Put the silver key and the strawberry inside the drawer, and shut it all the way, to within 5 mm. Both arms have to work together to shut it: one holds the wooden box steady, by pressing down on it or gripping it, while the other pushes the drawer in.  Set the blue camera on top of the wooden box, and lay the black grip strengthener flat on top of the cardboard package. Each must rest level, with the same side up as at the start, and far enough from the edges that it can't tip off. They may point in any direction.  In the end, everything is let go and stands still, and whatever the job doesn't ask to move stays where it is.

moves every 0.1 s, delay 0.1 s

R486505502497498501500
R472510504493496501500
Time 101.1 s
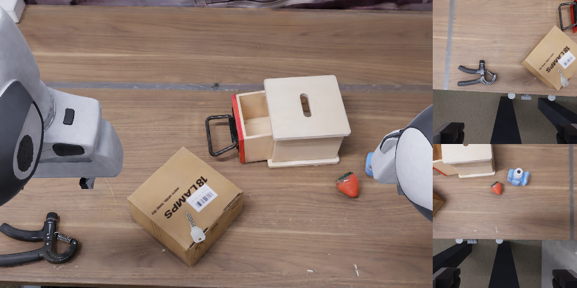C556 R573644328501600501600499498079e571559213 L446644330500600501600500501078e445559214

R450519507487492501500
R431527511481490501500
R420533515477490499460
R416536518475489498460
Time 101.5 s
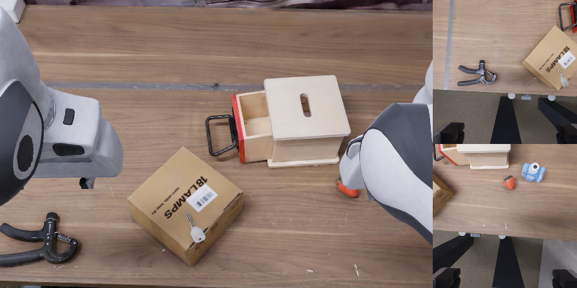C556 R561647328502600494600499507071e571557219 L446644330500600501600500501078e445559214

R415537520475489497467
R416538520474490497488
R416537520474490497509
R416536519475490496500
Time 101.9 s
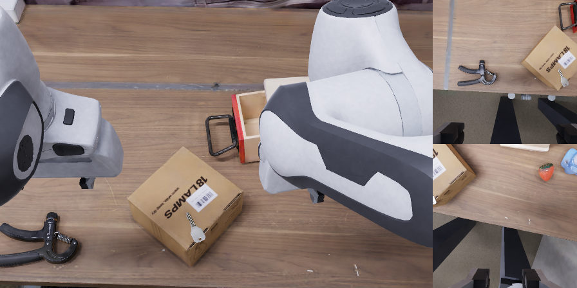C556 R534657332509595472597498522029e566553247 L446644330500600501600500501078e445559214

R416535519475490495500
R416535519476491494500
R420537518477491493500
R423538519478491492500
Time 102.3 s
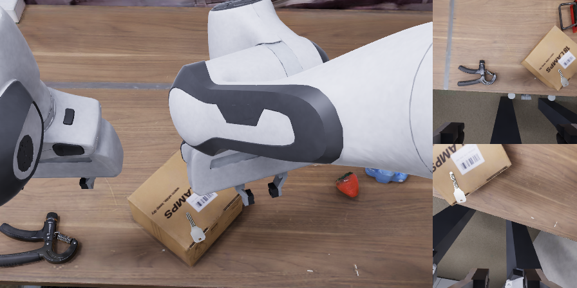C556 R511666336516587453594500533029e557559273 L446644330500600501600500501078e445559214

R433544519481491492500
R441548519484491491500
R460548516489493492500
R475544513493496494500
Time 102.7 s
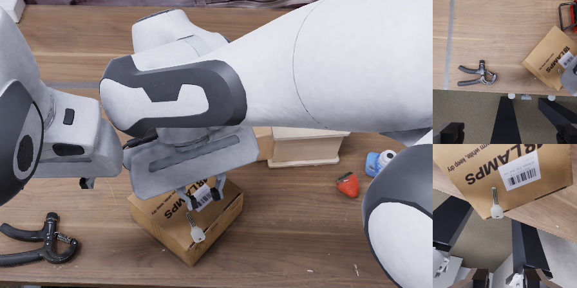C556 R492678339525577441591502541029e547571292 L446644330500600501600500501078e445559214

R489530509496498495500
R498514507498499496500
R502503505500499496500
R503497504500499497500
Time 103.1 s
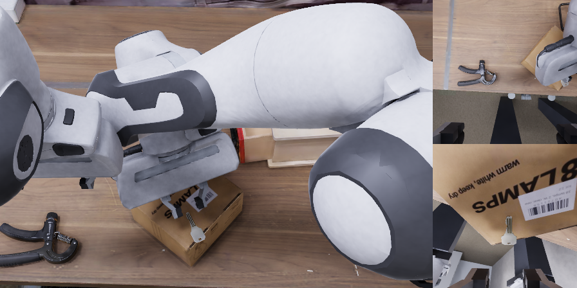C556 R489686340526575439591503542029e542579300 L446644330500600501600500501078e445559214

R503497503500499497500
R503498502500499496500
R504499502500499496500
R504500501500499496500
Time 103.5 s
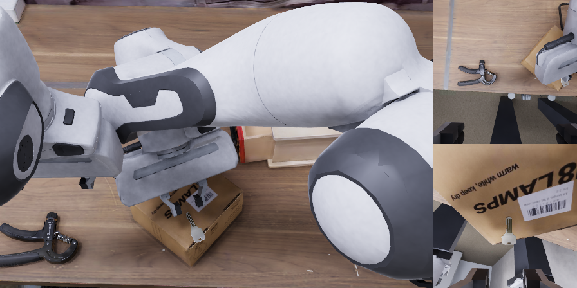C556 R488685341526575439591503542029e542580300 L446644330500600501600500501078e445559214

R504500501500499497500
R504500501500499497500
R504500501500499497500
R504500501500499497500
R504500501500499497500
R503500502501499497500
R502501502
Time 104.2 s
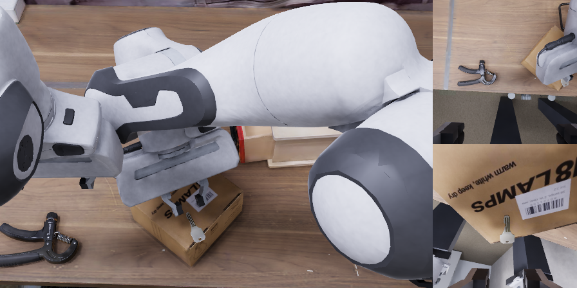C556 R489685341528574439591501542029e542580300 L446644330500600501600500501078e445559214

R500501501
hold
hold
hold
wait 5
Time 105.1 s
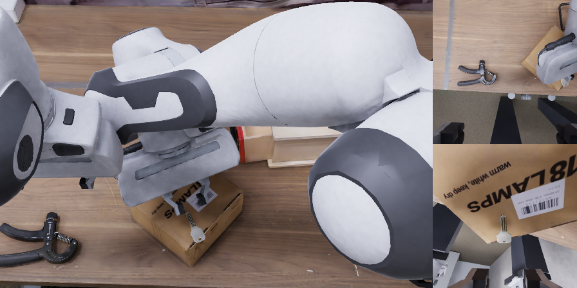C556 R489685341529574440590500543029e542580300 L446644330500600501600500501078e445559214

hold
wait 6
R498508501500499500500
R496516502500498500500
R495523503
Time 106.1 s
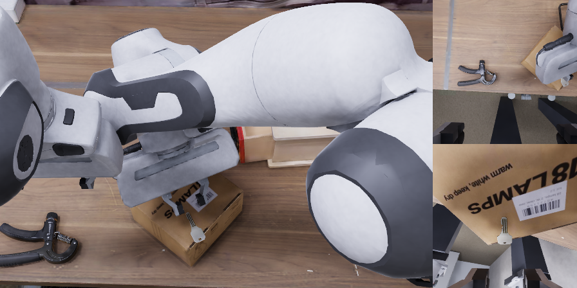C556 R489686341529574440590500543029e542581301 L446644330500600501600500501078e445559214

R494528503500498500500
R494529504
R496528504
R497524504
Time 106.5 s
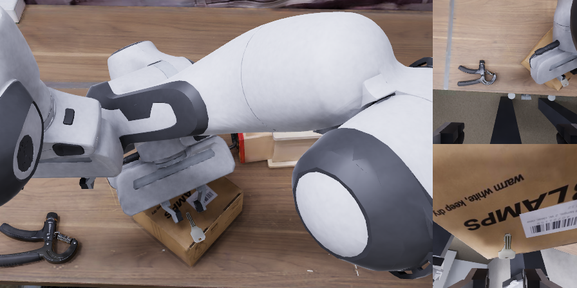C556 R488693341532573439589499545029e540585303 L446644330500600501600500501078e445559214

R498521504
R499517505
R499515505
R499511505
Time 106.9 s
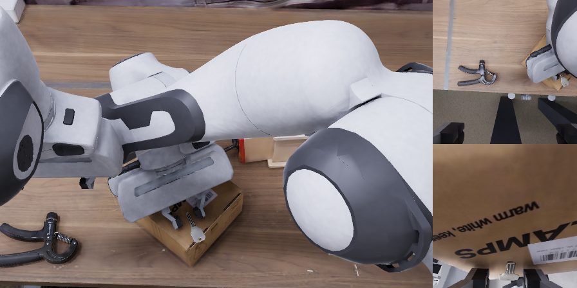C556 R488698341532572439589499545029e539588305 L446644330500600501600500501078e445559214

R499509504
R499508504
R499508504
R499508504502500502495
R499508504502500502495
R499508504502500502494
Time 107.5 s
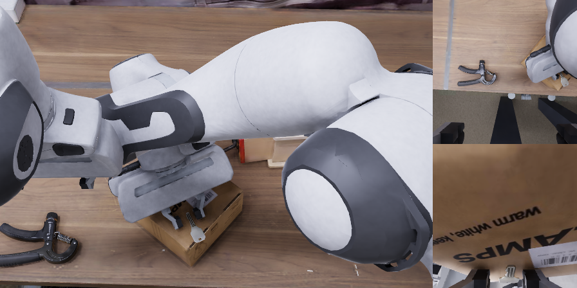C556 R488698341531573439589499545018e539588305 L446644330500600501600500501078e445559214

R500509503502500502494
R500509503502500502494
R500509503502500501494
R502509502501500501495
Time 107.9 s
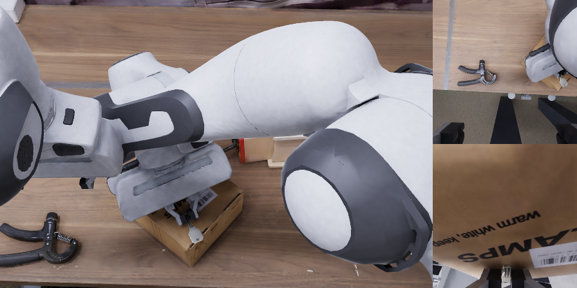C556 R487698342531573439589499545011e539588305 L446644330500600501600500501078e445559214

R501509502501500501495
R502509502501500501495
R502508502501500501495
R502508502501500501495
R502494502501500501507
R502479502
R512468521507488505500
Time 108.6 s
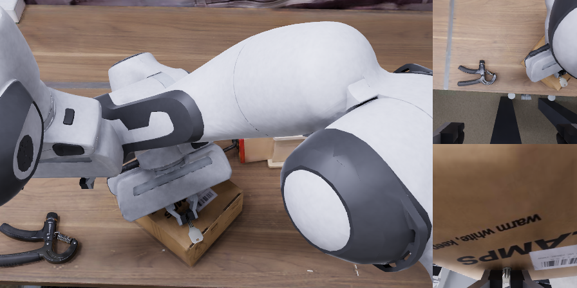C556 R487698342531573439589499545006e539587305 L446644330500600501600500501078e445559214

R523457541513475509500
R534452559518463515500
R539453568519457520500
R544457570518454524500
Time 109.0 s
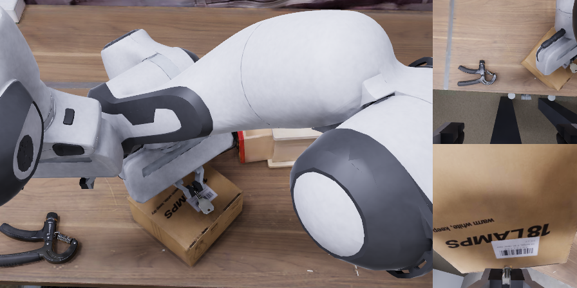C556 R491690355538583458575499566006e541583303 L446644330500600501600500501078e445559214

R549463567515452525500
R551468564512452527500
R550472561509452527500
R547480557506454527500
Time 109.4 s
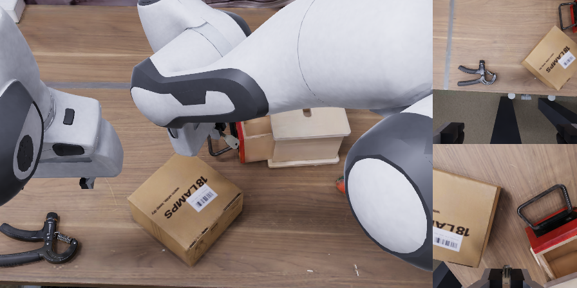C556 R505679383523597491530501595006e552575299 L446644330500600501600500501078e445559214

R542488554504455526500
R528505535502468520500
R515519519500480515500
R501520504499490510500
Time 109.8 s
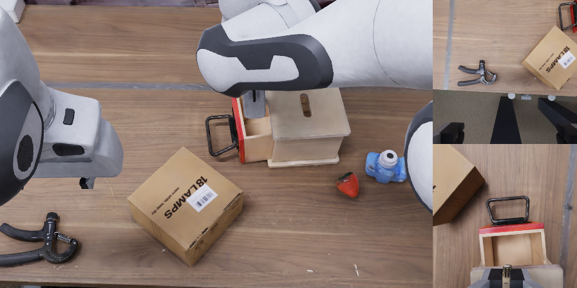C556 R518678399506600501493499600006e561575301 L446644330500600501600500501078e445559214

R492515496498495507500
R491505495499498506500
R494497496499499505500
R498494498500500504500
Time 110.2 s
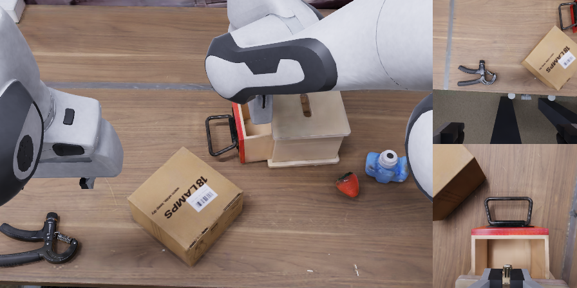C556 R516683398504600500488500599006e563577304 L446644330500600501600500501078e445559214

R499494498500500504500
R500495498500500504500
R500495498500500504500
R500495498500500504500
R500495498500500504500
R500495498500500504500
R501495498499500503500
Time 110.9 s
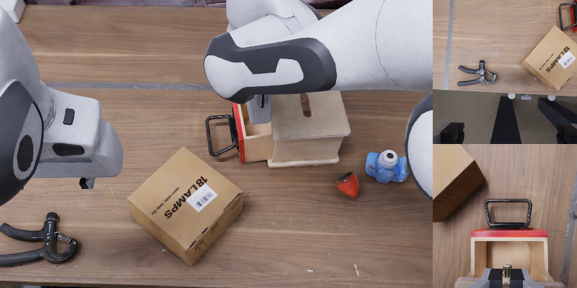C556 R515683398502600500488500599006e563577304 L446644330500600501600500501078e445559214

R502495497
R503496497
R502496497
R502496496
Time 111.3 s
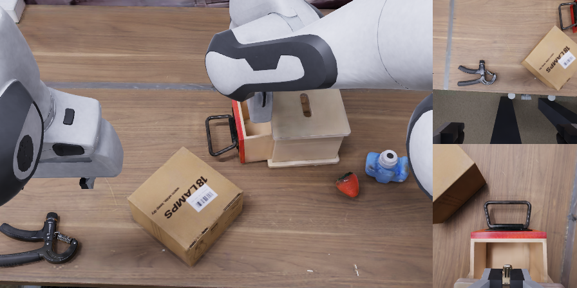C556 R516682399501600500488500599006e563577304 L446644330500600501600500501078e445559214

R502496496
R501501501
R501507505500501501500
R502514506
R503521507
R505527506
R506530506
R505532505500501499500
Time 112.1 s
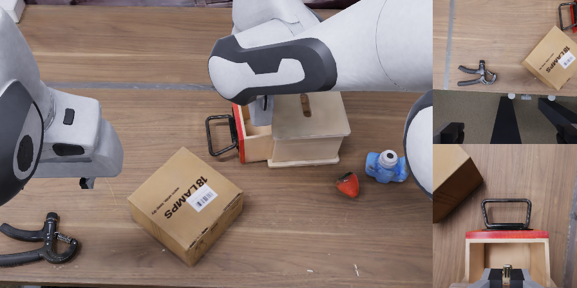C556 R517687399500600500489500599006e563579306 L446644330500600501600500501078e445559214

R505531505500500497500
R503531505501500495500
R501532505502499493500
R499531506503499492500
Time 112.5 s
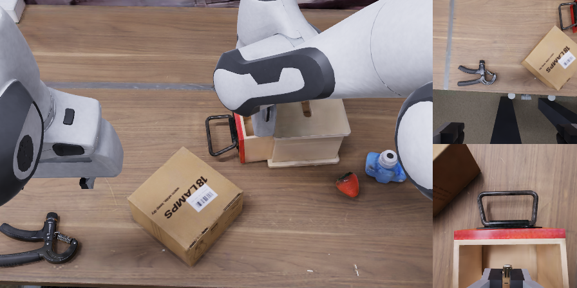C556 R518696399500600498489502599006e563583309 L446644330500600501600500501078e445559214

R498531505503500492500
R499529505503500493500
R500527506503501494500
R501520506502501495500
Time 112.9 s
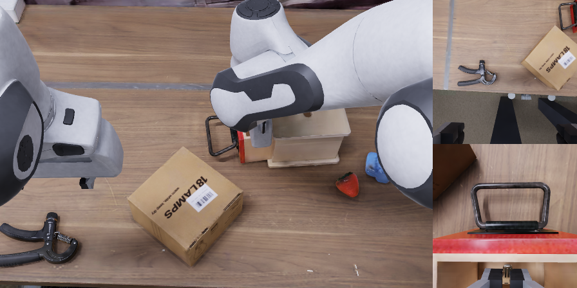C556 R518704398504600499489502599006e560586311 L446644330500600501600500501078e445559214

R501513507502501496500
R501507507503500496500
R501504507503500496500
R501503506503500496500
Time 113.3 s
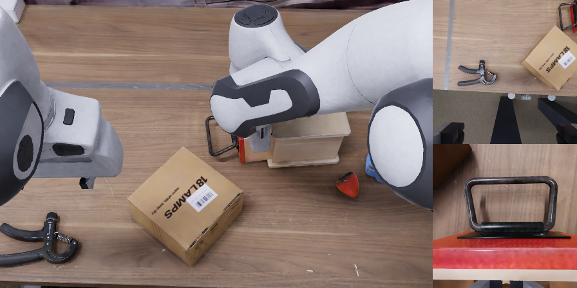C556 R518706399504600498489502599006e560588313 L446644330500600501600500501078e445559214

R501503505503500496500
R501503505502500496500
R501504505502500496500
R501504505502501496500
R501504505502501496500
R501504505502501496500
R501504504502500496500
R501504504502500496500
R500504504502500497500
R500504504502500497500
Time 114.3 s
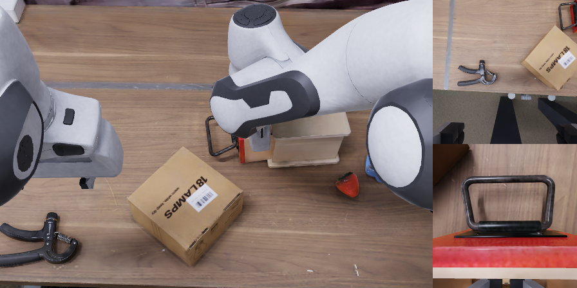C556 R518706399505600499489501599006e560588313 L446644330500600501600500501078e445559214

R501503504502500497500
R501503503
R501503503
R500503503
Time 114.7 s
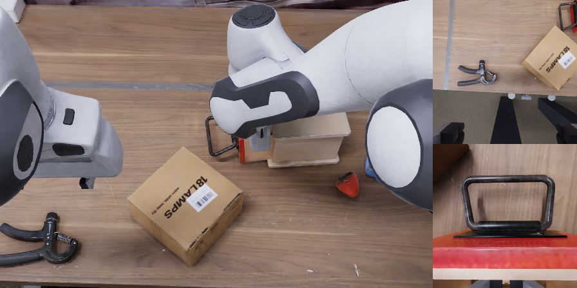C556 R518706399506600500489501599006e559588313 L446644330500600501600500501078e445559214

R500503503
R500503503
R501503503
R501503503
R500503503
R500503503
R500502503
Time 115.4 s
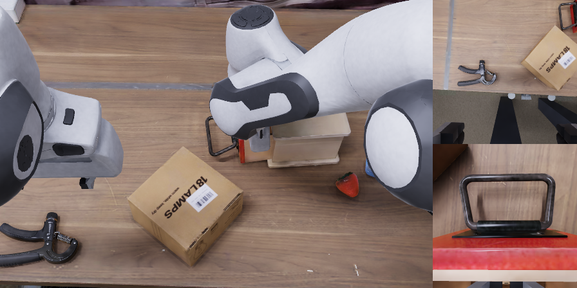C556 R518706400507600500489501599006e559588313 L446644330500600501600500501078e445559214

R500502503
R500502502
R500502502
R500503502
R500503502
R501502502
R501502502
R501502502
R500502502501501499515
R500502502501501499515
R500502502501500499512
R500502502
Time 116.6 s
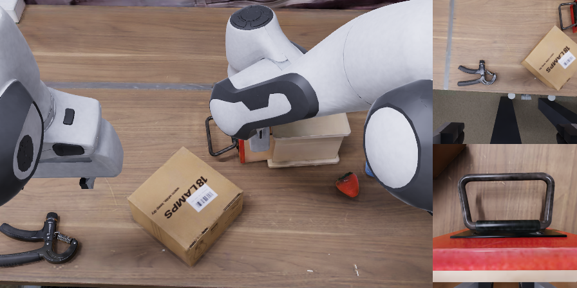C556 R518706400507600500489501599021e559588313 L446644330500600501600500501078e445559214

R500502502
R500502502
R500489502
R499476502
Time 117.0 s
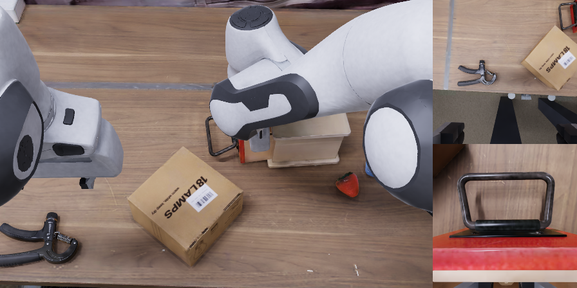C556 R518706400508600501489500599021e559588312 L446644330500600501600500501078e445559214

R500462501
R500450498
R507441490498502500500
R513437483497504502500
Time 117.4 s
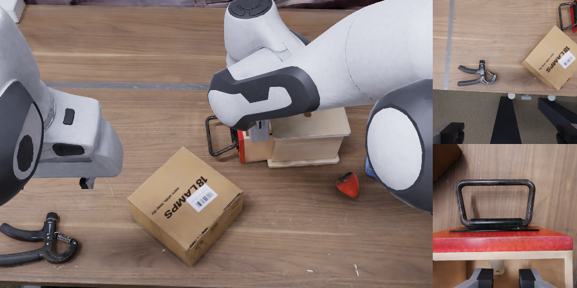C556 R518697403508600504489497599021e560585310 L446644330500600501600500501078e445559214

R533444469496512506500
R552453454495519510500
R568462442496524513540
R575467436497526514540
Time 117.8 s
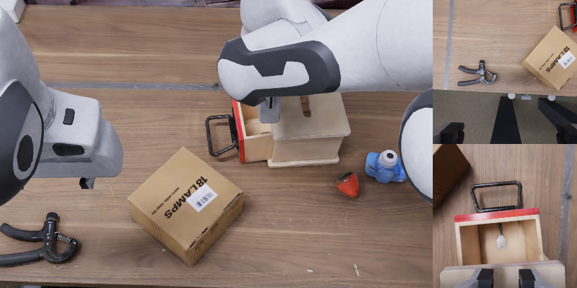C556 R528683399503600502504498600034e565575301 L446644330500600501600500501078e445559214

R575471434500526514533
R573474433501525514511
R567488435503524512500
R562501438503523511500
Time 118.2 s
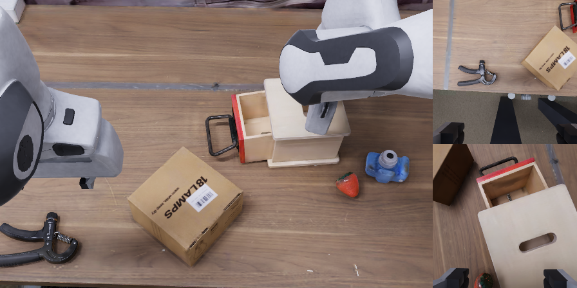C556 R550677386489599504531500595064e572564288 L446644330500600501600500501078e445559214

R548524446503518509500
R535542455503514507500
R520554468502509505500
R509560477501505503500
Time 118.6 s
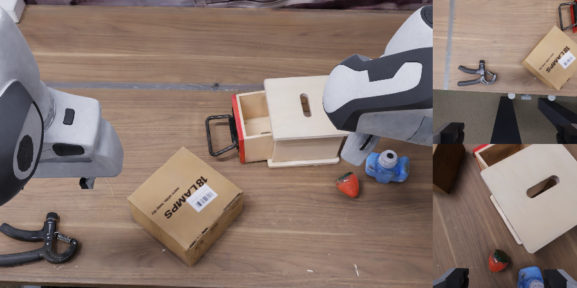C556 R563685375484598510547499588064e575561283 L446644330500600501600500501078e445559214

R503556486500502503500
R501550492499501503500
R501533494
R501518496
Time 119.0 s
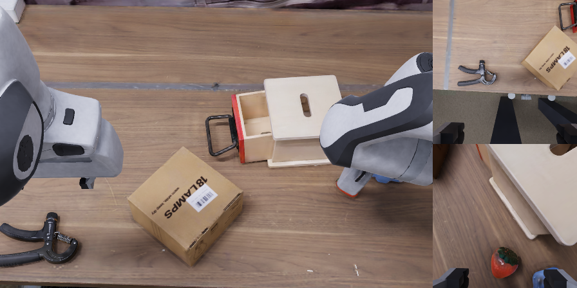C556 R564700372483598510549500587064e578565290 L446644330500600501600500501078e445559214

R502505498
R502499499
R502498498
R502499497
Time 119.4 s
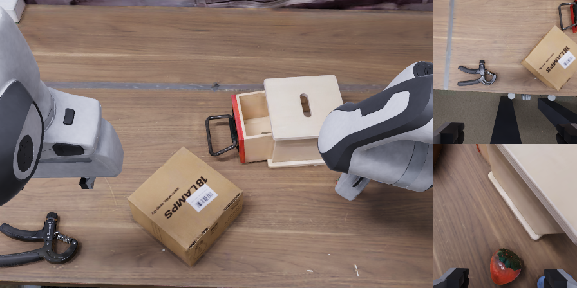C556 R563702372483598510549500587064e579567293 L446644330500600501600500501078e445559214

R502499496
R502499496
R502500496
R502500496
R502500495
R502500495
R502500495
R502509498500501501500
R503518500500503501500
R503529501500503501500
R501537502500503501500
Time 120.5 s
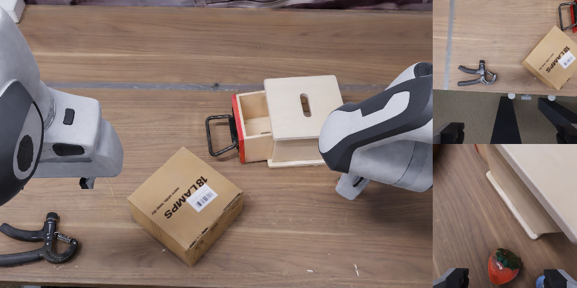C556 R564703373483598510550499587064e579568294 L446644330500600501600500501078e445559214

R499539501
R498537501
R499530499
R500524498
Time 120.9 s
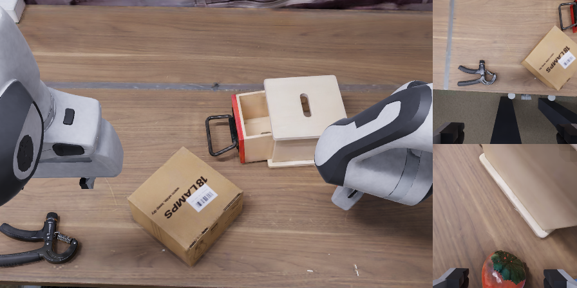C556 R564714372483598511552500586064e580574301 L446644330500600501600500501078e445559214

R501515499
R501508500
R501503501
hold
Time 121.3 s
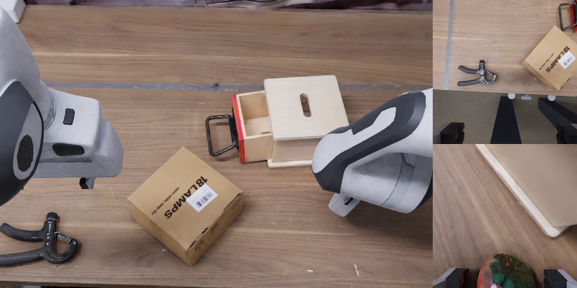C556 R564717372482598511552500585064e581577304 L446644330500600501600500501078e445559214

hold
hold
hold
hold
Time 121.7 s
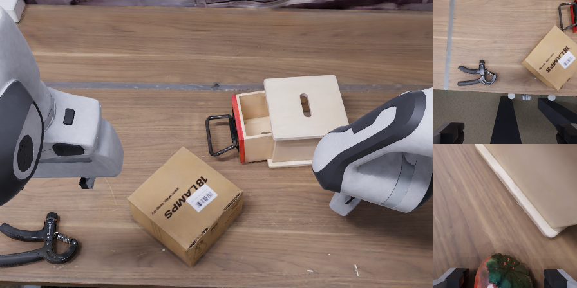C556 R565717372483598511551500586064e581577304 L446644330500600501600500501078e445559214

hold
hold
R499500499500501500495
R499500499500501500495
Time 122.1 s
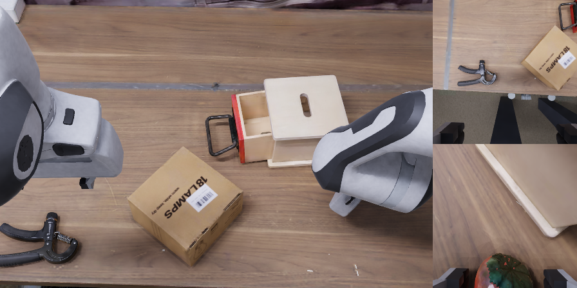C556 R564718372482598511552500586064e581577304 L446644330500600501600500501078e445559214

R500500499500500500495
R500500499500500500495
R500500499500500500495
R500500499500500500495
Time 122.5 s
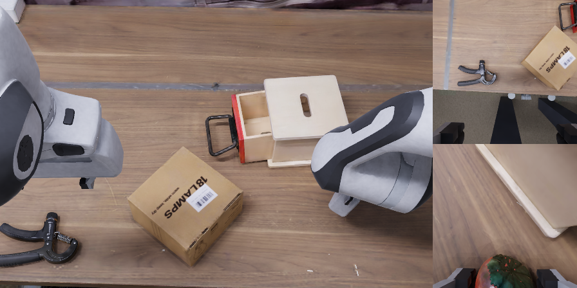C556 R564718372483598511552500586044e581577304 L446644330500600501600500501078e445559214

R500500499500500500495
R500500499500500500495
R500499499500500500495
R500499499500500500495
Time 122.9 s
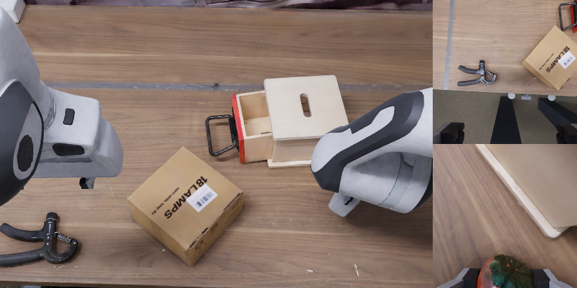C556 R564718372483598511552500586042e581577304 L446644330500600501600500501078e445559214

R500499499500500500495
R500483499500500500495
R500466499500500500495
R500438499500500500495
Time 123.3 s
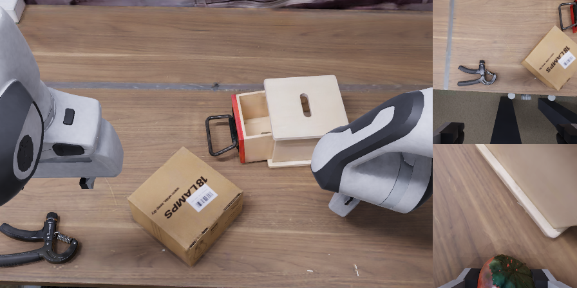C556 R564717373483598511552499586039e580575302 L446644330500600501600500501078e445559214

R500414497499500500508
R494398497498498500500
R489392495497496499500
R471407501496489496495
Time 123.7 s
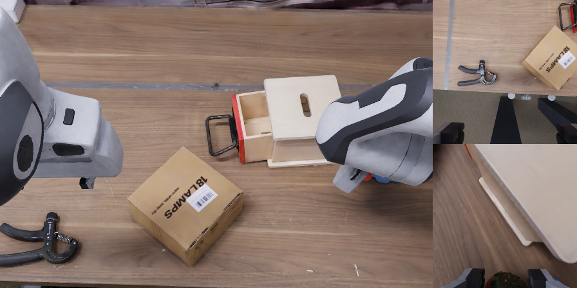C556 R562694377482598512549499587030e577566291 L446644330500600501600500501078e445559214

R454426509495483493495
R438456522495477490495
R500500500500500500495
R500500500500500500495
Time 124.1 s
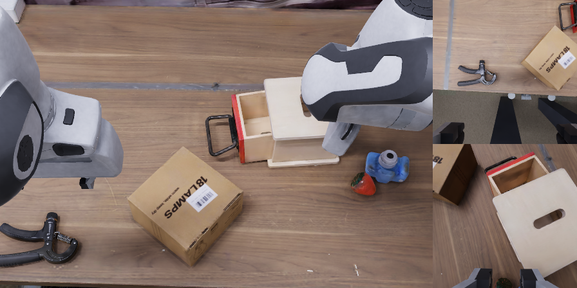C556 R547675381483598508533498594024e572560281 L446644330500600501600500501078e445559214

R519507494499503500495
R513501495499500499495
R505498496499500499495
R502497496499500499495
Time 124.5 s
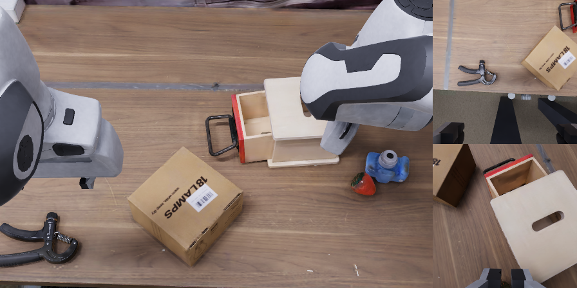C556 R551677381483598509536498593001e572560282 L446644330500600501600500501078e445559214

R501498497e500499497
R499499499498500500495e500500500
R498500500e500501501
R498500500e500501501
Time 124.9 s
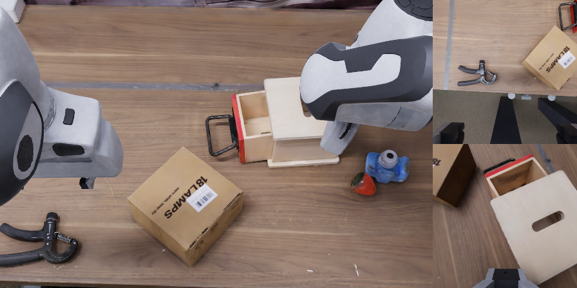C556 R551677381482598509536498593000e572560282 L446644330500600501600500501078e445559214

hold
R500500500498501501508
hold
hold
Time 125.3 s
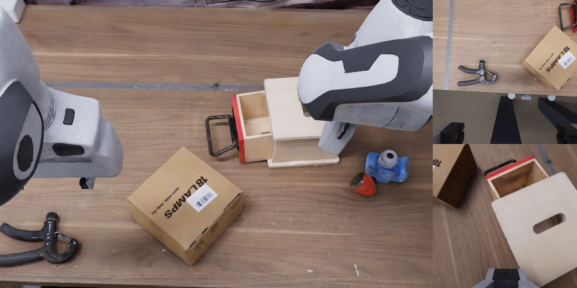C556 R550677381482598509536498593000e572560282 L446644330500600501600500501078e445559214

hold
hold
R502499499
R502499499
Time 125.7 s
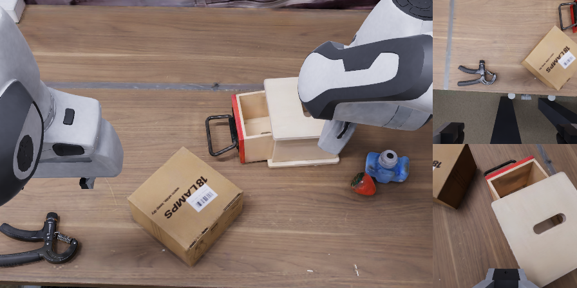C556 R550677381482598508536499593000e572560282 L446644330500600501600500501078e445559214

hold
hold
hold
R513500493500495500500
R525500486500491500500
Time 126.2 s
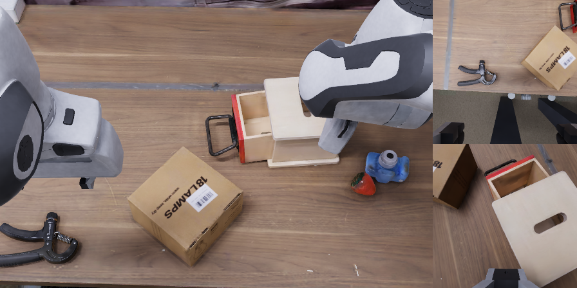C556 R550677381481598507535500594000e573560282 L446644330500600501600500501078e445559214

R541506476500485500540
R553512467500482500540
R552525463501483500540
R545535463501485499540
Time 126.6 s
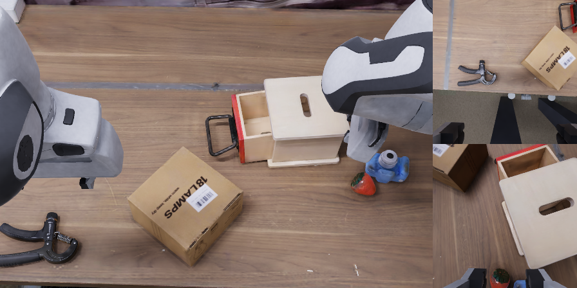C556 R561681377479598504522501597040e575560282 L446644330500600501600500501078e445559214

R529544470501489498530
R516552480502493498515
R505550489502496499500
R501546495502497499500
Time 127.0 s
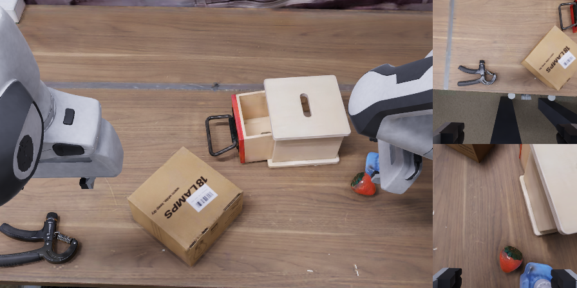C556 R571694369478598501512502599076e580563285 L446644330500600501600500501078e445559214

R500531498502498499500
R501516500502498498500
R502505502503498498500
R502498503503498497500
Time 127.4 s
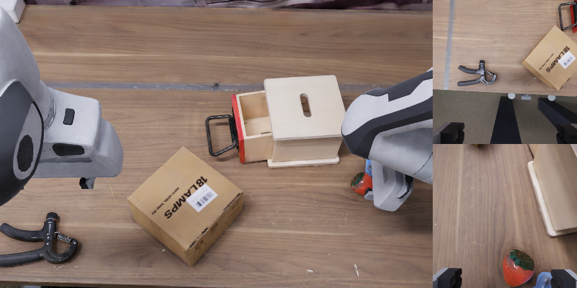C556 R570702368477597500512503599076e582566291 L446644330500600501600500501078e445559214

R502497503503498497500
R502498501503498497500
R502499501503498497500
R502499500503498497500
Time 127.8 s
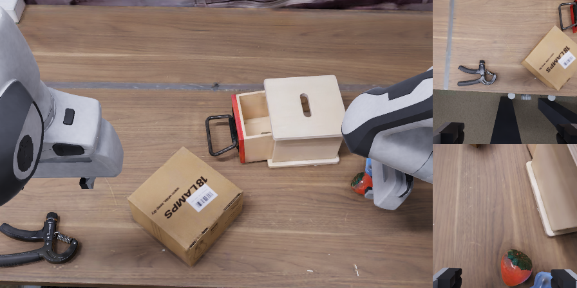C556 R570702368477597500511502599076e582566291 L446644330500600501600500501078e445559214

R502499500503498497500
R502499500502498497500
R502499500502498498500
R502499500502498498500
R502499500502498498500
R502499500502498498500
R502499500502498498500
R502499500502498498500
R501499499502499498500
R501499498
R501500497
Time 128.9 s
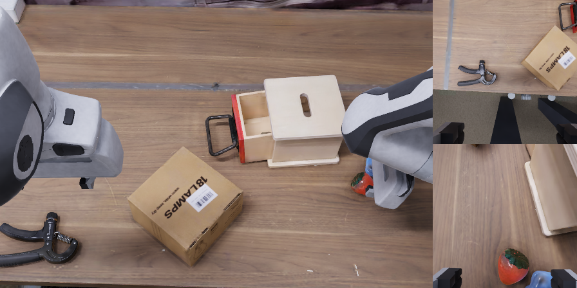C556 R571702369478597502511501599076e582567291 L446644330500600501600500501078e445559214

R500500497
R500500496
R498508501
R496516506
R494525508
R494531509
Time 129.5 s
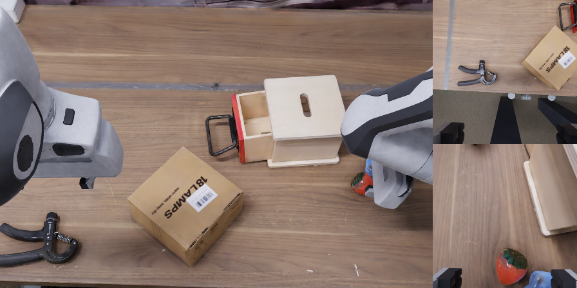C556 R570703369478598502510500599076e583568293 L446644330500600501600500501078e445559214

R495534508
R497535506
R498533504
R499531503
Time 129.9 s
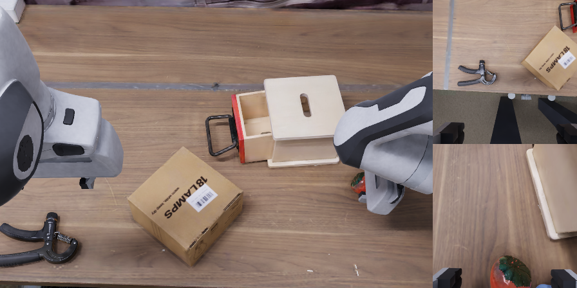C556 R570712370478598502510500600076e584573298 L446644330500600501600500501078e445559214

R499523497
R499515492
R499507487
R499502482
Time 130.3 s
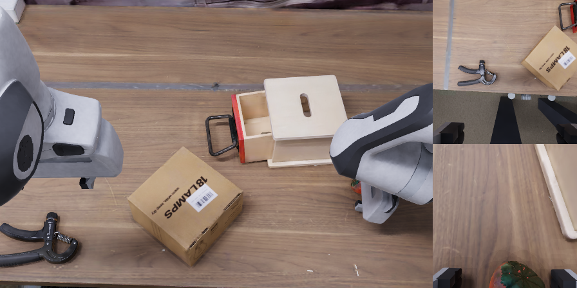C556 R570718369478598502511501599076e585576302 L446644330500600501600500501078e445559214

R500500477
R501498474
R502496472
R504493470
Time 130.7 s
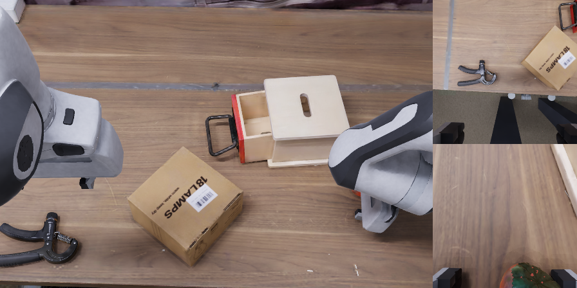C556 R570720364479598502510501599076e586576302 L446644330500600501600500501078e445559214

R505491470
R505489470
R504487479
R502486488
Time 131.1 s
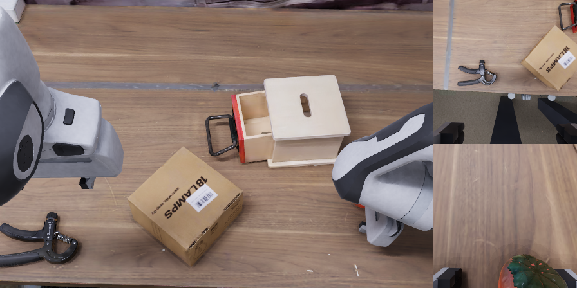C556 R571720359479598501510501599076e587575300 L446644330500600501600500501078e445559214

R501477496
R499470500
R499459499500503499500
R499450497499506498500
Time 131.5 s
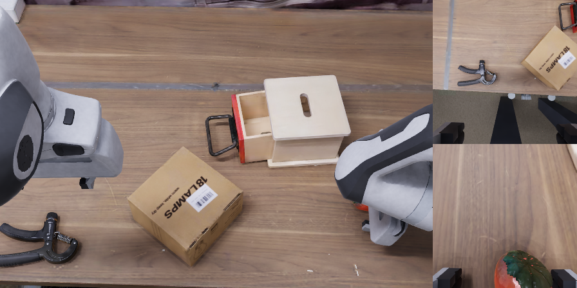C556 R571715360479598503509499600076e586571296 L446644330500600501600500501078e445559214

R500448495497524494495
R500458492496525494495
R499464490495535491495
R498473489496529492500
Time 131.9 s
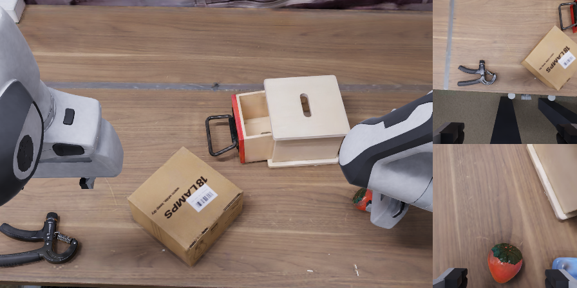C556 R572705362484598505527499596068e581566290 L446644330500600501600500501078e445559214

R500481490494536491500
R501487490494531492500
R503490491492537491500
R503492492494531492500
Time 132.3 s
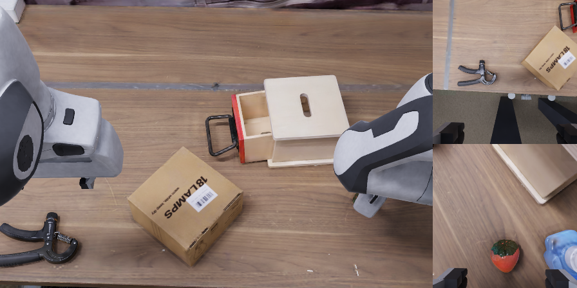C556 R572700362494600504561500580067e574563286 L446644330500600501600500501078e445559214

R502499494495524494500
R501506496496516496500
R500506497497510497500
R501505498497506498500
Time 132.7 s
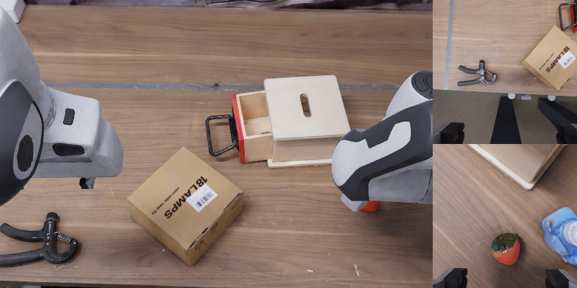C556 R573701361499600502575500566067e572562286 L446644330500600501600500501078e445559214

R500504498498503498500
R500503499498502499500
R499503499
R499503499
R499503499
R499503499
R499502499
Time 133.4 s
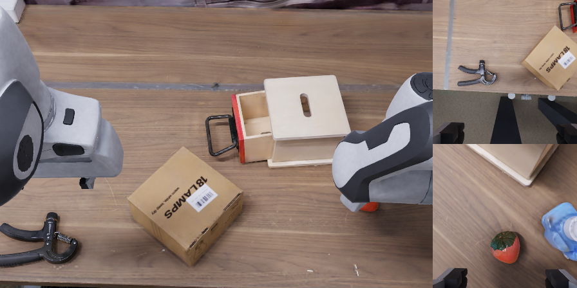C556 R573701360499600501577500564067e572563286 L446644330500600501600500501078e445559214

R499502500
hold
hold
hold
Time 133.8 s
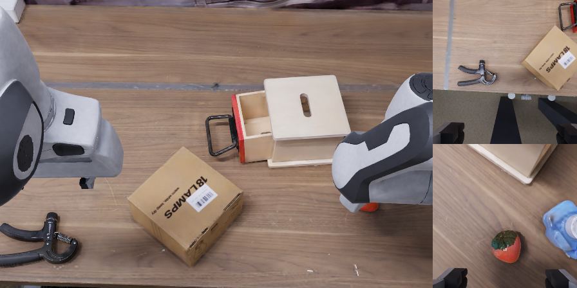C556 R573702360499600500577500564067e572563287 L446644330500600501600500501078e445559214

R497509505499497499500
R495517509499493499500
R495527510500492499500
R495534510500493500500
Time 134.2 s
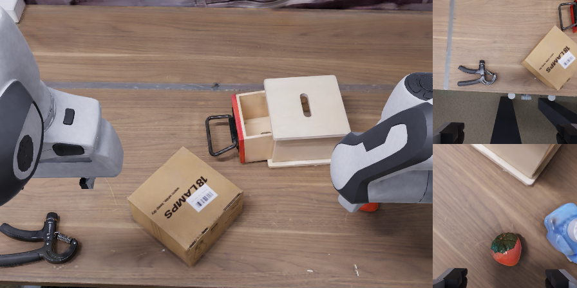C556 R572704361500600499575500566067e572565290 L446644330500600501600500501078e445559214

R497536507501495500500
R499535505501496500500
R500529502502497500500
R501522501502497500500
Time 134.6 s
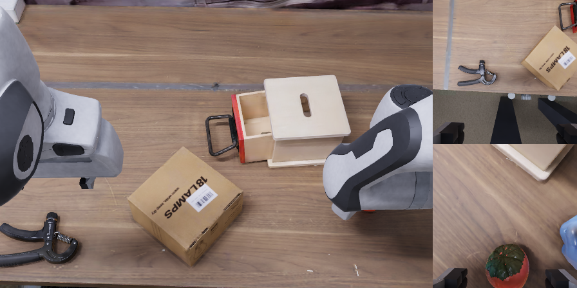C556 R571713362500600498573501568067e572570296 L446644330500600501600500501078e445559214

R501513501503497500500
R501505502503498500500
R501500503503498500500
R501498504502498500500
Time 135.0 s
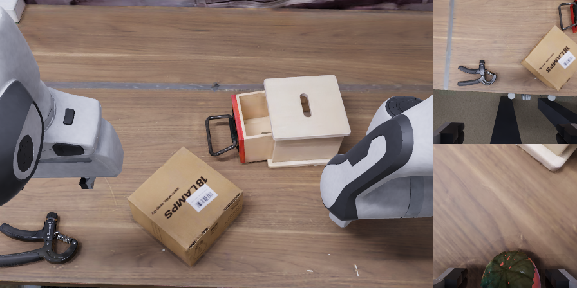C556 R571718361500600498573501568067e572573300 L446644330500600501600500501078e445559214

R501498503502498500500
R501498503502498500500
R501498502502498500500
R502499502
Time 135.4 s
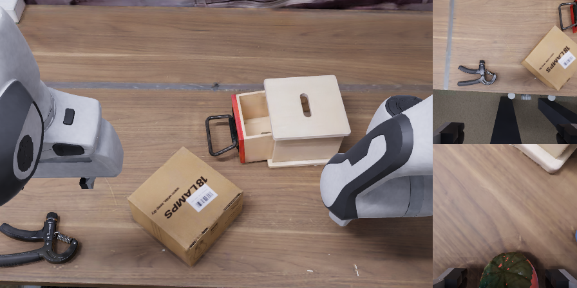C556 R571718362500600498573501569067e572573300 L446644330500600501600500501078e445559214

R502499502
R501499501
R501499502502498500500
R501499502502498500500
R501499501502498500500
R501499501
R501499501
R501499502
R501499501502498500495
R501499501502498500495
R501499501502498500495
R501499501502498500495
R501499501502499500495
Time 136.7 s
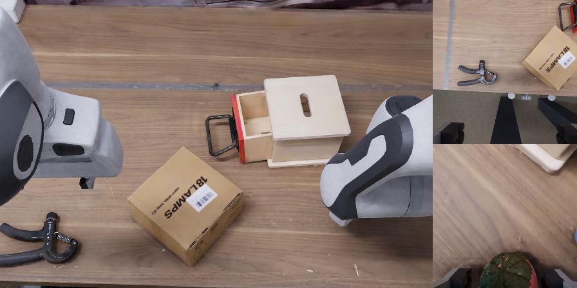C556 R571718362500600498572501569053e572573300 L446644330500600501600500501078e445559214

R501499501502499500495
R501499500501499500495
R501499500501499500495
R501499499501499501495
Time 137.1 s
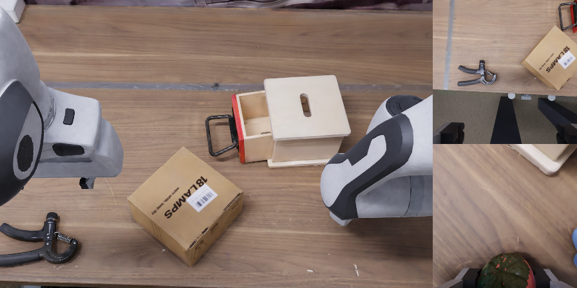C556 R571718362501600499572500569043e572573300 L446644330500600501600500501078e445559214

R501499499501499501495
R501499499501499501495
R501499499501500501495
R501499499501500501495
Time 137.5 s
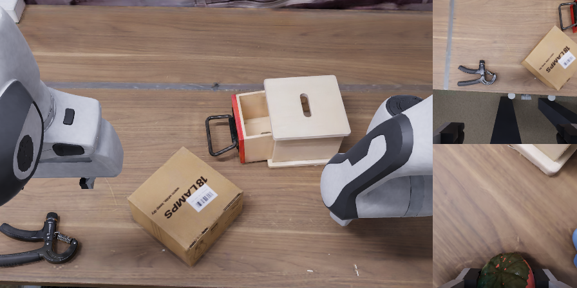C556 R571718362501600499572500570040e572573300 L446644330500600501600500501078e445559214

R501499499501500501495
R501484499501500501508
R501469499
R499444500
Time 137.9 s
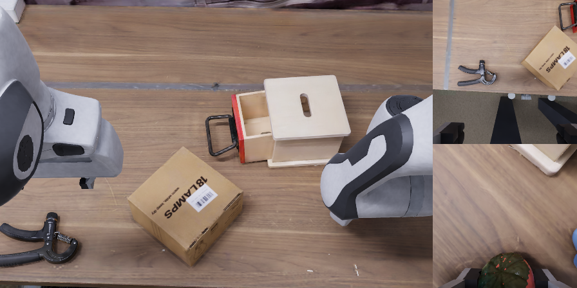C556 R571717362501600499572500570040e572571298 L446644330500600501600500501078e445559214

R498422499500499501500
R483413506500492501500
R468413511500485501500
R451428520500477501500
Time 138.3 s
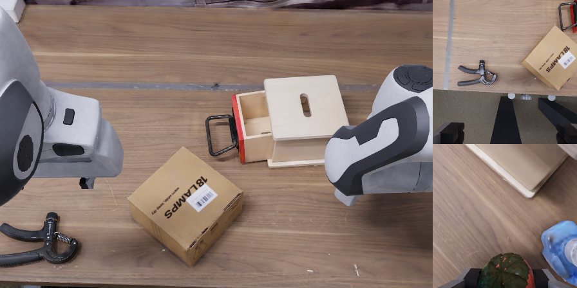C556 R569697367501600500568499574040e571564289 L446644330500600501600500501078e445559214

R440444528499473501500
R434461535499469500500
R432472540498468500500
R433478544498467500500
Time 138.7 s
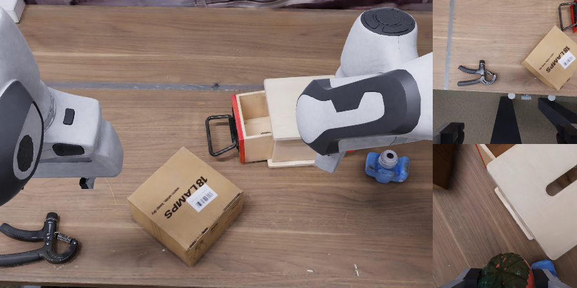C556 R553683375500600502547498588040e568561283 L446644330500600501600500501078e445559214

R433483547498467500500
R434489549498468500500
R435493549498468500500
R441509544497472500500
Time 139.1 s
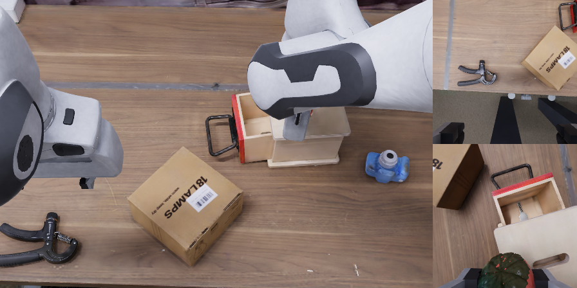C556 R530676389501600502512498599040e563566291 L446644330500600501600500501078e445559214

R448523540497475500500
R465533528497483500500
R480538518498490501500
R492526510498495501500
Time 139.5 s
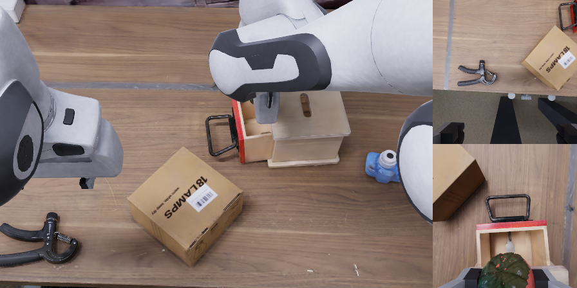C556 R518684398501600500492500600040e559574301 L446644330500600501600500501078e445559214

R497511506499497501500
R498498505
R498492504
R498491502
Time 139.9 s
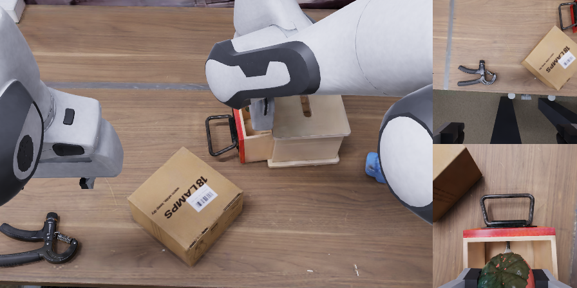C556 R518688399501600499491501600040e558578305 L446644330500600501600500501078e445559214

R499493501
R499494500
R499494500
R499494500
R499494500
R499494500
R499495499
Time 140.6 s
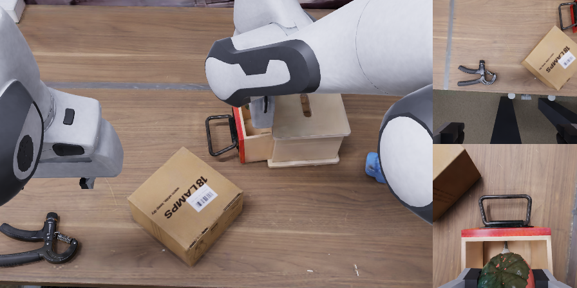C556 R517688400501600500490500600040e558578305 L446644330500600501600500501078e445559214

R500496498
R501497497
R502497497
R502498497
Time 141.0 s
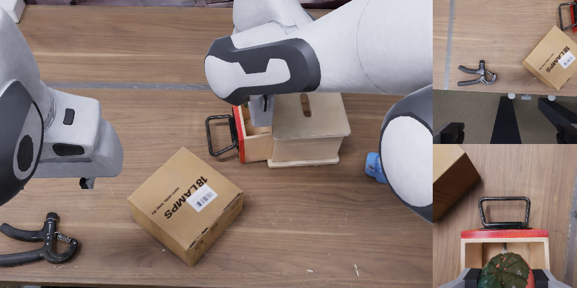C556 R517687400500600500489500599040e559579305 L446644330500600501600500501078e445559214

R502498497
R501498497
R501498497
R501498497
R502498497
R502498497
R503504499
R503510501
R503517501
R503524501
R502530501
R501534502501500499500
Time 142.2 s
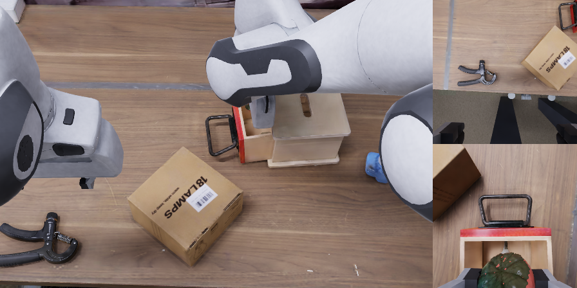C556 R518690400501600499489501599040e559580306 L446644330500600501600500501078e445559214

R501535504502500497500
R500535504502501495500
R500534504502502494500
R499533505502502494500
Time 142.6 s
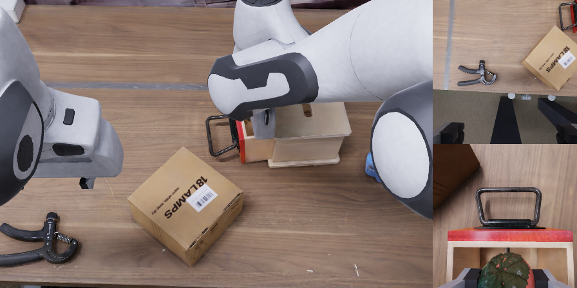C556 R519697399503600499488502599040e558583308 L446644330500600501600500501078e445559214

R497530505503502496500
R497528506503502498500
R497521506503502499500
R498515506502502499500
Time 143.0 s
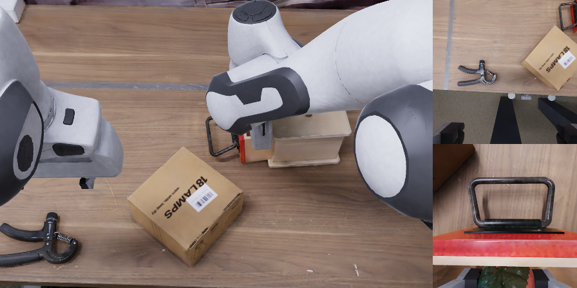C556 R519705398506600499487502599040e556586310 L446644330500600501600500501078e445559214

R498510506502502499500
R498507506502502499500
R498506506502502499500
R498507505502502499500
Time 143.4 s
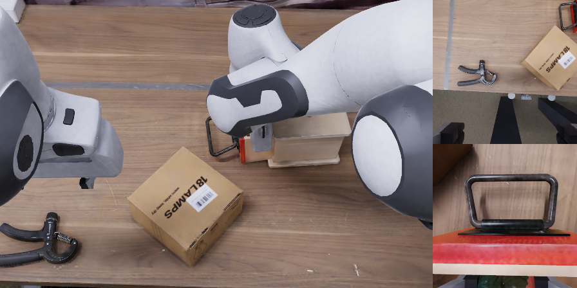C556 R519705399506600499487502599040e556587311 L446644330500600501600500501078e445559214

R498507505502502499500
R498507504502502499500
R498507504502502499500
R498507504502502499500
R498507504502502499500
R498507504502502499500
R498507504
R498506504
R499504503
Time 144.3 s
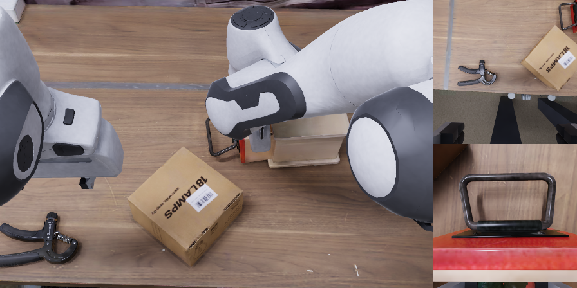C556 R518707399507600500489500599040e555588311 L446644330500600501600500501078e445559214

R500501502
hold
R501498501
hold
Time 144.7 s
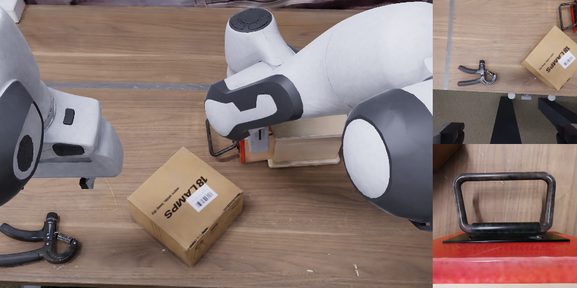C556 R518708400507600501489500599040e554589312 L446644330500600501600500501078e445559214

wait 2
R501499500500500500514
R501499500500500500510
R501499500500500500506
hold
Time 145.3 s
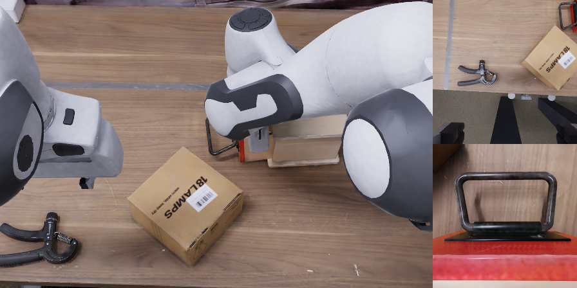C556 R518708400507600501489500599050e554589312 L446644330500600501600500501078e445559214

hold
hold
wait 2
R501485499500500500495 L507508512496495500500
R502471499500500500495 L514515523491490499500
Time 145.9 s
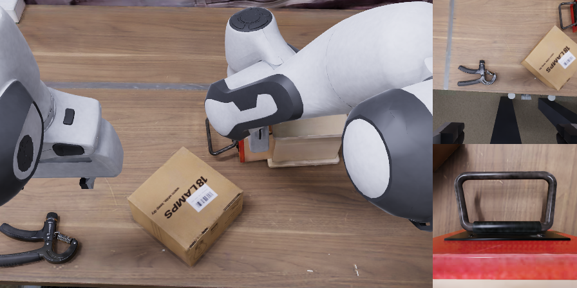C556 R518707400507600501489500599046e555588311 L446644330500600500600500502078e446558217

R503456499500500500495 L526527542485483498500
R505445497499500500495 L536537561479478497500
R516440495497500503495 L543545574474475495500
R527441493496500508495 L547550582472473493500
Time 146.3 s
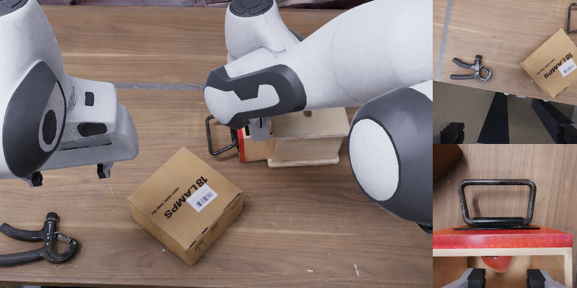C556 R519696403508600504490497599027e557584309 L453651338503599488598499520078e447555235

R551457493494500518500 L547553585471473491460
R571473491493499526500 L547552585472472489460
R583489490493499530505 L546550583474472488460
R585498491494499531500 L546546581476472487460
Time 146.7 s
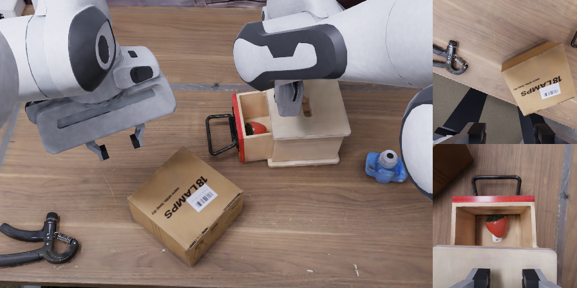C556 R536685405490599499490500600028e568578305 L466665359519592466588499547019e448557272

R562507491497499525500 L546544580478473485482
R537513491498499520500 L546542579479473484500
R508515491498499513500 L546542579480473483500
R489515492498498509500 L545543578481473482500
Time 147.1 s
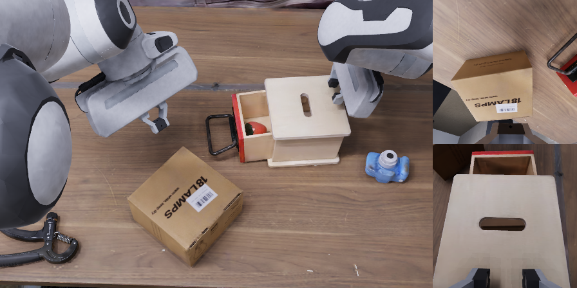C556 R557687405473596498491500600028e581578304 L477677377540581457574499567000e448570298

R483513493499498507500 L543544574483475481500
R484510495500499506500 L542545570485476480500
R489509496501499506500 L541546560488479482500
R492509496501499505500 L541547552490482484500
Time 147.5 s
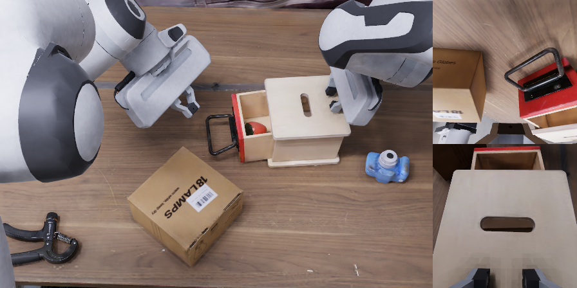C556 R555692404470595496490501600028e583580306 L492692397565564460552500585000e447592317

R492507496501499505500 L536541535493488488500
R492504496501500505500 L531535523496492492500
R492504496501500505500 L520521516498495495500
R492504496501500505500 L512508513499496497500
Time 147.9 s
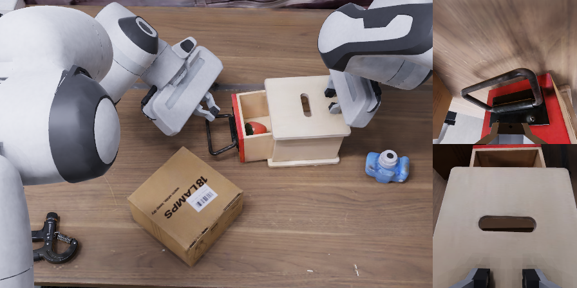C556 R555693404470595496490501600028e583580306 L501705402574555462546501589000e447606324

R492504496500499505500 L506499512500496499500
R492504495500499505500 L504496511500497499500
R492504495500499505500 L504496509500497499500
R492504495500499505500 L504497508500497499500
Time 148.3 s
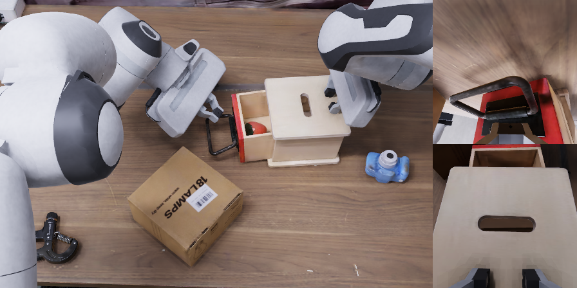C556 R555693404470595496490501600028e583580306 L501705404574555462545500589000e447609325

R492504495500499505500 L504498507499497499500
R492504495500499505500 L504498507499497499500
R493504495500500504500 L504498507499497499500
R495504496 L504498506
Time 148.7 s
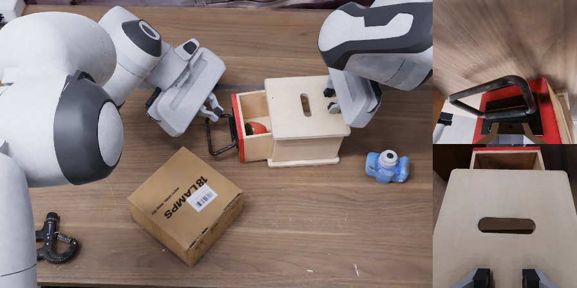C556 R555693404467594496490500599028e583580306 L501705404574555462545500589000e447609325

R496504496 L504498506
R496504496 L504499506
R496504496 L504500505
R496504496 L504500505
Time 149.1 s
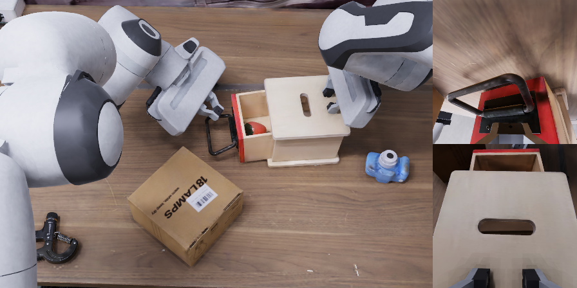C556 R554693404467594497490500599028e583580306 L501705404575555463544501590000e447609325

R496504496 L504500505
R496504496 L503500505
R496504496 L503500505
R496504496 L503500504
R496504496 L503501504
R496504496 L502501503
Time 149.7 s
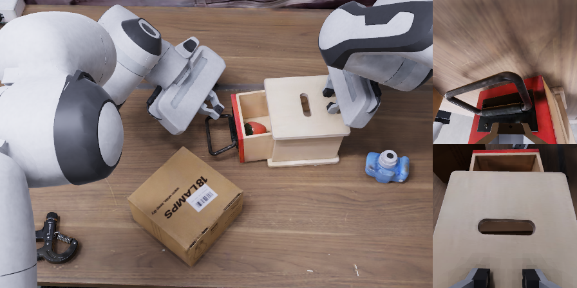C556 R554693404467594497490500599028e583580306 L502704405575555463544501590000e447609325

R496504496 L502501503
R496504496 L502501502
R496504496 L501501502
R496504496 L501501502
R496504496 L501501502
R496504496 L501501502
R496504496 L501501502
R496504496 L501501502
R496504496 L501501502
R496504496
R496504496
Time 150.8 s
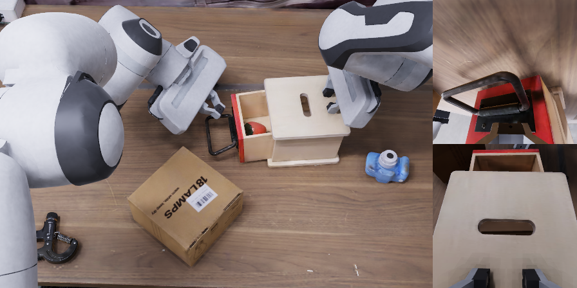C556 R554693404467594497490500600028e583580306 L502705405576554464543501590000e448610325

R496504496
R496504496
R496504496
R496504496
R497506496
R497509497
R498511497 L507499502499496496500
R498514497 L514499504497492492500
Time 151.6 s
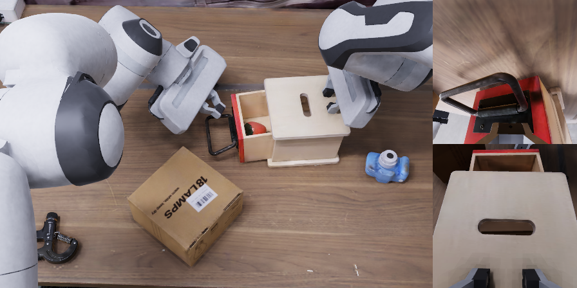C556 R554693404467594497490500599028e583580306 L502705406576554464542500591000e447610326

R498514497 L520500505497492492500
R498513498 L523502503497494494500
R498513498 L524502502498497497500
R498513498 L525501503
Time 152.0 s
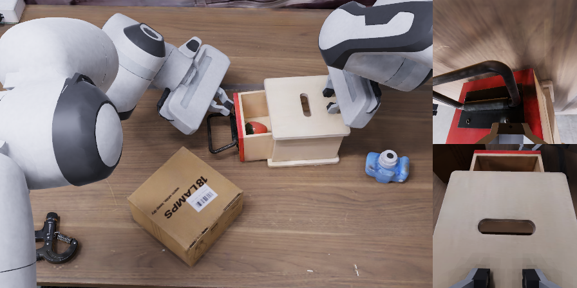C556 R554693404467594497490500599028e583580306 L508704407583547469535500594000e447612326

R498513497 L527500504
R498513497 L528501504
R498513497 L530502504
R498513497 L531502504
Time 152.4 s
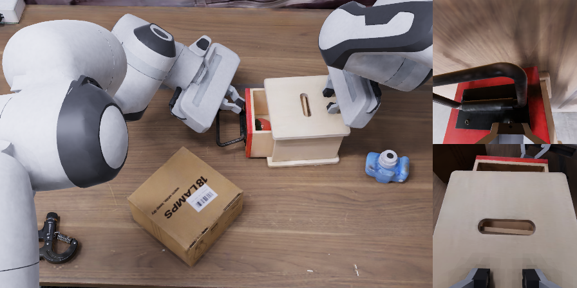C556 R554693404467594497490500599028e583580306 L514703408584546469534500594000e449613326

R498513497 L530502504
R498513497 L529502504
R498513497 L525502502
R498513497 L522502500
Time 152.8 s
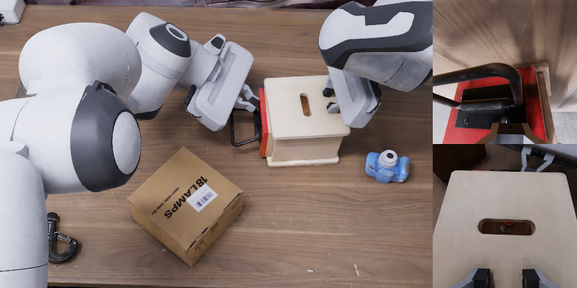C556 R554693404467594497490500599028e583580306 L522703409583546469534501594000e452616327

R498513497 L520502499
R498513497 L520502497
R498513497 L520503497
R498513497 L520503497
R498513497 L520503497
R498513497 L520503497
R498513497 L520503497
R498513497 L520503497
R498513497 L520503497
R498513497 L520503497
R498513497 L520503497
R498513497 L520503497
R498513497 L520503497
R498513497 L520503497
R498513497 L520503497
R500500500500500500500 L500500500500500500500
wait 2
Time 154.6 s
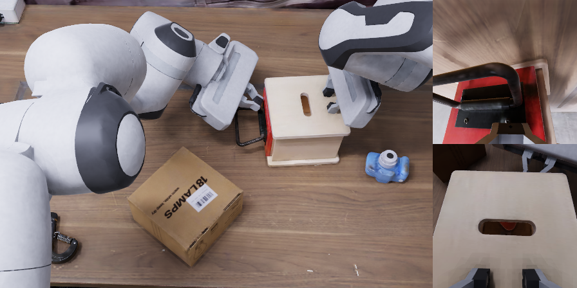C556 R555693404467594497490500599028e583580306 L522703410584546470534501594000e453616327

hold
hold
Le501500500
L500500500e500500500
Le500500500
Le500500500
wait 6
Re500500500
Re500500500
Re500501501
Re500501501
hold
hold
hold
hold
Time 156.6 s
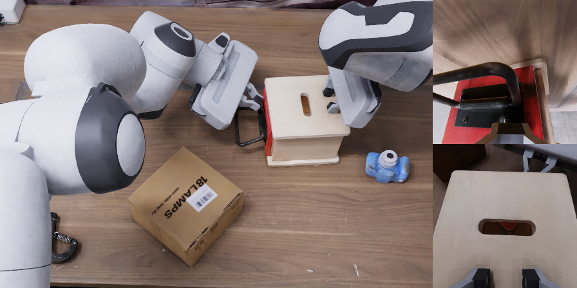C556 R555693404467594497490500599028e583580306 L522703410583546470534501594000e453616327

R499504499 L498501494500494500500
R499507499 L496502489501488500500
R499510498 L497503484501483500500
R498513498 L497500477500480500500
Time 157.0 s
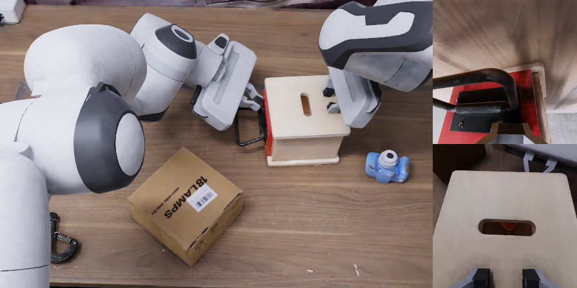C556 R555693404467594497490500600028e583580306 L523705411585547474529501596000e452615327

R498513498 L500496474501483500500
R498513498 L504494473501487501500
R498513498 L506493474502491501500
R498513498 L508494478502493501500
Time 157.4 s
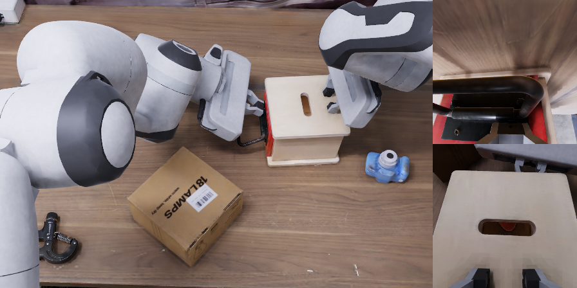C556 R555693404467594497490499600028e583580306 L525705408588546488512502599000e451608325

R498513498 L507494482502495501500
R498513498 L506495485502496501500
R498513498 L505496487502497501500
R498513498 L507496488502498500500
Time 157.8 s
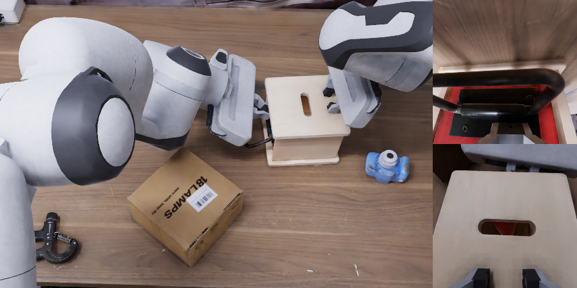C556 R555693404467594497490499600028e583580306 L527705406588547491509502600000e452605324

R498513498 L507496488
R498513498 L507496488
R498513498 L507496488
R498513498 L507496488
R498513498 L507496488
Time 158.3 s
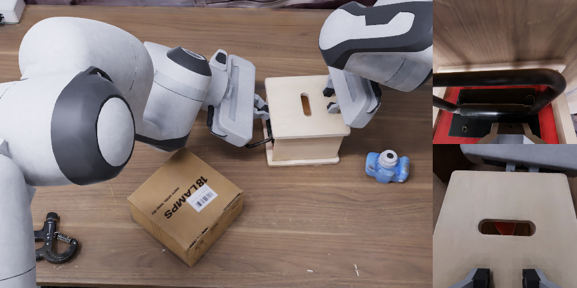C556 R555693404467594497490499600028e583580306 L527705406588547493507501600000e452605323

R498513498 L506496488
R498513498 L506496488
R498513498 L506497489
R498513498 L506497489
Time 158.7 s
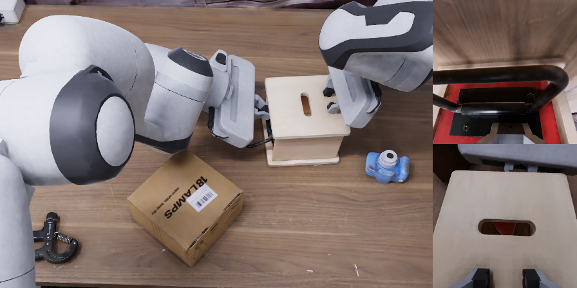C556 R555693404467594497490499600028e583580306 L527705405588547494506500600000e452604323

R498513498 L506497490
R498513498 L506497490
R498513498 L506497490
R498513498 L506497490
R498513498 L506497490
R498513498 L506498490
R498513498 L506498490
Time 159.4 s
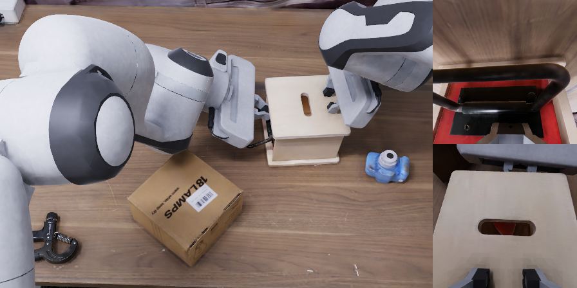C556 R555693404467594497490499600028e583580306 L527704405588547495506500600000e452603323

R498513497 L506498491
R498513497 L506499491
R498513497 L506499491
R498513497 L506499491
R498513497 L506499491
R498513497 L506499491
R498513497 L506499491
R498513497 L506499491
R498513497 L506499491
R498513497 L506499491
R498513497 L495496491
R498513497 L484493491
R498513497 L472488491
R498513497 L460483492
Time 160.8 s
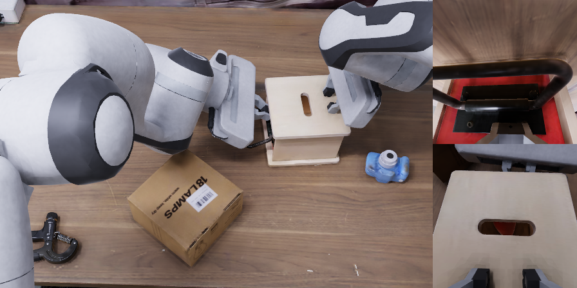C556 R555693404467594497490499600028e583580306 L527703404588547494507500600000e452602322

R498501497 L451469488500500502500
R498489497 L446456483500499506500
R508480491499503497500 L435461469500498512500
R519472484500505494500 L425470455500498518500
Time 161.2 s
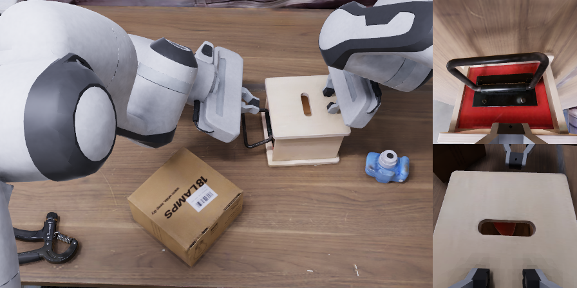C556 R554693404467594497490499599028e583579306 L517693403587549496506498600000e448592317

R541477470500511487540 L415485444499497523500
R561483458500516482540 L409496440498496526500
R573494448500518477537 L408502439498495526540
R575501444499518476515 L410503440498495526540
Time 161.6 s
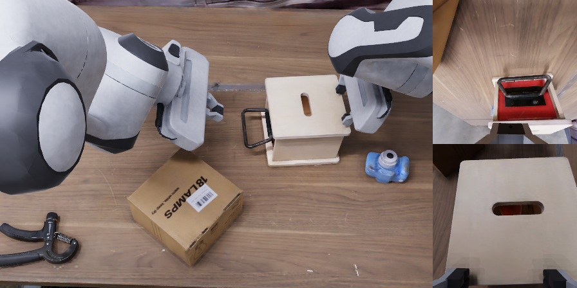C556 R566692397476597500502501600073e583575301 L496690389575566499503498600008e446576305

R567510448499517477506 L412503441497495525540
R557517455499515479500 L413502442497494525540
R538520469500511485500 L414501443497494525532
R522520482500507490500 L415500444497494525521
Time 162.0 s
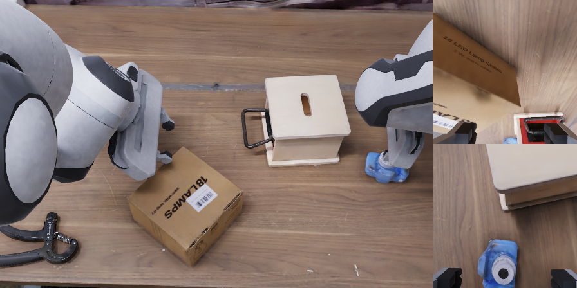C556 R584700382494600499517502598077e582571297 L472692374557582501500498600076e445565292

R511510493501504493500 L416499444497494525500
R507502501501502495500 L418498445497493524500
R506496504501501495500 L419498446497493524500
R507493505501501496500 L420498446497493524500
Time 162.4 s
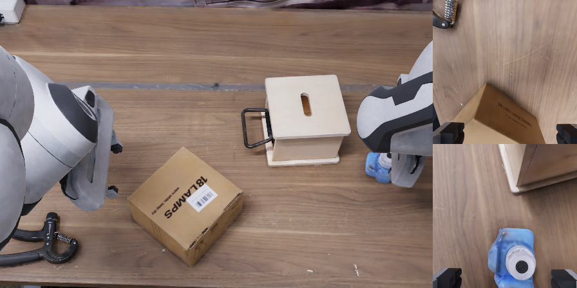C556 R585704379496600499519502598077e582572298 L449693360535594502497499600078e444559281

R507492505501501496500 L422500447497493523500
R507492505501501496500 L424502448498493522500
R508492505501501496500 L429509452498493520500
R508492505501501496500 L433517455498493519500
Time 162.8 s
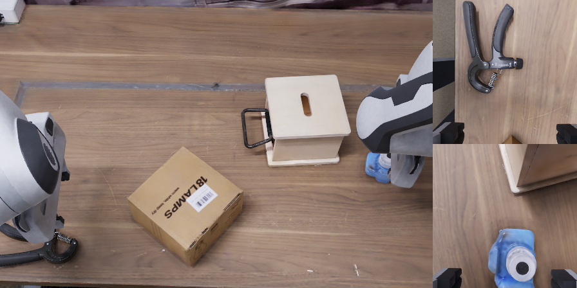C556 R585704379497600499519502598077e582572298 L428694346512599501493500600078e442556274

R507492505501501496500 L452524467498494513500
R505492505501501497500 L468530479499496508500
R505492505501501497500 L482525490499497504500
R504492505501501497500 L487520497499498503500
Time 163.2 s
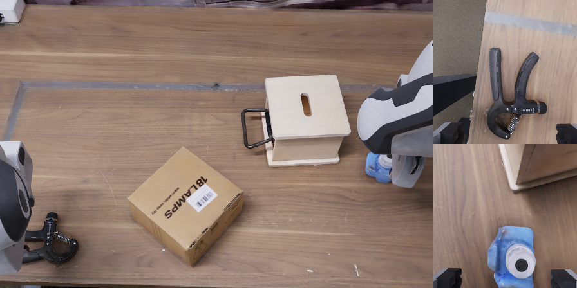C556 R586704380497600499520502598077e581572298 L418699337502600501489499599078e439556274

R505492505501501497500 L489514500498498502500
R505492505501501497500 L489509502
R505492505501500497500 L490507503
R505492505501500497500 L490506503
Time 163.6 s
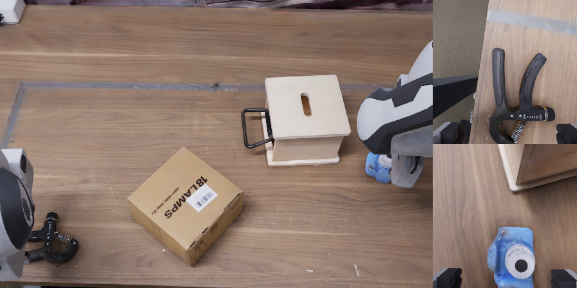C556 R585704380498600499520501598077e581572298 L417701336502600500489500599078e439557276

R505492505501500497500 L489506503
R505492504501501497500 L490506503
R505492504501501497500 L490506503
R504493504 L490506503
R504493503 L490506503
R503493503 L490506503
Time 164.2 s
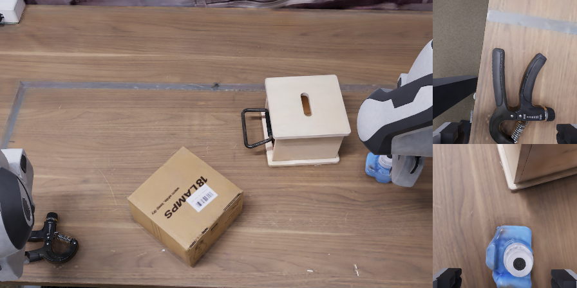C556 R586704380498600500520501598077e581572298 L417701336502600500489500599078e439557276

R504493503 L490506503
R503493503 L490505503
R503493503 L493504503
R503493503 L496502502
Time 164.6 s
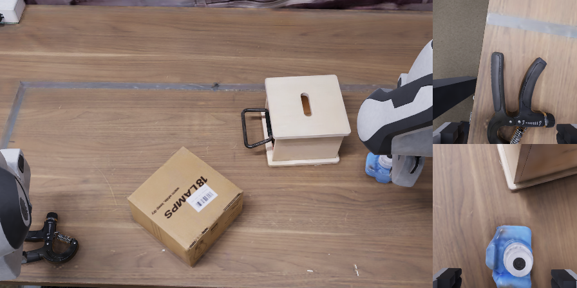C556 R586704380499600500520501598077e581572298 L416702337501600500488500599078e438558278

R503493503
R504493503
R503493502
R502494501
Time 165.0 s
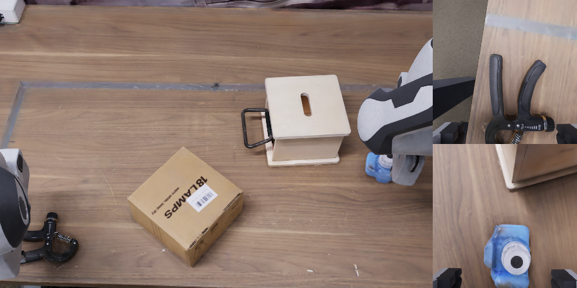C556 R587704381500600500520500598077e581572298 L415703337500600499488501599078e438559279

R501496500
R501496499
R501497499
R501497499
R501497499
R501497499
R501497499
R501497499
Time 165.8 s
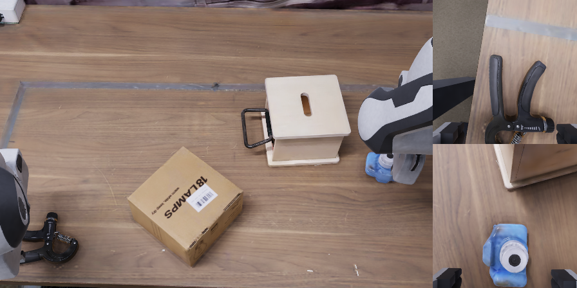C556 R587703381500600500521500598077e581571298 L415703337500600499487501599078e438559279

R500497499
R500498499
R500499498
R500499498
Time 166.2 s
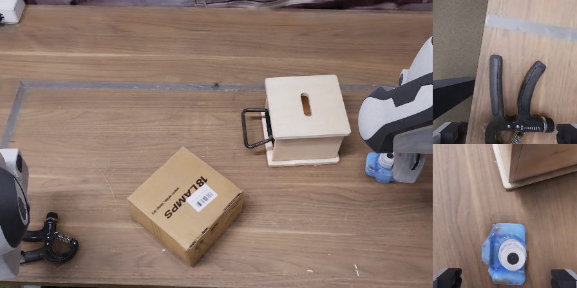C556 R587703381500600501521499598077e581571298 L415703337500600499487501599078e438559279

R500500497
R500500497
R500500497
R500500497
R500500497
R500500497
R500500498
R500500498
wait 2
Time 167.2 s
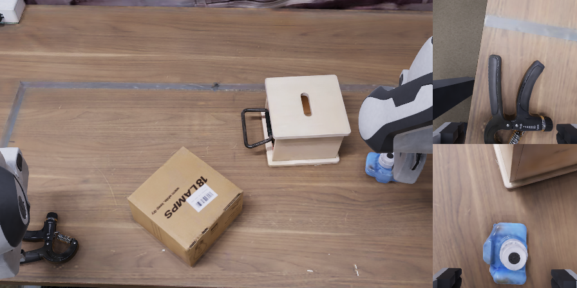C556 R587703381500600500521500598077e581571298 L415702338500600500488500599078e438559279

R500509501 L498511500
R500519502500502500500 L495521502
R499529503 L493532504
R499539504500503500500 L492543505
R499544505 L493549504
R499544507 L494551504
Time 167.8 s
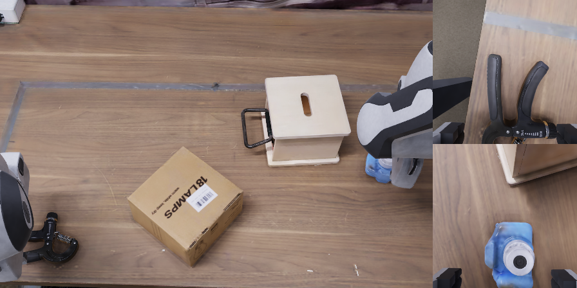C556 R587708379501600498523501597077e581574300 L414708337499600500487500599078e437562285

R500539507 L495545503
R500533508 L496539502
R500524509 L496528503
R500516510 L497519504
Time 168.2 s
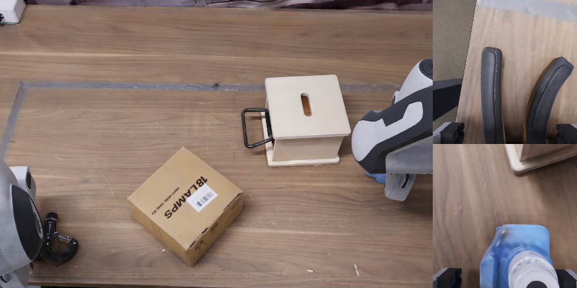C556 R587716378501600498523502597077e581578304 L414718337499600499487501599078e434567293

R500511510 L497513505
R500509510 L497510505
R500509509 L497509504
R500509509 L497510503
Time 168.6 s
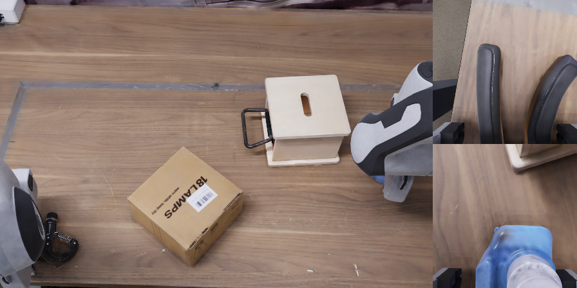C556 R587717379501600498523502597077e581579305 L414718337499600499487501599078e433568295

R500509509 L497510502
R500509509 L497509502
R500509508 L497509502
R500510508 L498508502
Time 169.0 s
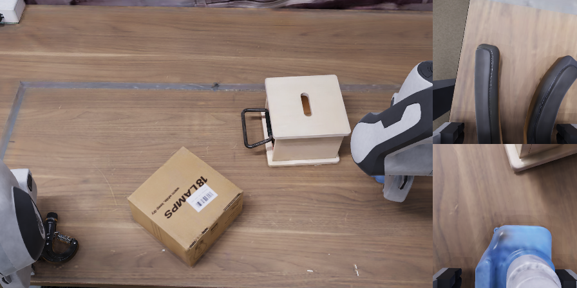C556 R587717379501600498523501597077e581579305 L414719337500600499486501599078e433569295

R500509507 L498508502
R500509507 L498508502
R500508507 L498508502
R500508506 L498508502
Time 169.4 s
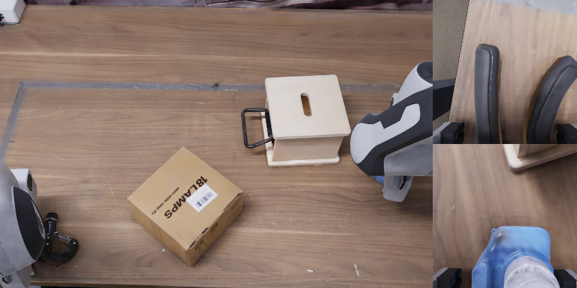C556 R587717379501600499523501597077e581579306 L414719337500600499487501599078e432569296

R500508506 L498507502
R500508506 L498506501
R501508506 L499503501
R501508506
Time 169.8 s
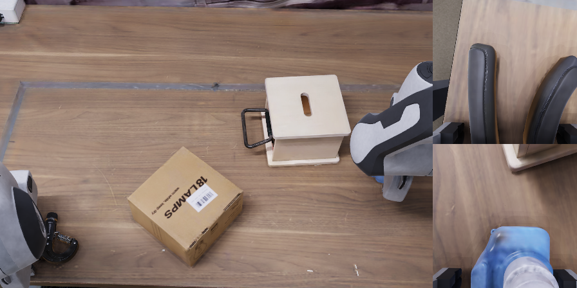C556 R586717379501600499523501597077e581579306 L413721338500600499487501599078e432570297

R501507506
R500507506
R500507506
R500508506
R500508506501500501495 L500499500501500500495
R500507505501500501495 L500499500501500500495
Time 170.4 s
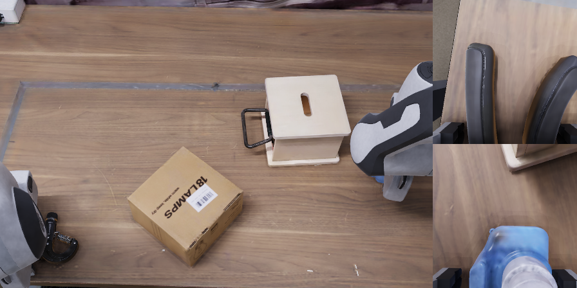C556 R587718380501600499524501597076e581579306 L413721338500600500487501599074e431570297

R500506504501500501491 L500499499500500500491
R500505504501500501491 L500499498500500500491
R500505504501500501491 L500499498500500500495
R500504504501500501491 L500499498500500500491
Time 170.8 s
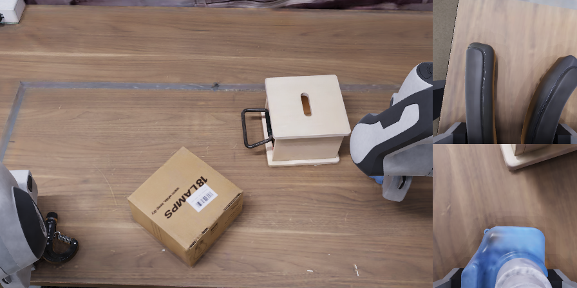C556 R587718380501600499524501597058e581580306 L413721338500600500487500599062e431570297

R500504504501500501495 L500499498500500500491
R500504504501500501495 L500499498500500500491
R500504504501500501495 L501500498500501500491
R500504504501500501506 L501500499500501500491
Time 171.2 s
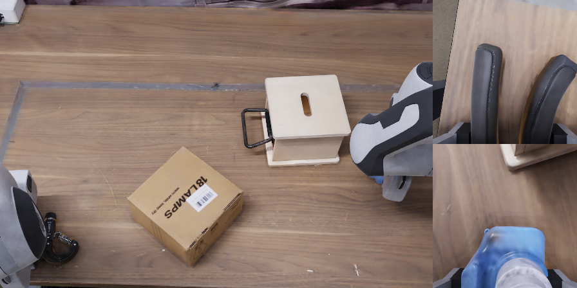C556 R587718380501600499524501597058e581580306 L413721338500600500488500599051e431570297

R500504503 L501500498500500500491
R500505502 L501500498500500500491
R500505501 L500500498500500500495
R500505500 L500500498500500500491
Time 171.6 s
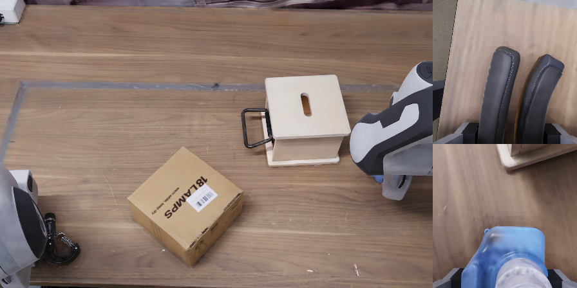C556 R587718381501600500524500597058e581580306 L413721338500600500488500599048e431570297

R500505500 L500500498500500500495
R500505500 L500500498500500501495
R500490500 L500484498500500501495
R500476500 L500469498500500501506
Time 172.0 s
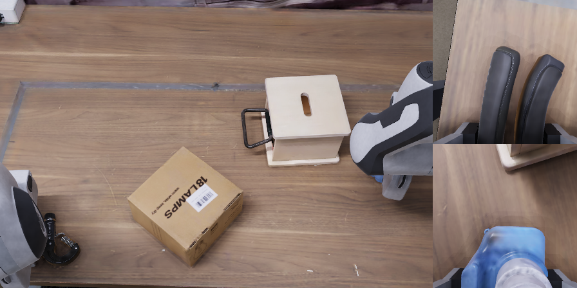C556 R587718381501600500524500597058e581579306 L413721338500600500488500599048e432569296

R500452500 L503443499
R499429498 L507420498
R492411498 L530413500
R484403498 L553415501
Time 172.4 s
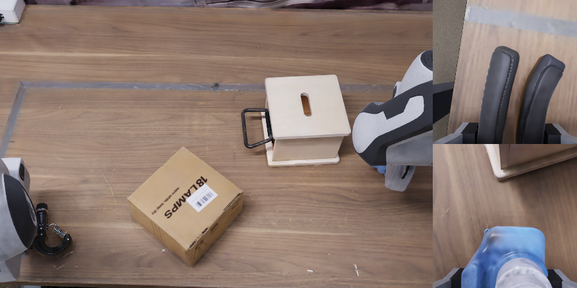C556 R587710384501600501524499597058e581576303 L411711341499600500489500599048e436565289

R466412502 L575434502
R450426507 L586453503
R435447514498501502500 L589470504
R426463521497501502500 L588480506
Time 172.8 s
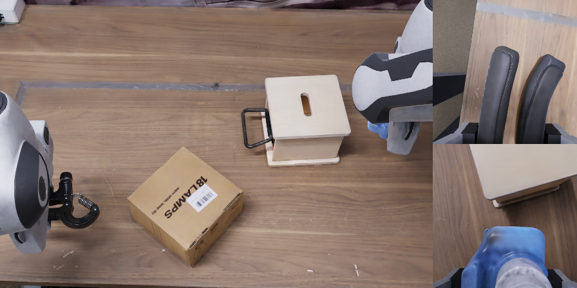C556 R577684389502600502522497597058e576567292 L434691345501600502489498599048e443555270

R424477525497501502500 L586485508
R426485528497501502500 L583485511497498501500
R433498529497501502500 L580485514498498501500
R439509529497501501500 L579486517498498501500
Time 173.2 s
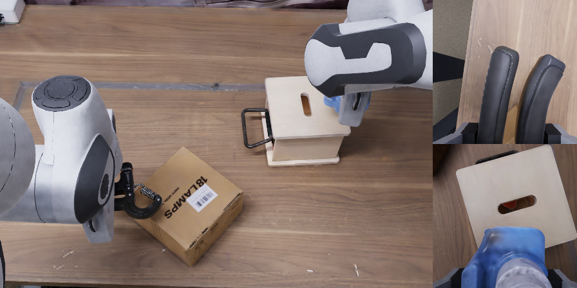C556 R555678397501600503522497597058e571568295 L460687348501600502490499599049e449554268

R458520521496501501500 L574497517498498502500
R475526513497501500500 L570508517497497502500
R491519506497501499500 L550522513497497502500
R499509502 L530532510497497502500
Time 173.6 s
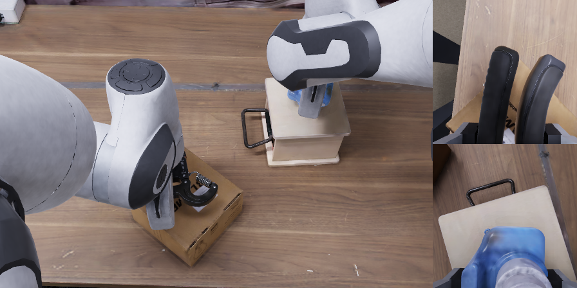C556 R544686402499600501523500597058e567574301 L482686352502600502490499599049e453556271

R501498501 L512527507498498503500
R500492500 L502518506499498503500
R500490499 L500507505500498503500
R500491498 L500499505501498503500
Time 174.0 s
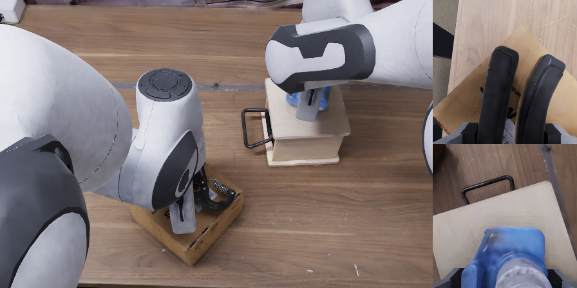C556 R544687403499600500524500597058e567576303 L485694352502600499490502599049e456559279

R500492497 L499496504501498502500
R500493496 L499496503501498503500
R500494495 L499497502501498503500
R500495495 L498497502501498503500
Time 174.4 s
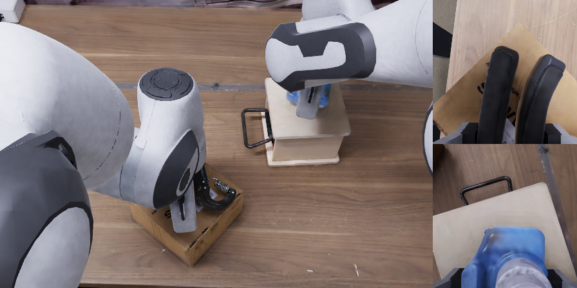C556 R544686404500600500524500597058e567576303 L485694353502600499490501599049e456559279

R500497496 L498497502501498503500
R500500497 L498497502501498503500
R501502497 L498497502501498503500
R501503497 L498497502501498503500
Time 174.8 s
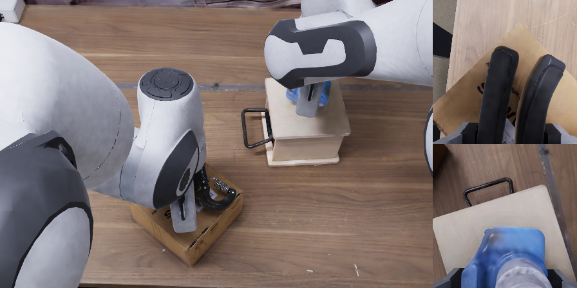C556 R544685403500600500524500597058e567575302 L485694353502600499490501599049e456559279

R501503497 L499497502501498502500
R501502497 L501497500
R501502497 L501498499
R501502497 L501498499
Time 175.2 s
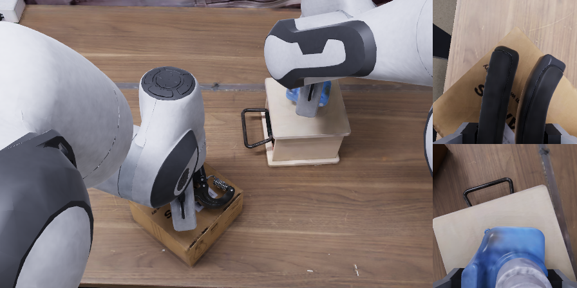C556 R544685403500600500524500597058e567575302 L485693354500600500488500599049e456559279

R501502497 L501498499
R501502497 L500498499
R501502498 L500498499
R501502498 L500498499
L501498499
L501498498
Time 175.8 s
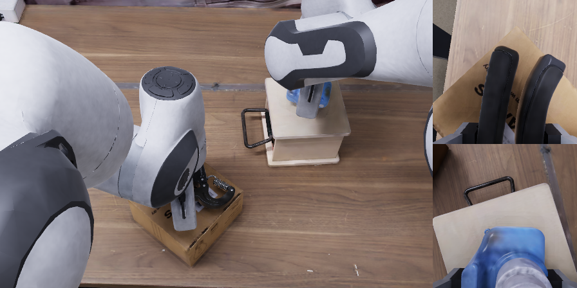C556 R544685403500600500524500597058e567575302 L485693354500600500488500599049e457559279

L501498498
L500498498
L500498499
L500498499
R499505500 L500505500
R499510500 L500511501
R498514500 L500516501
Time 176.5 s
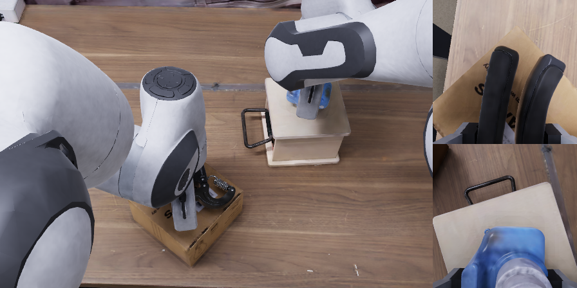C556 R544686402501600499524501597058e567575302 L485693354500600500488500599049e457559279

R498516501 L501520502
R498518503 L502522502
R498519505 L502522502
R498516506 L502516502
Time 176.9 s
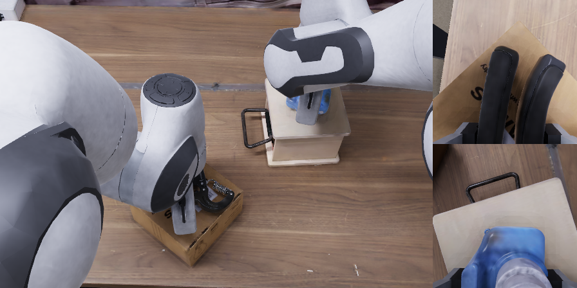C556 R544688401501600499523501597058e567575303 L485697354500600500488500599049e457560282

R498513507 L502511503
R498510507 L502506503
R498507507 L502505503
R498507507501500501521 L502505502500500500530
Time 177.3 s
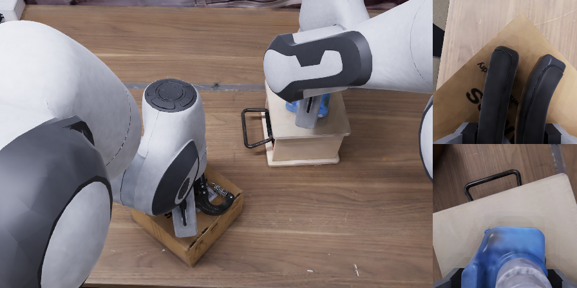C556 R544690401501600499523501597058e567576303 L485699354500600500488500599049e458562284

R498507507501500501521 L502505502500500500530
R498507507501500501516 L500506501500499500515
R498507507 L499506500
R498507507 L500505500
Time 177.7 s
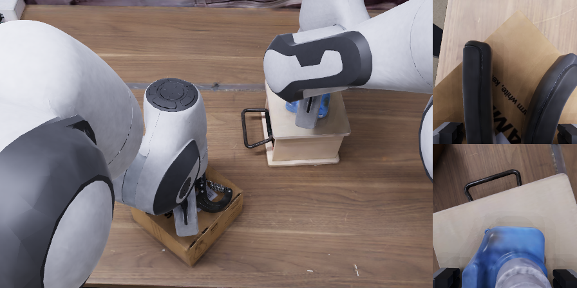C556 R544690401501600499523501597079e567576304 L485700354500600500488500599078e458562284

R498506507 L500504500
R499506507 L500503500
R499503506 L500503500
R499487506 L500489500
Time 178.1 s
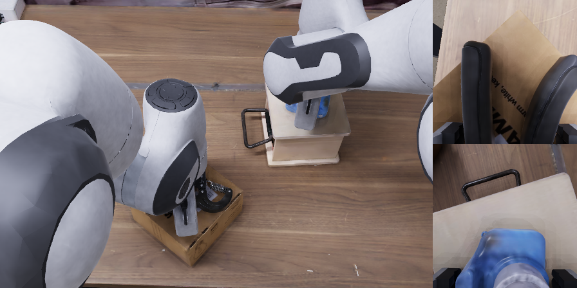C556 R544692401501600499523501597078e567577304 L485700354500600500488500599076e458562284

R500472505 L501475500
R501454504 L502457499
R503440500 L502442496
R511425494 L511426495
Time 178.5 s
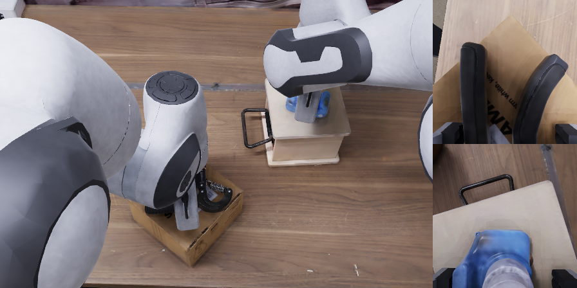C556 R544685404501600501524499597078e567574302 L486694357500600501488499599076e457560280

R519415490 L519416494
R521424487 L522424492
R520436487498499503500 L522437491
R511461488497499504500 L514462490
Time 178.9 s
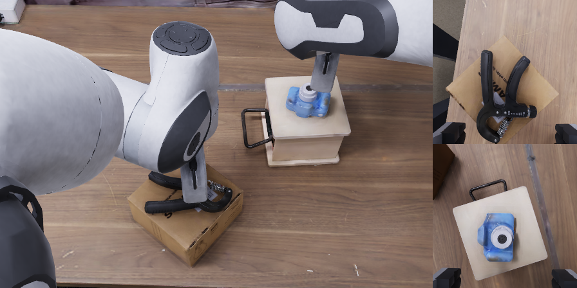C556 R550663404504600503524496597078e568568294 L491671358499600503488497599076e454555268

R502481489497499505500 L508483490497499499500
R496495490496499505500 L503496490496499498500
R494499490496499505500 L502501491496499498500
R495499491496499505500 L503501491496499498500
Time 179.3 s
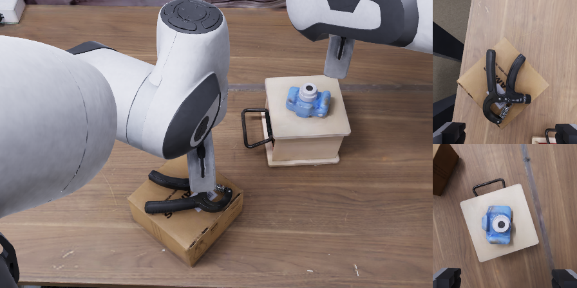C556 R552658403505600503524496597078e568565291 L492667357499600503488497599076e453554263

R496499491496499505500 L503501492497499498500
R496499492497499505500 L503501492497499498500
R496499492497499505500 L503501492497499498500
R496499492497499505500 L503501492497499498500
R496498492497499505500 L503501492497499498500
R496498492497499505500 L502501492497500499500
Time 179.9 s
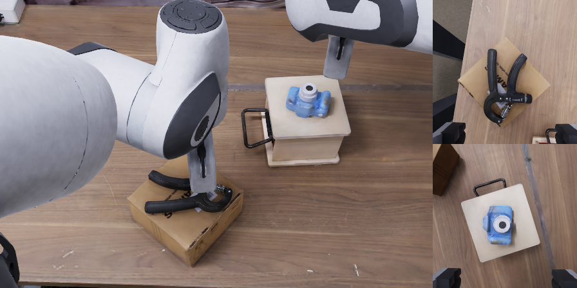C556 R552658403504600502524497597078e568565291 L492667357499600502487498599076e453554263

R497498493497499504500 L501500494
R498498493497499504500 L499500496
R498498493497499504500 L498499498
R498498494498499503500 L498499498
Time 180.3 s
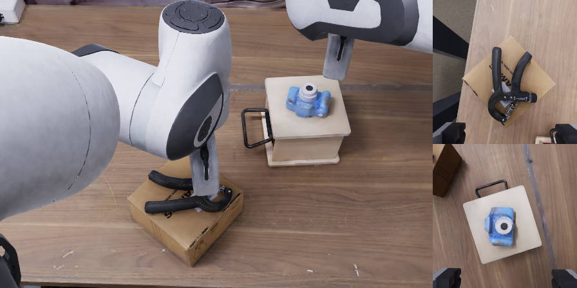C556 R551658402503600502524498597078e569565291 L493667356499600500487500599076e453554263

R498497494498499503500 L498499498
R497497494498499503500 L498499498
R497497494498499503500 L498499498
R498497494498499503500 L498499498
R498497494498499503500 L498499499
R499497495498500503500 L498499499
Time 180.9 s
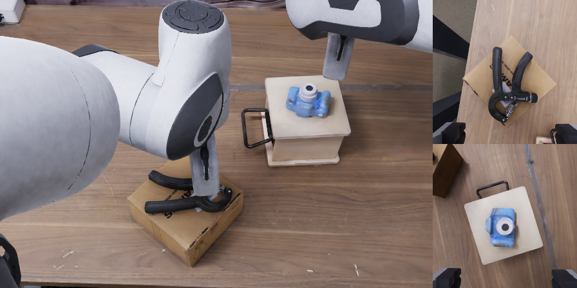C556 R551659402502600501524498597078e569565291 L493667355500600500487500599076e453554263

R499497495 L498499499
R499497495 L498499499
R499497495 L498499499
R499497495 L498499499
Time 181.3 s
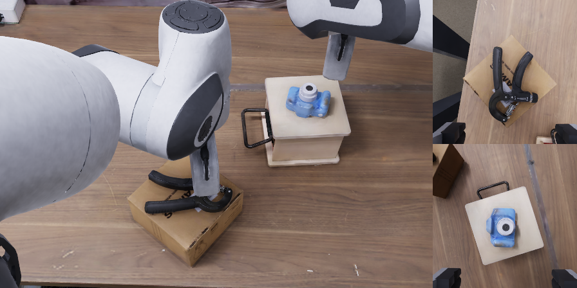C556 R551659402502600501524499597078e569565291 L493667355500600500487500599076e453554263

R499497495 L498499499
R499497496 L498499499
R500497497 L499499499
R500497498
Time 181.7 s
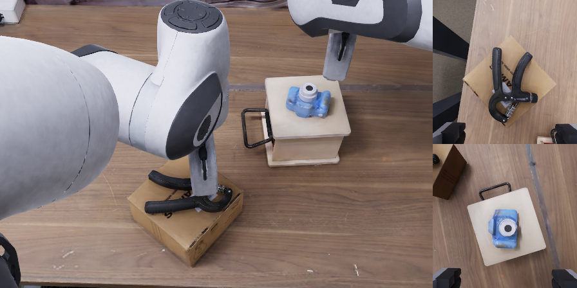C556 R551658401500600500524500597078e569565291 L493667356500600500488500599076e453554263

R500498498
R500498498
R500498498
R500498498
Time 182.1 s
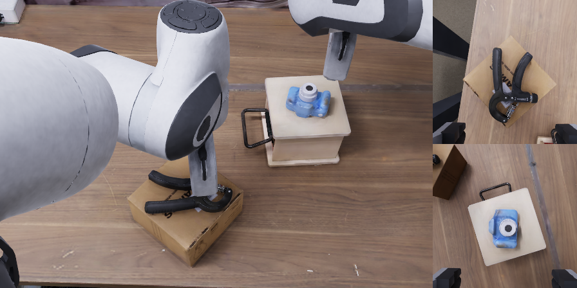C556 R551658401500600500524500597078e569565290 L493667355500600500488500599076e453554263

R500498498
R500498498
R500499498
hold
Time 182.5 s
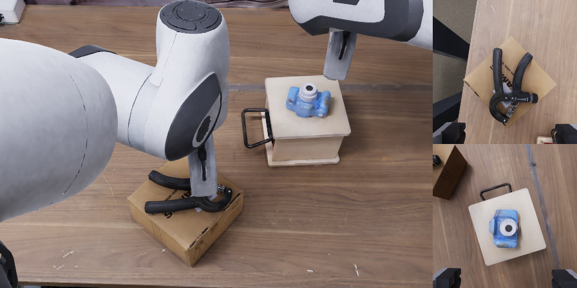C556 R551658401500600500524501597078e569565290 L493667355500600500488500599076e453554263

hold
hold
hold
hold
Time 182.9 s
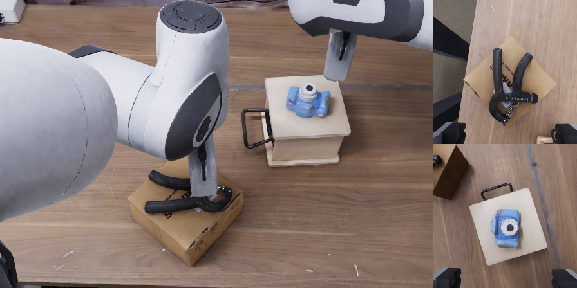C556 R551658400500600499524501597078e569565290 L493667355500600500488500599076e453554263

hold
hold
hold
hold
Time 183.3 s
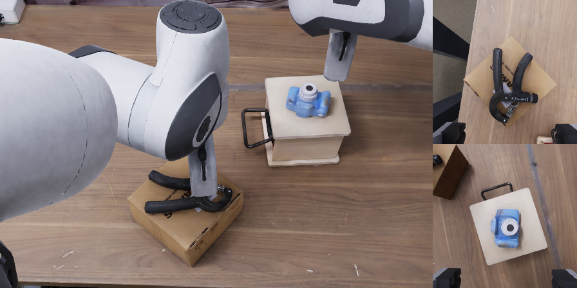C556 R551658400500600499524501597078e569565290 L493667355500600500488500599076e453554263

hold
hold
hold
hold
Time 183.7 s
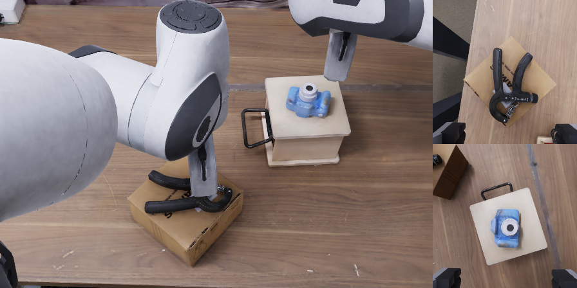C556 R551658400500600499524501597078e569565290 L493667355500600500488500599076e453554263

hold
hold
hold
hold
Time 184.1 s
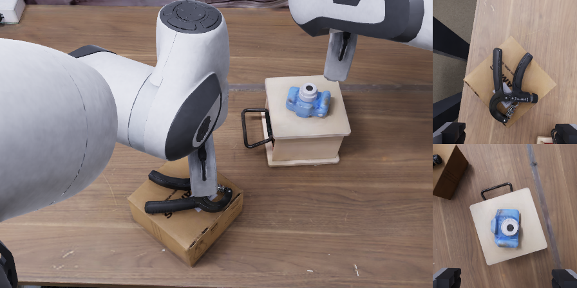C556 R551658400500600499524501597078e569565290 L493667355500600500488500599076e453554263

done
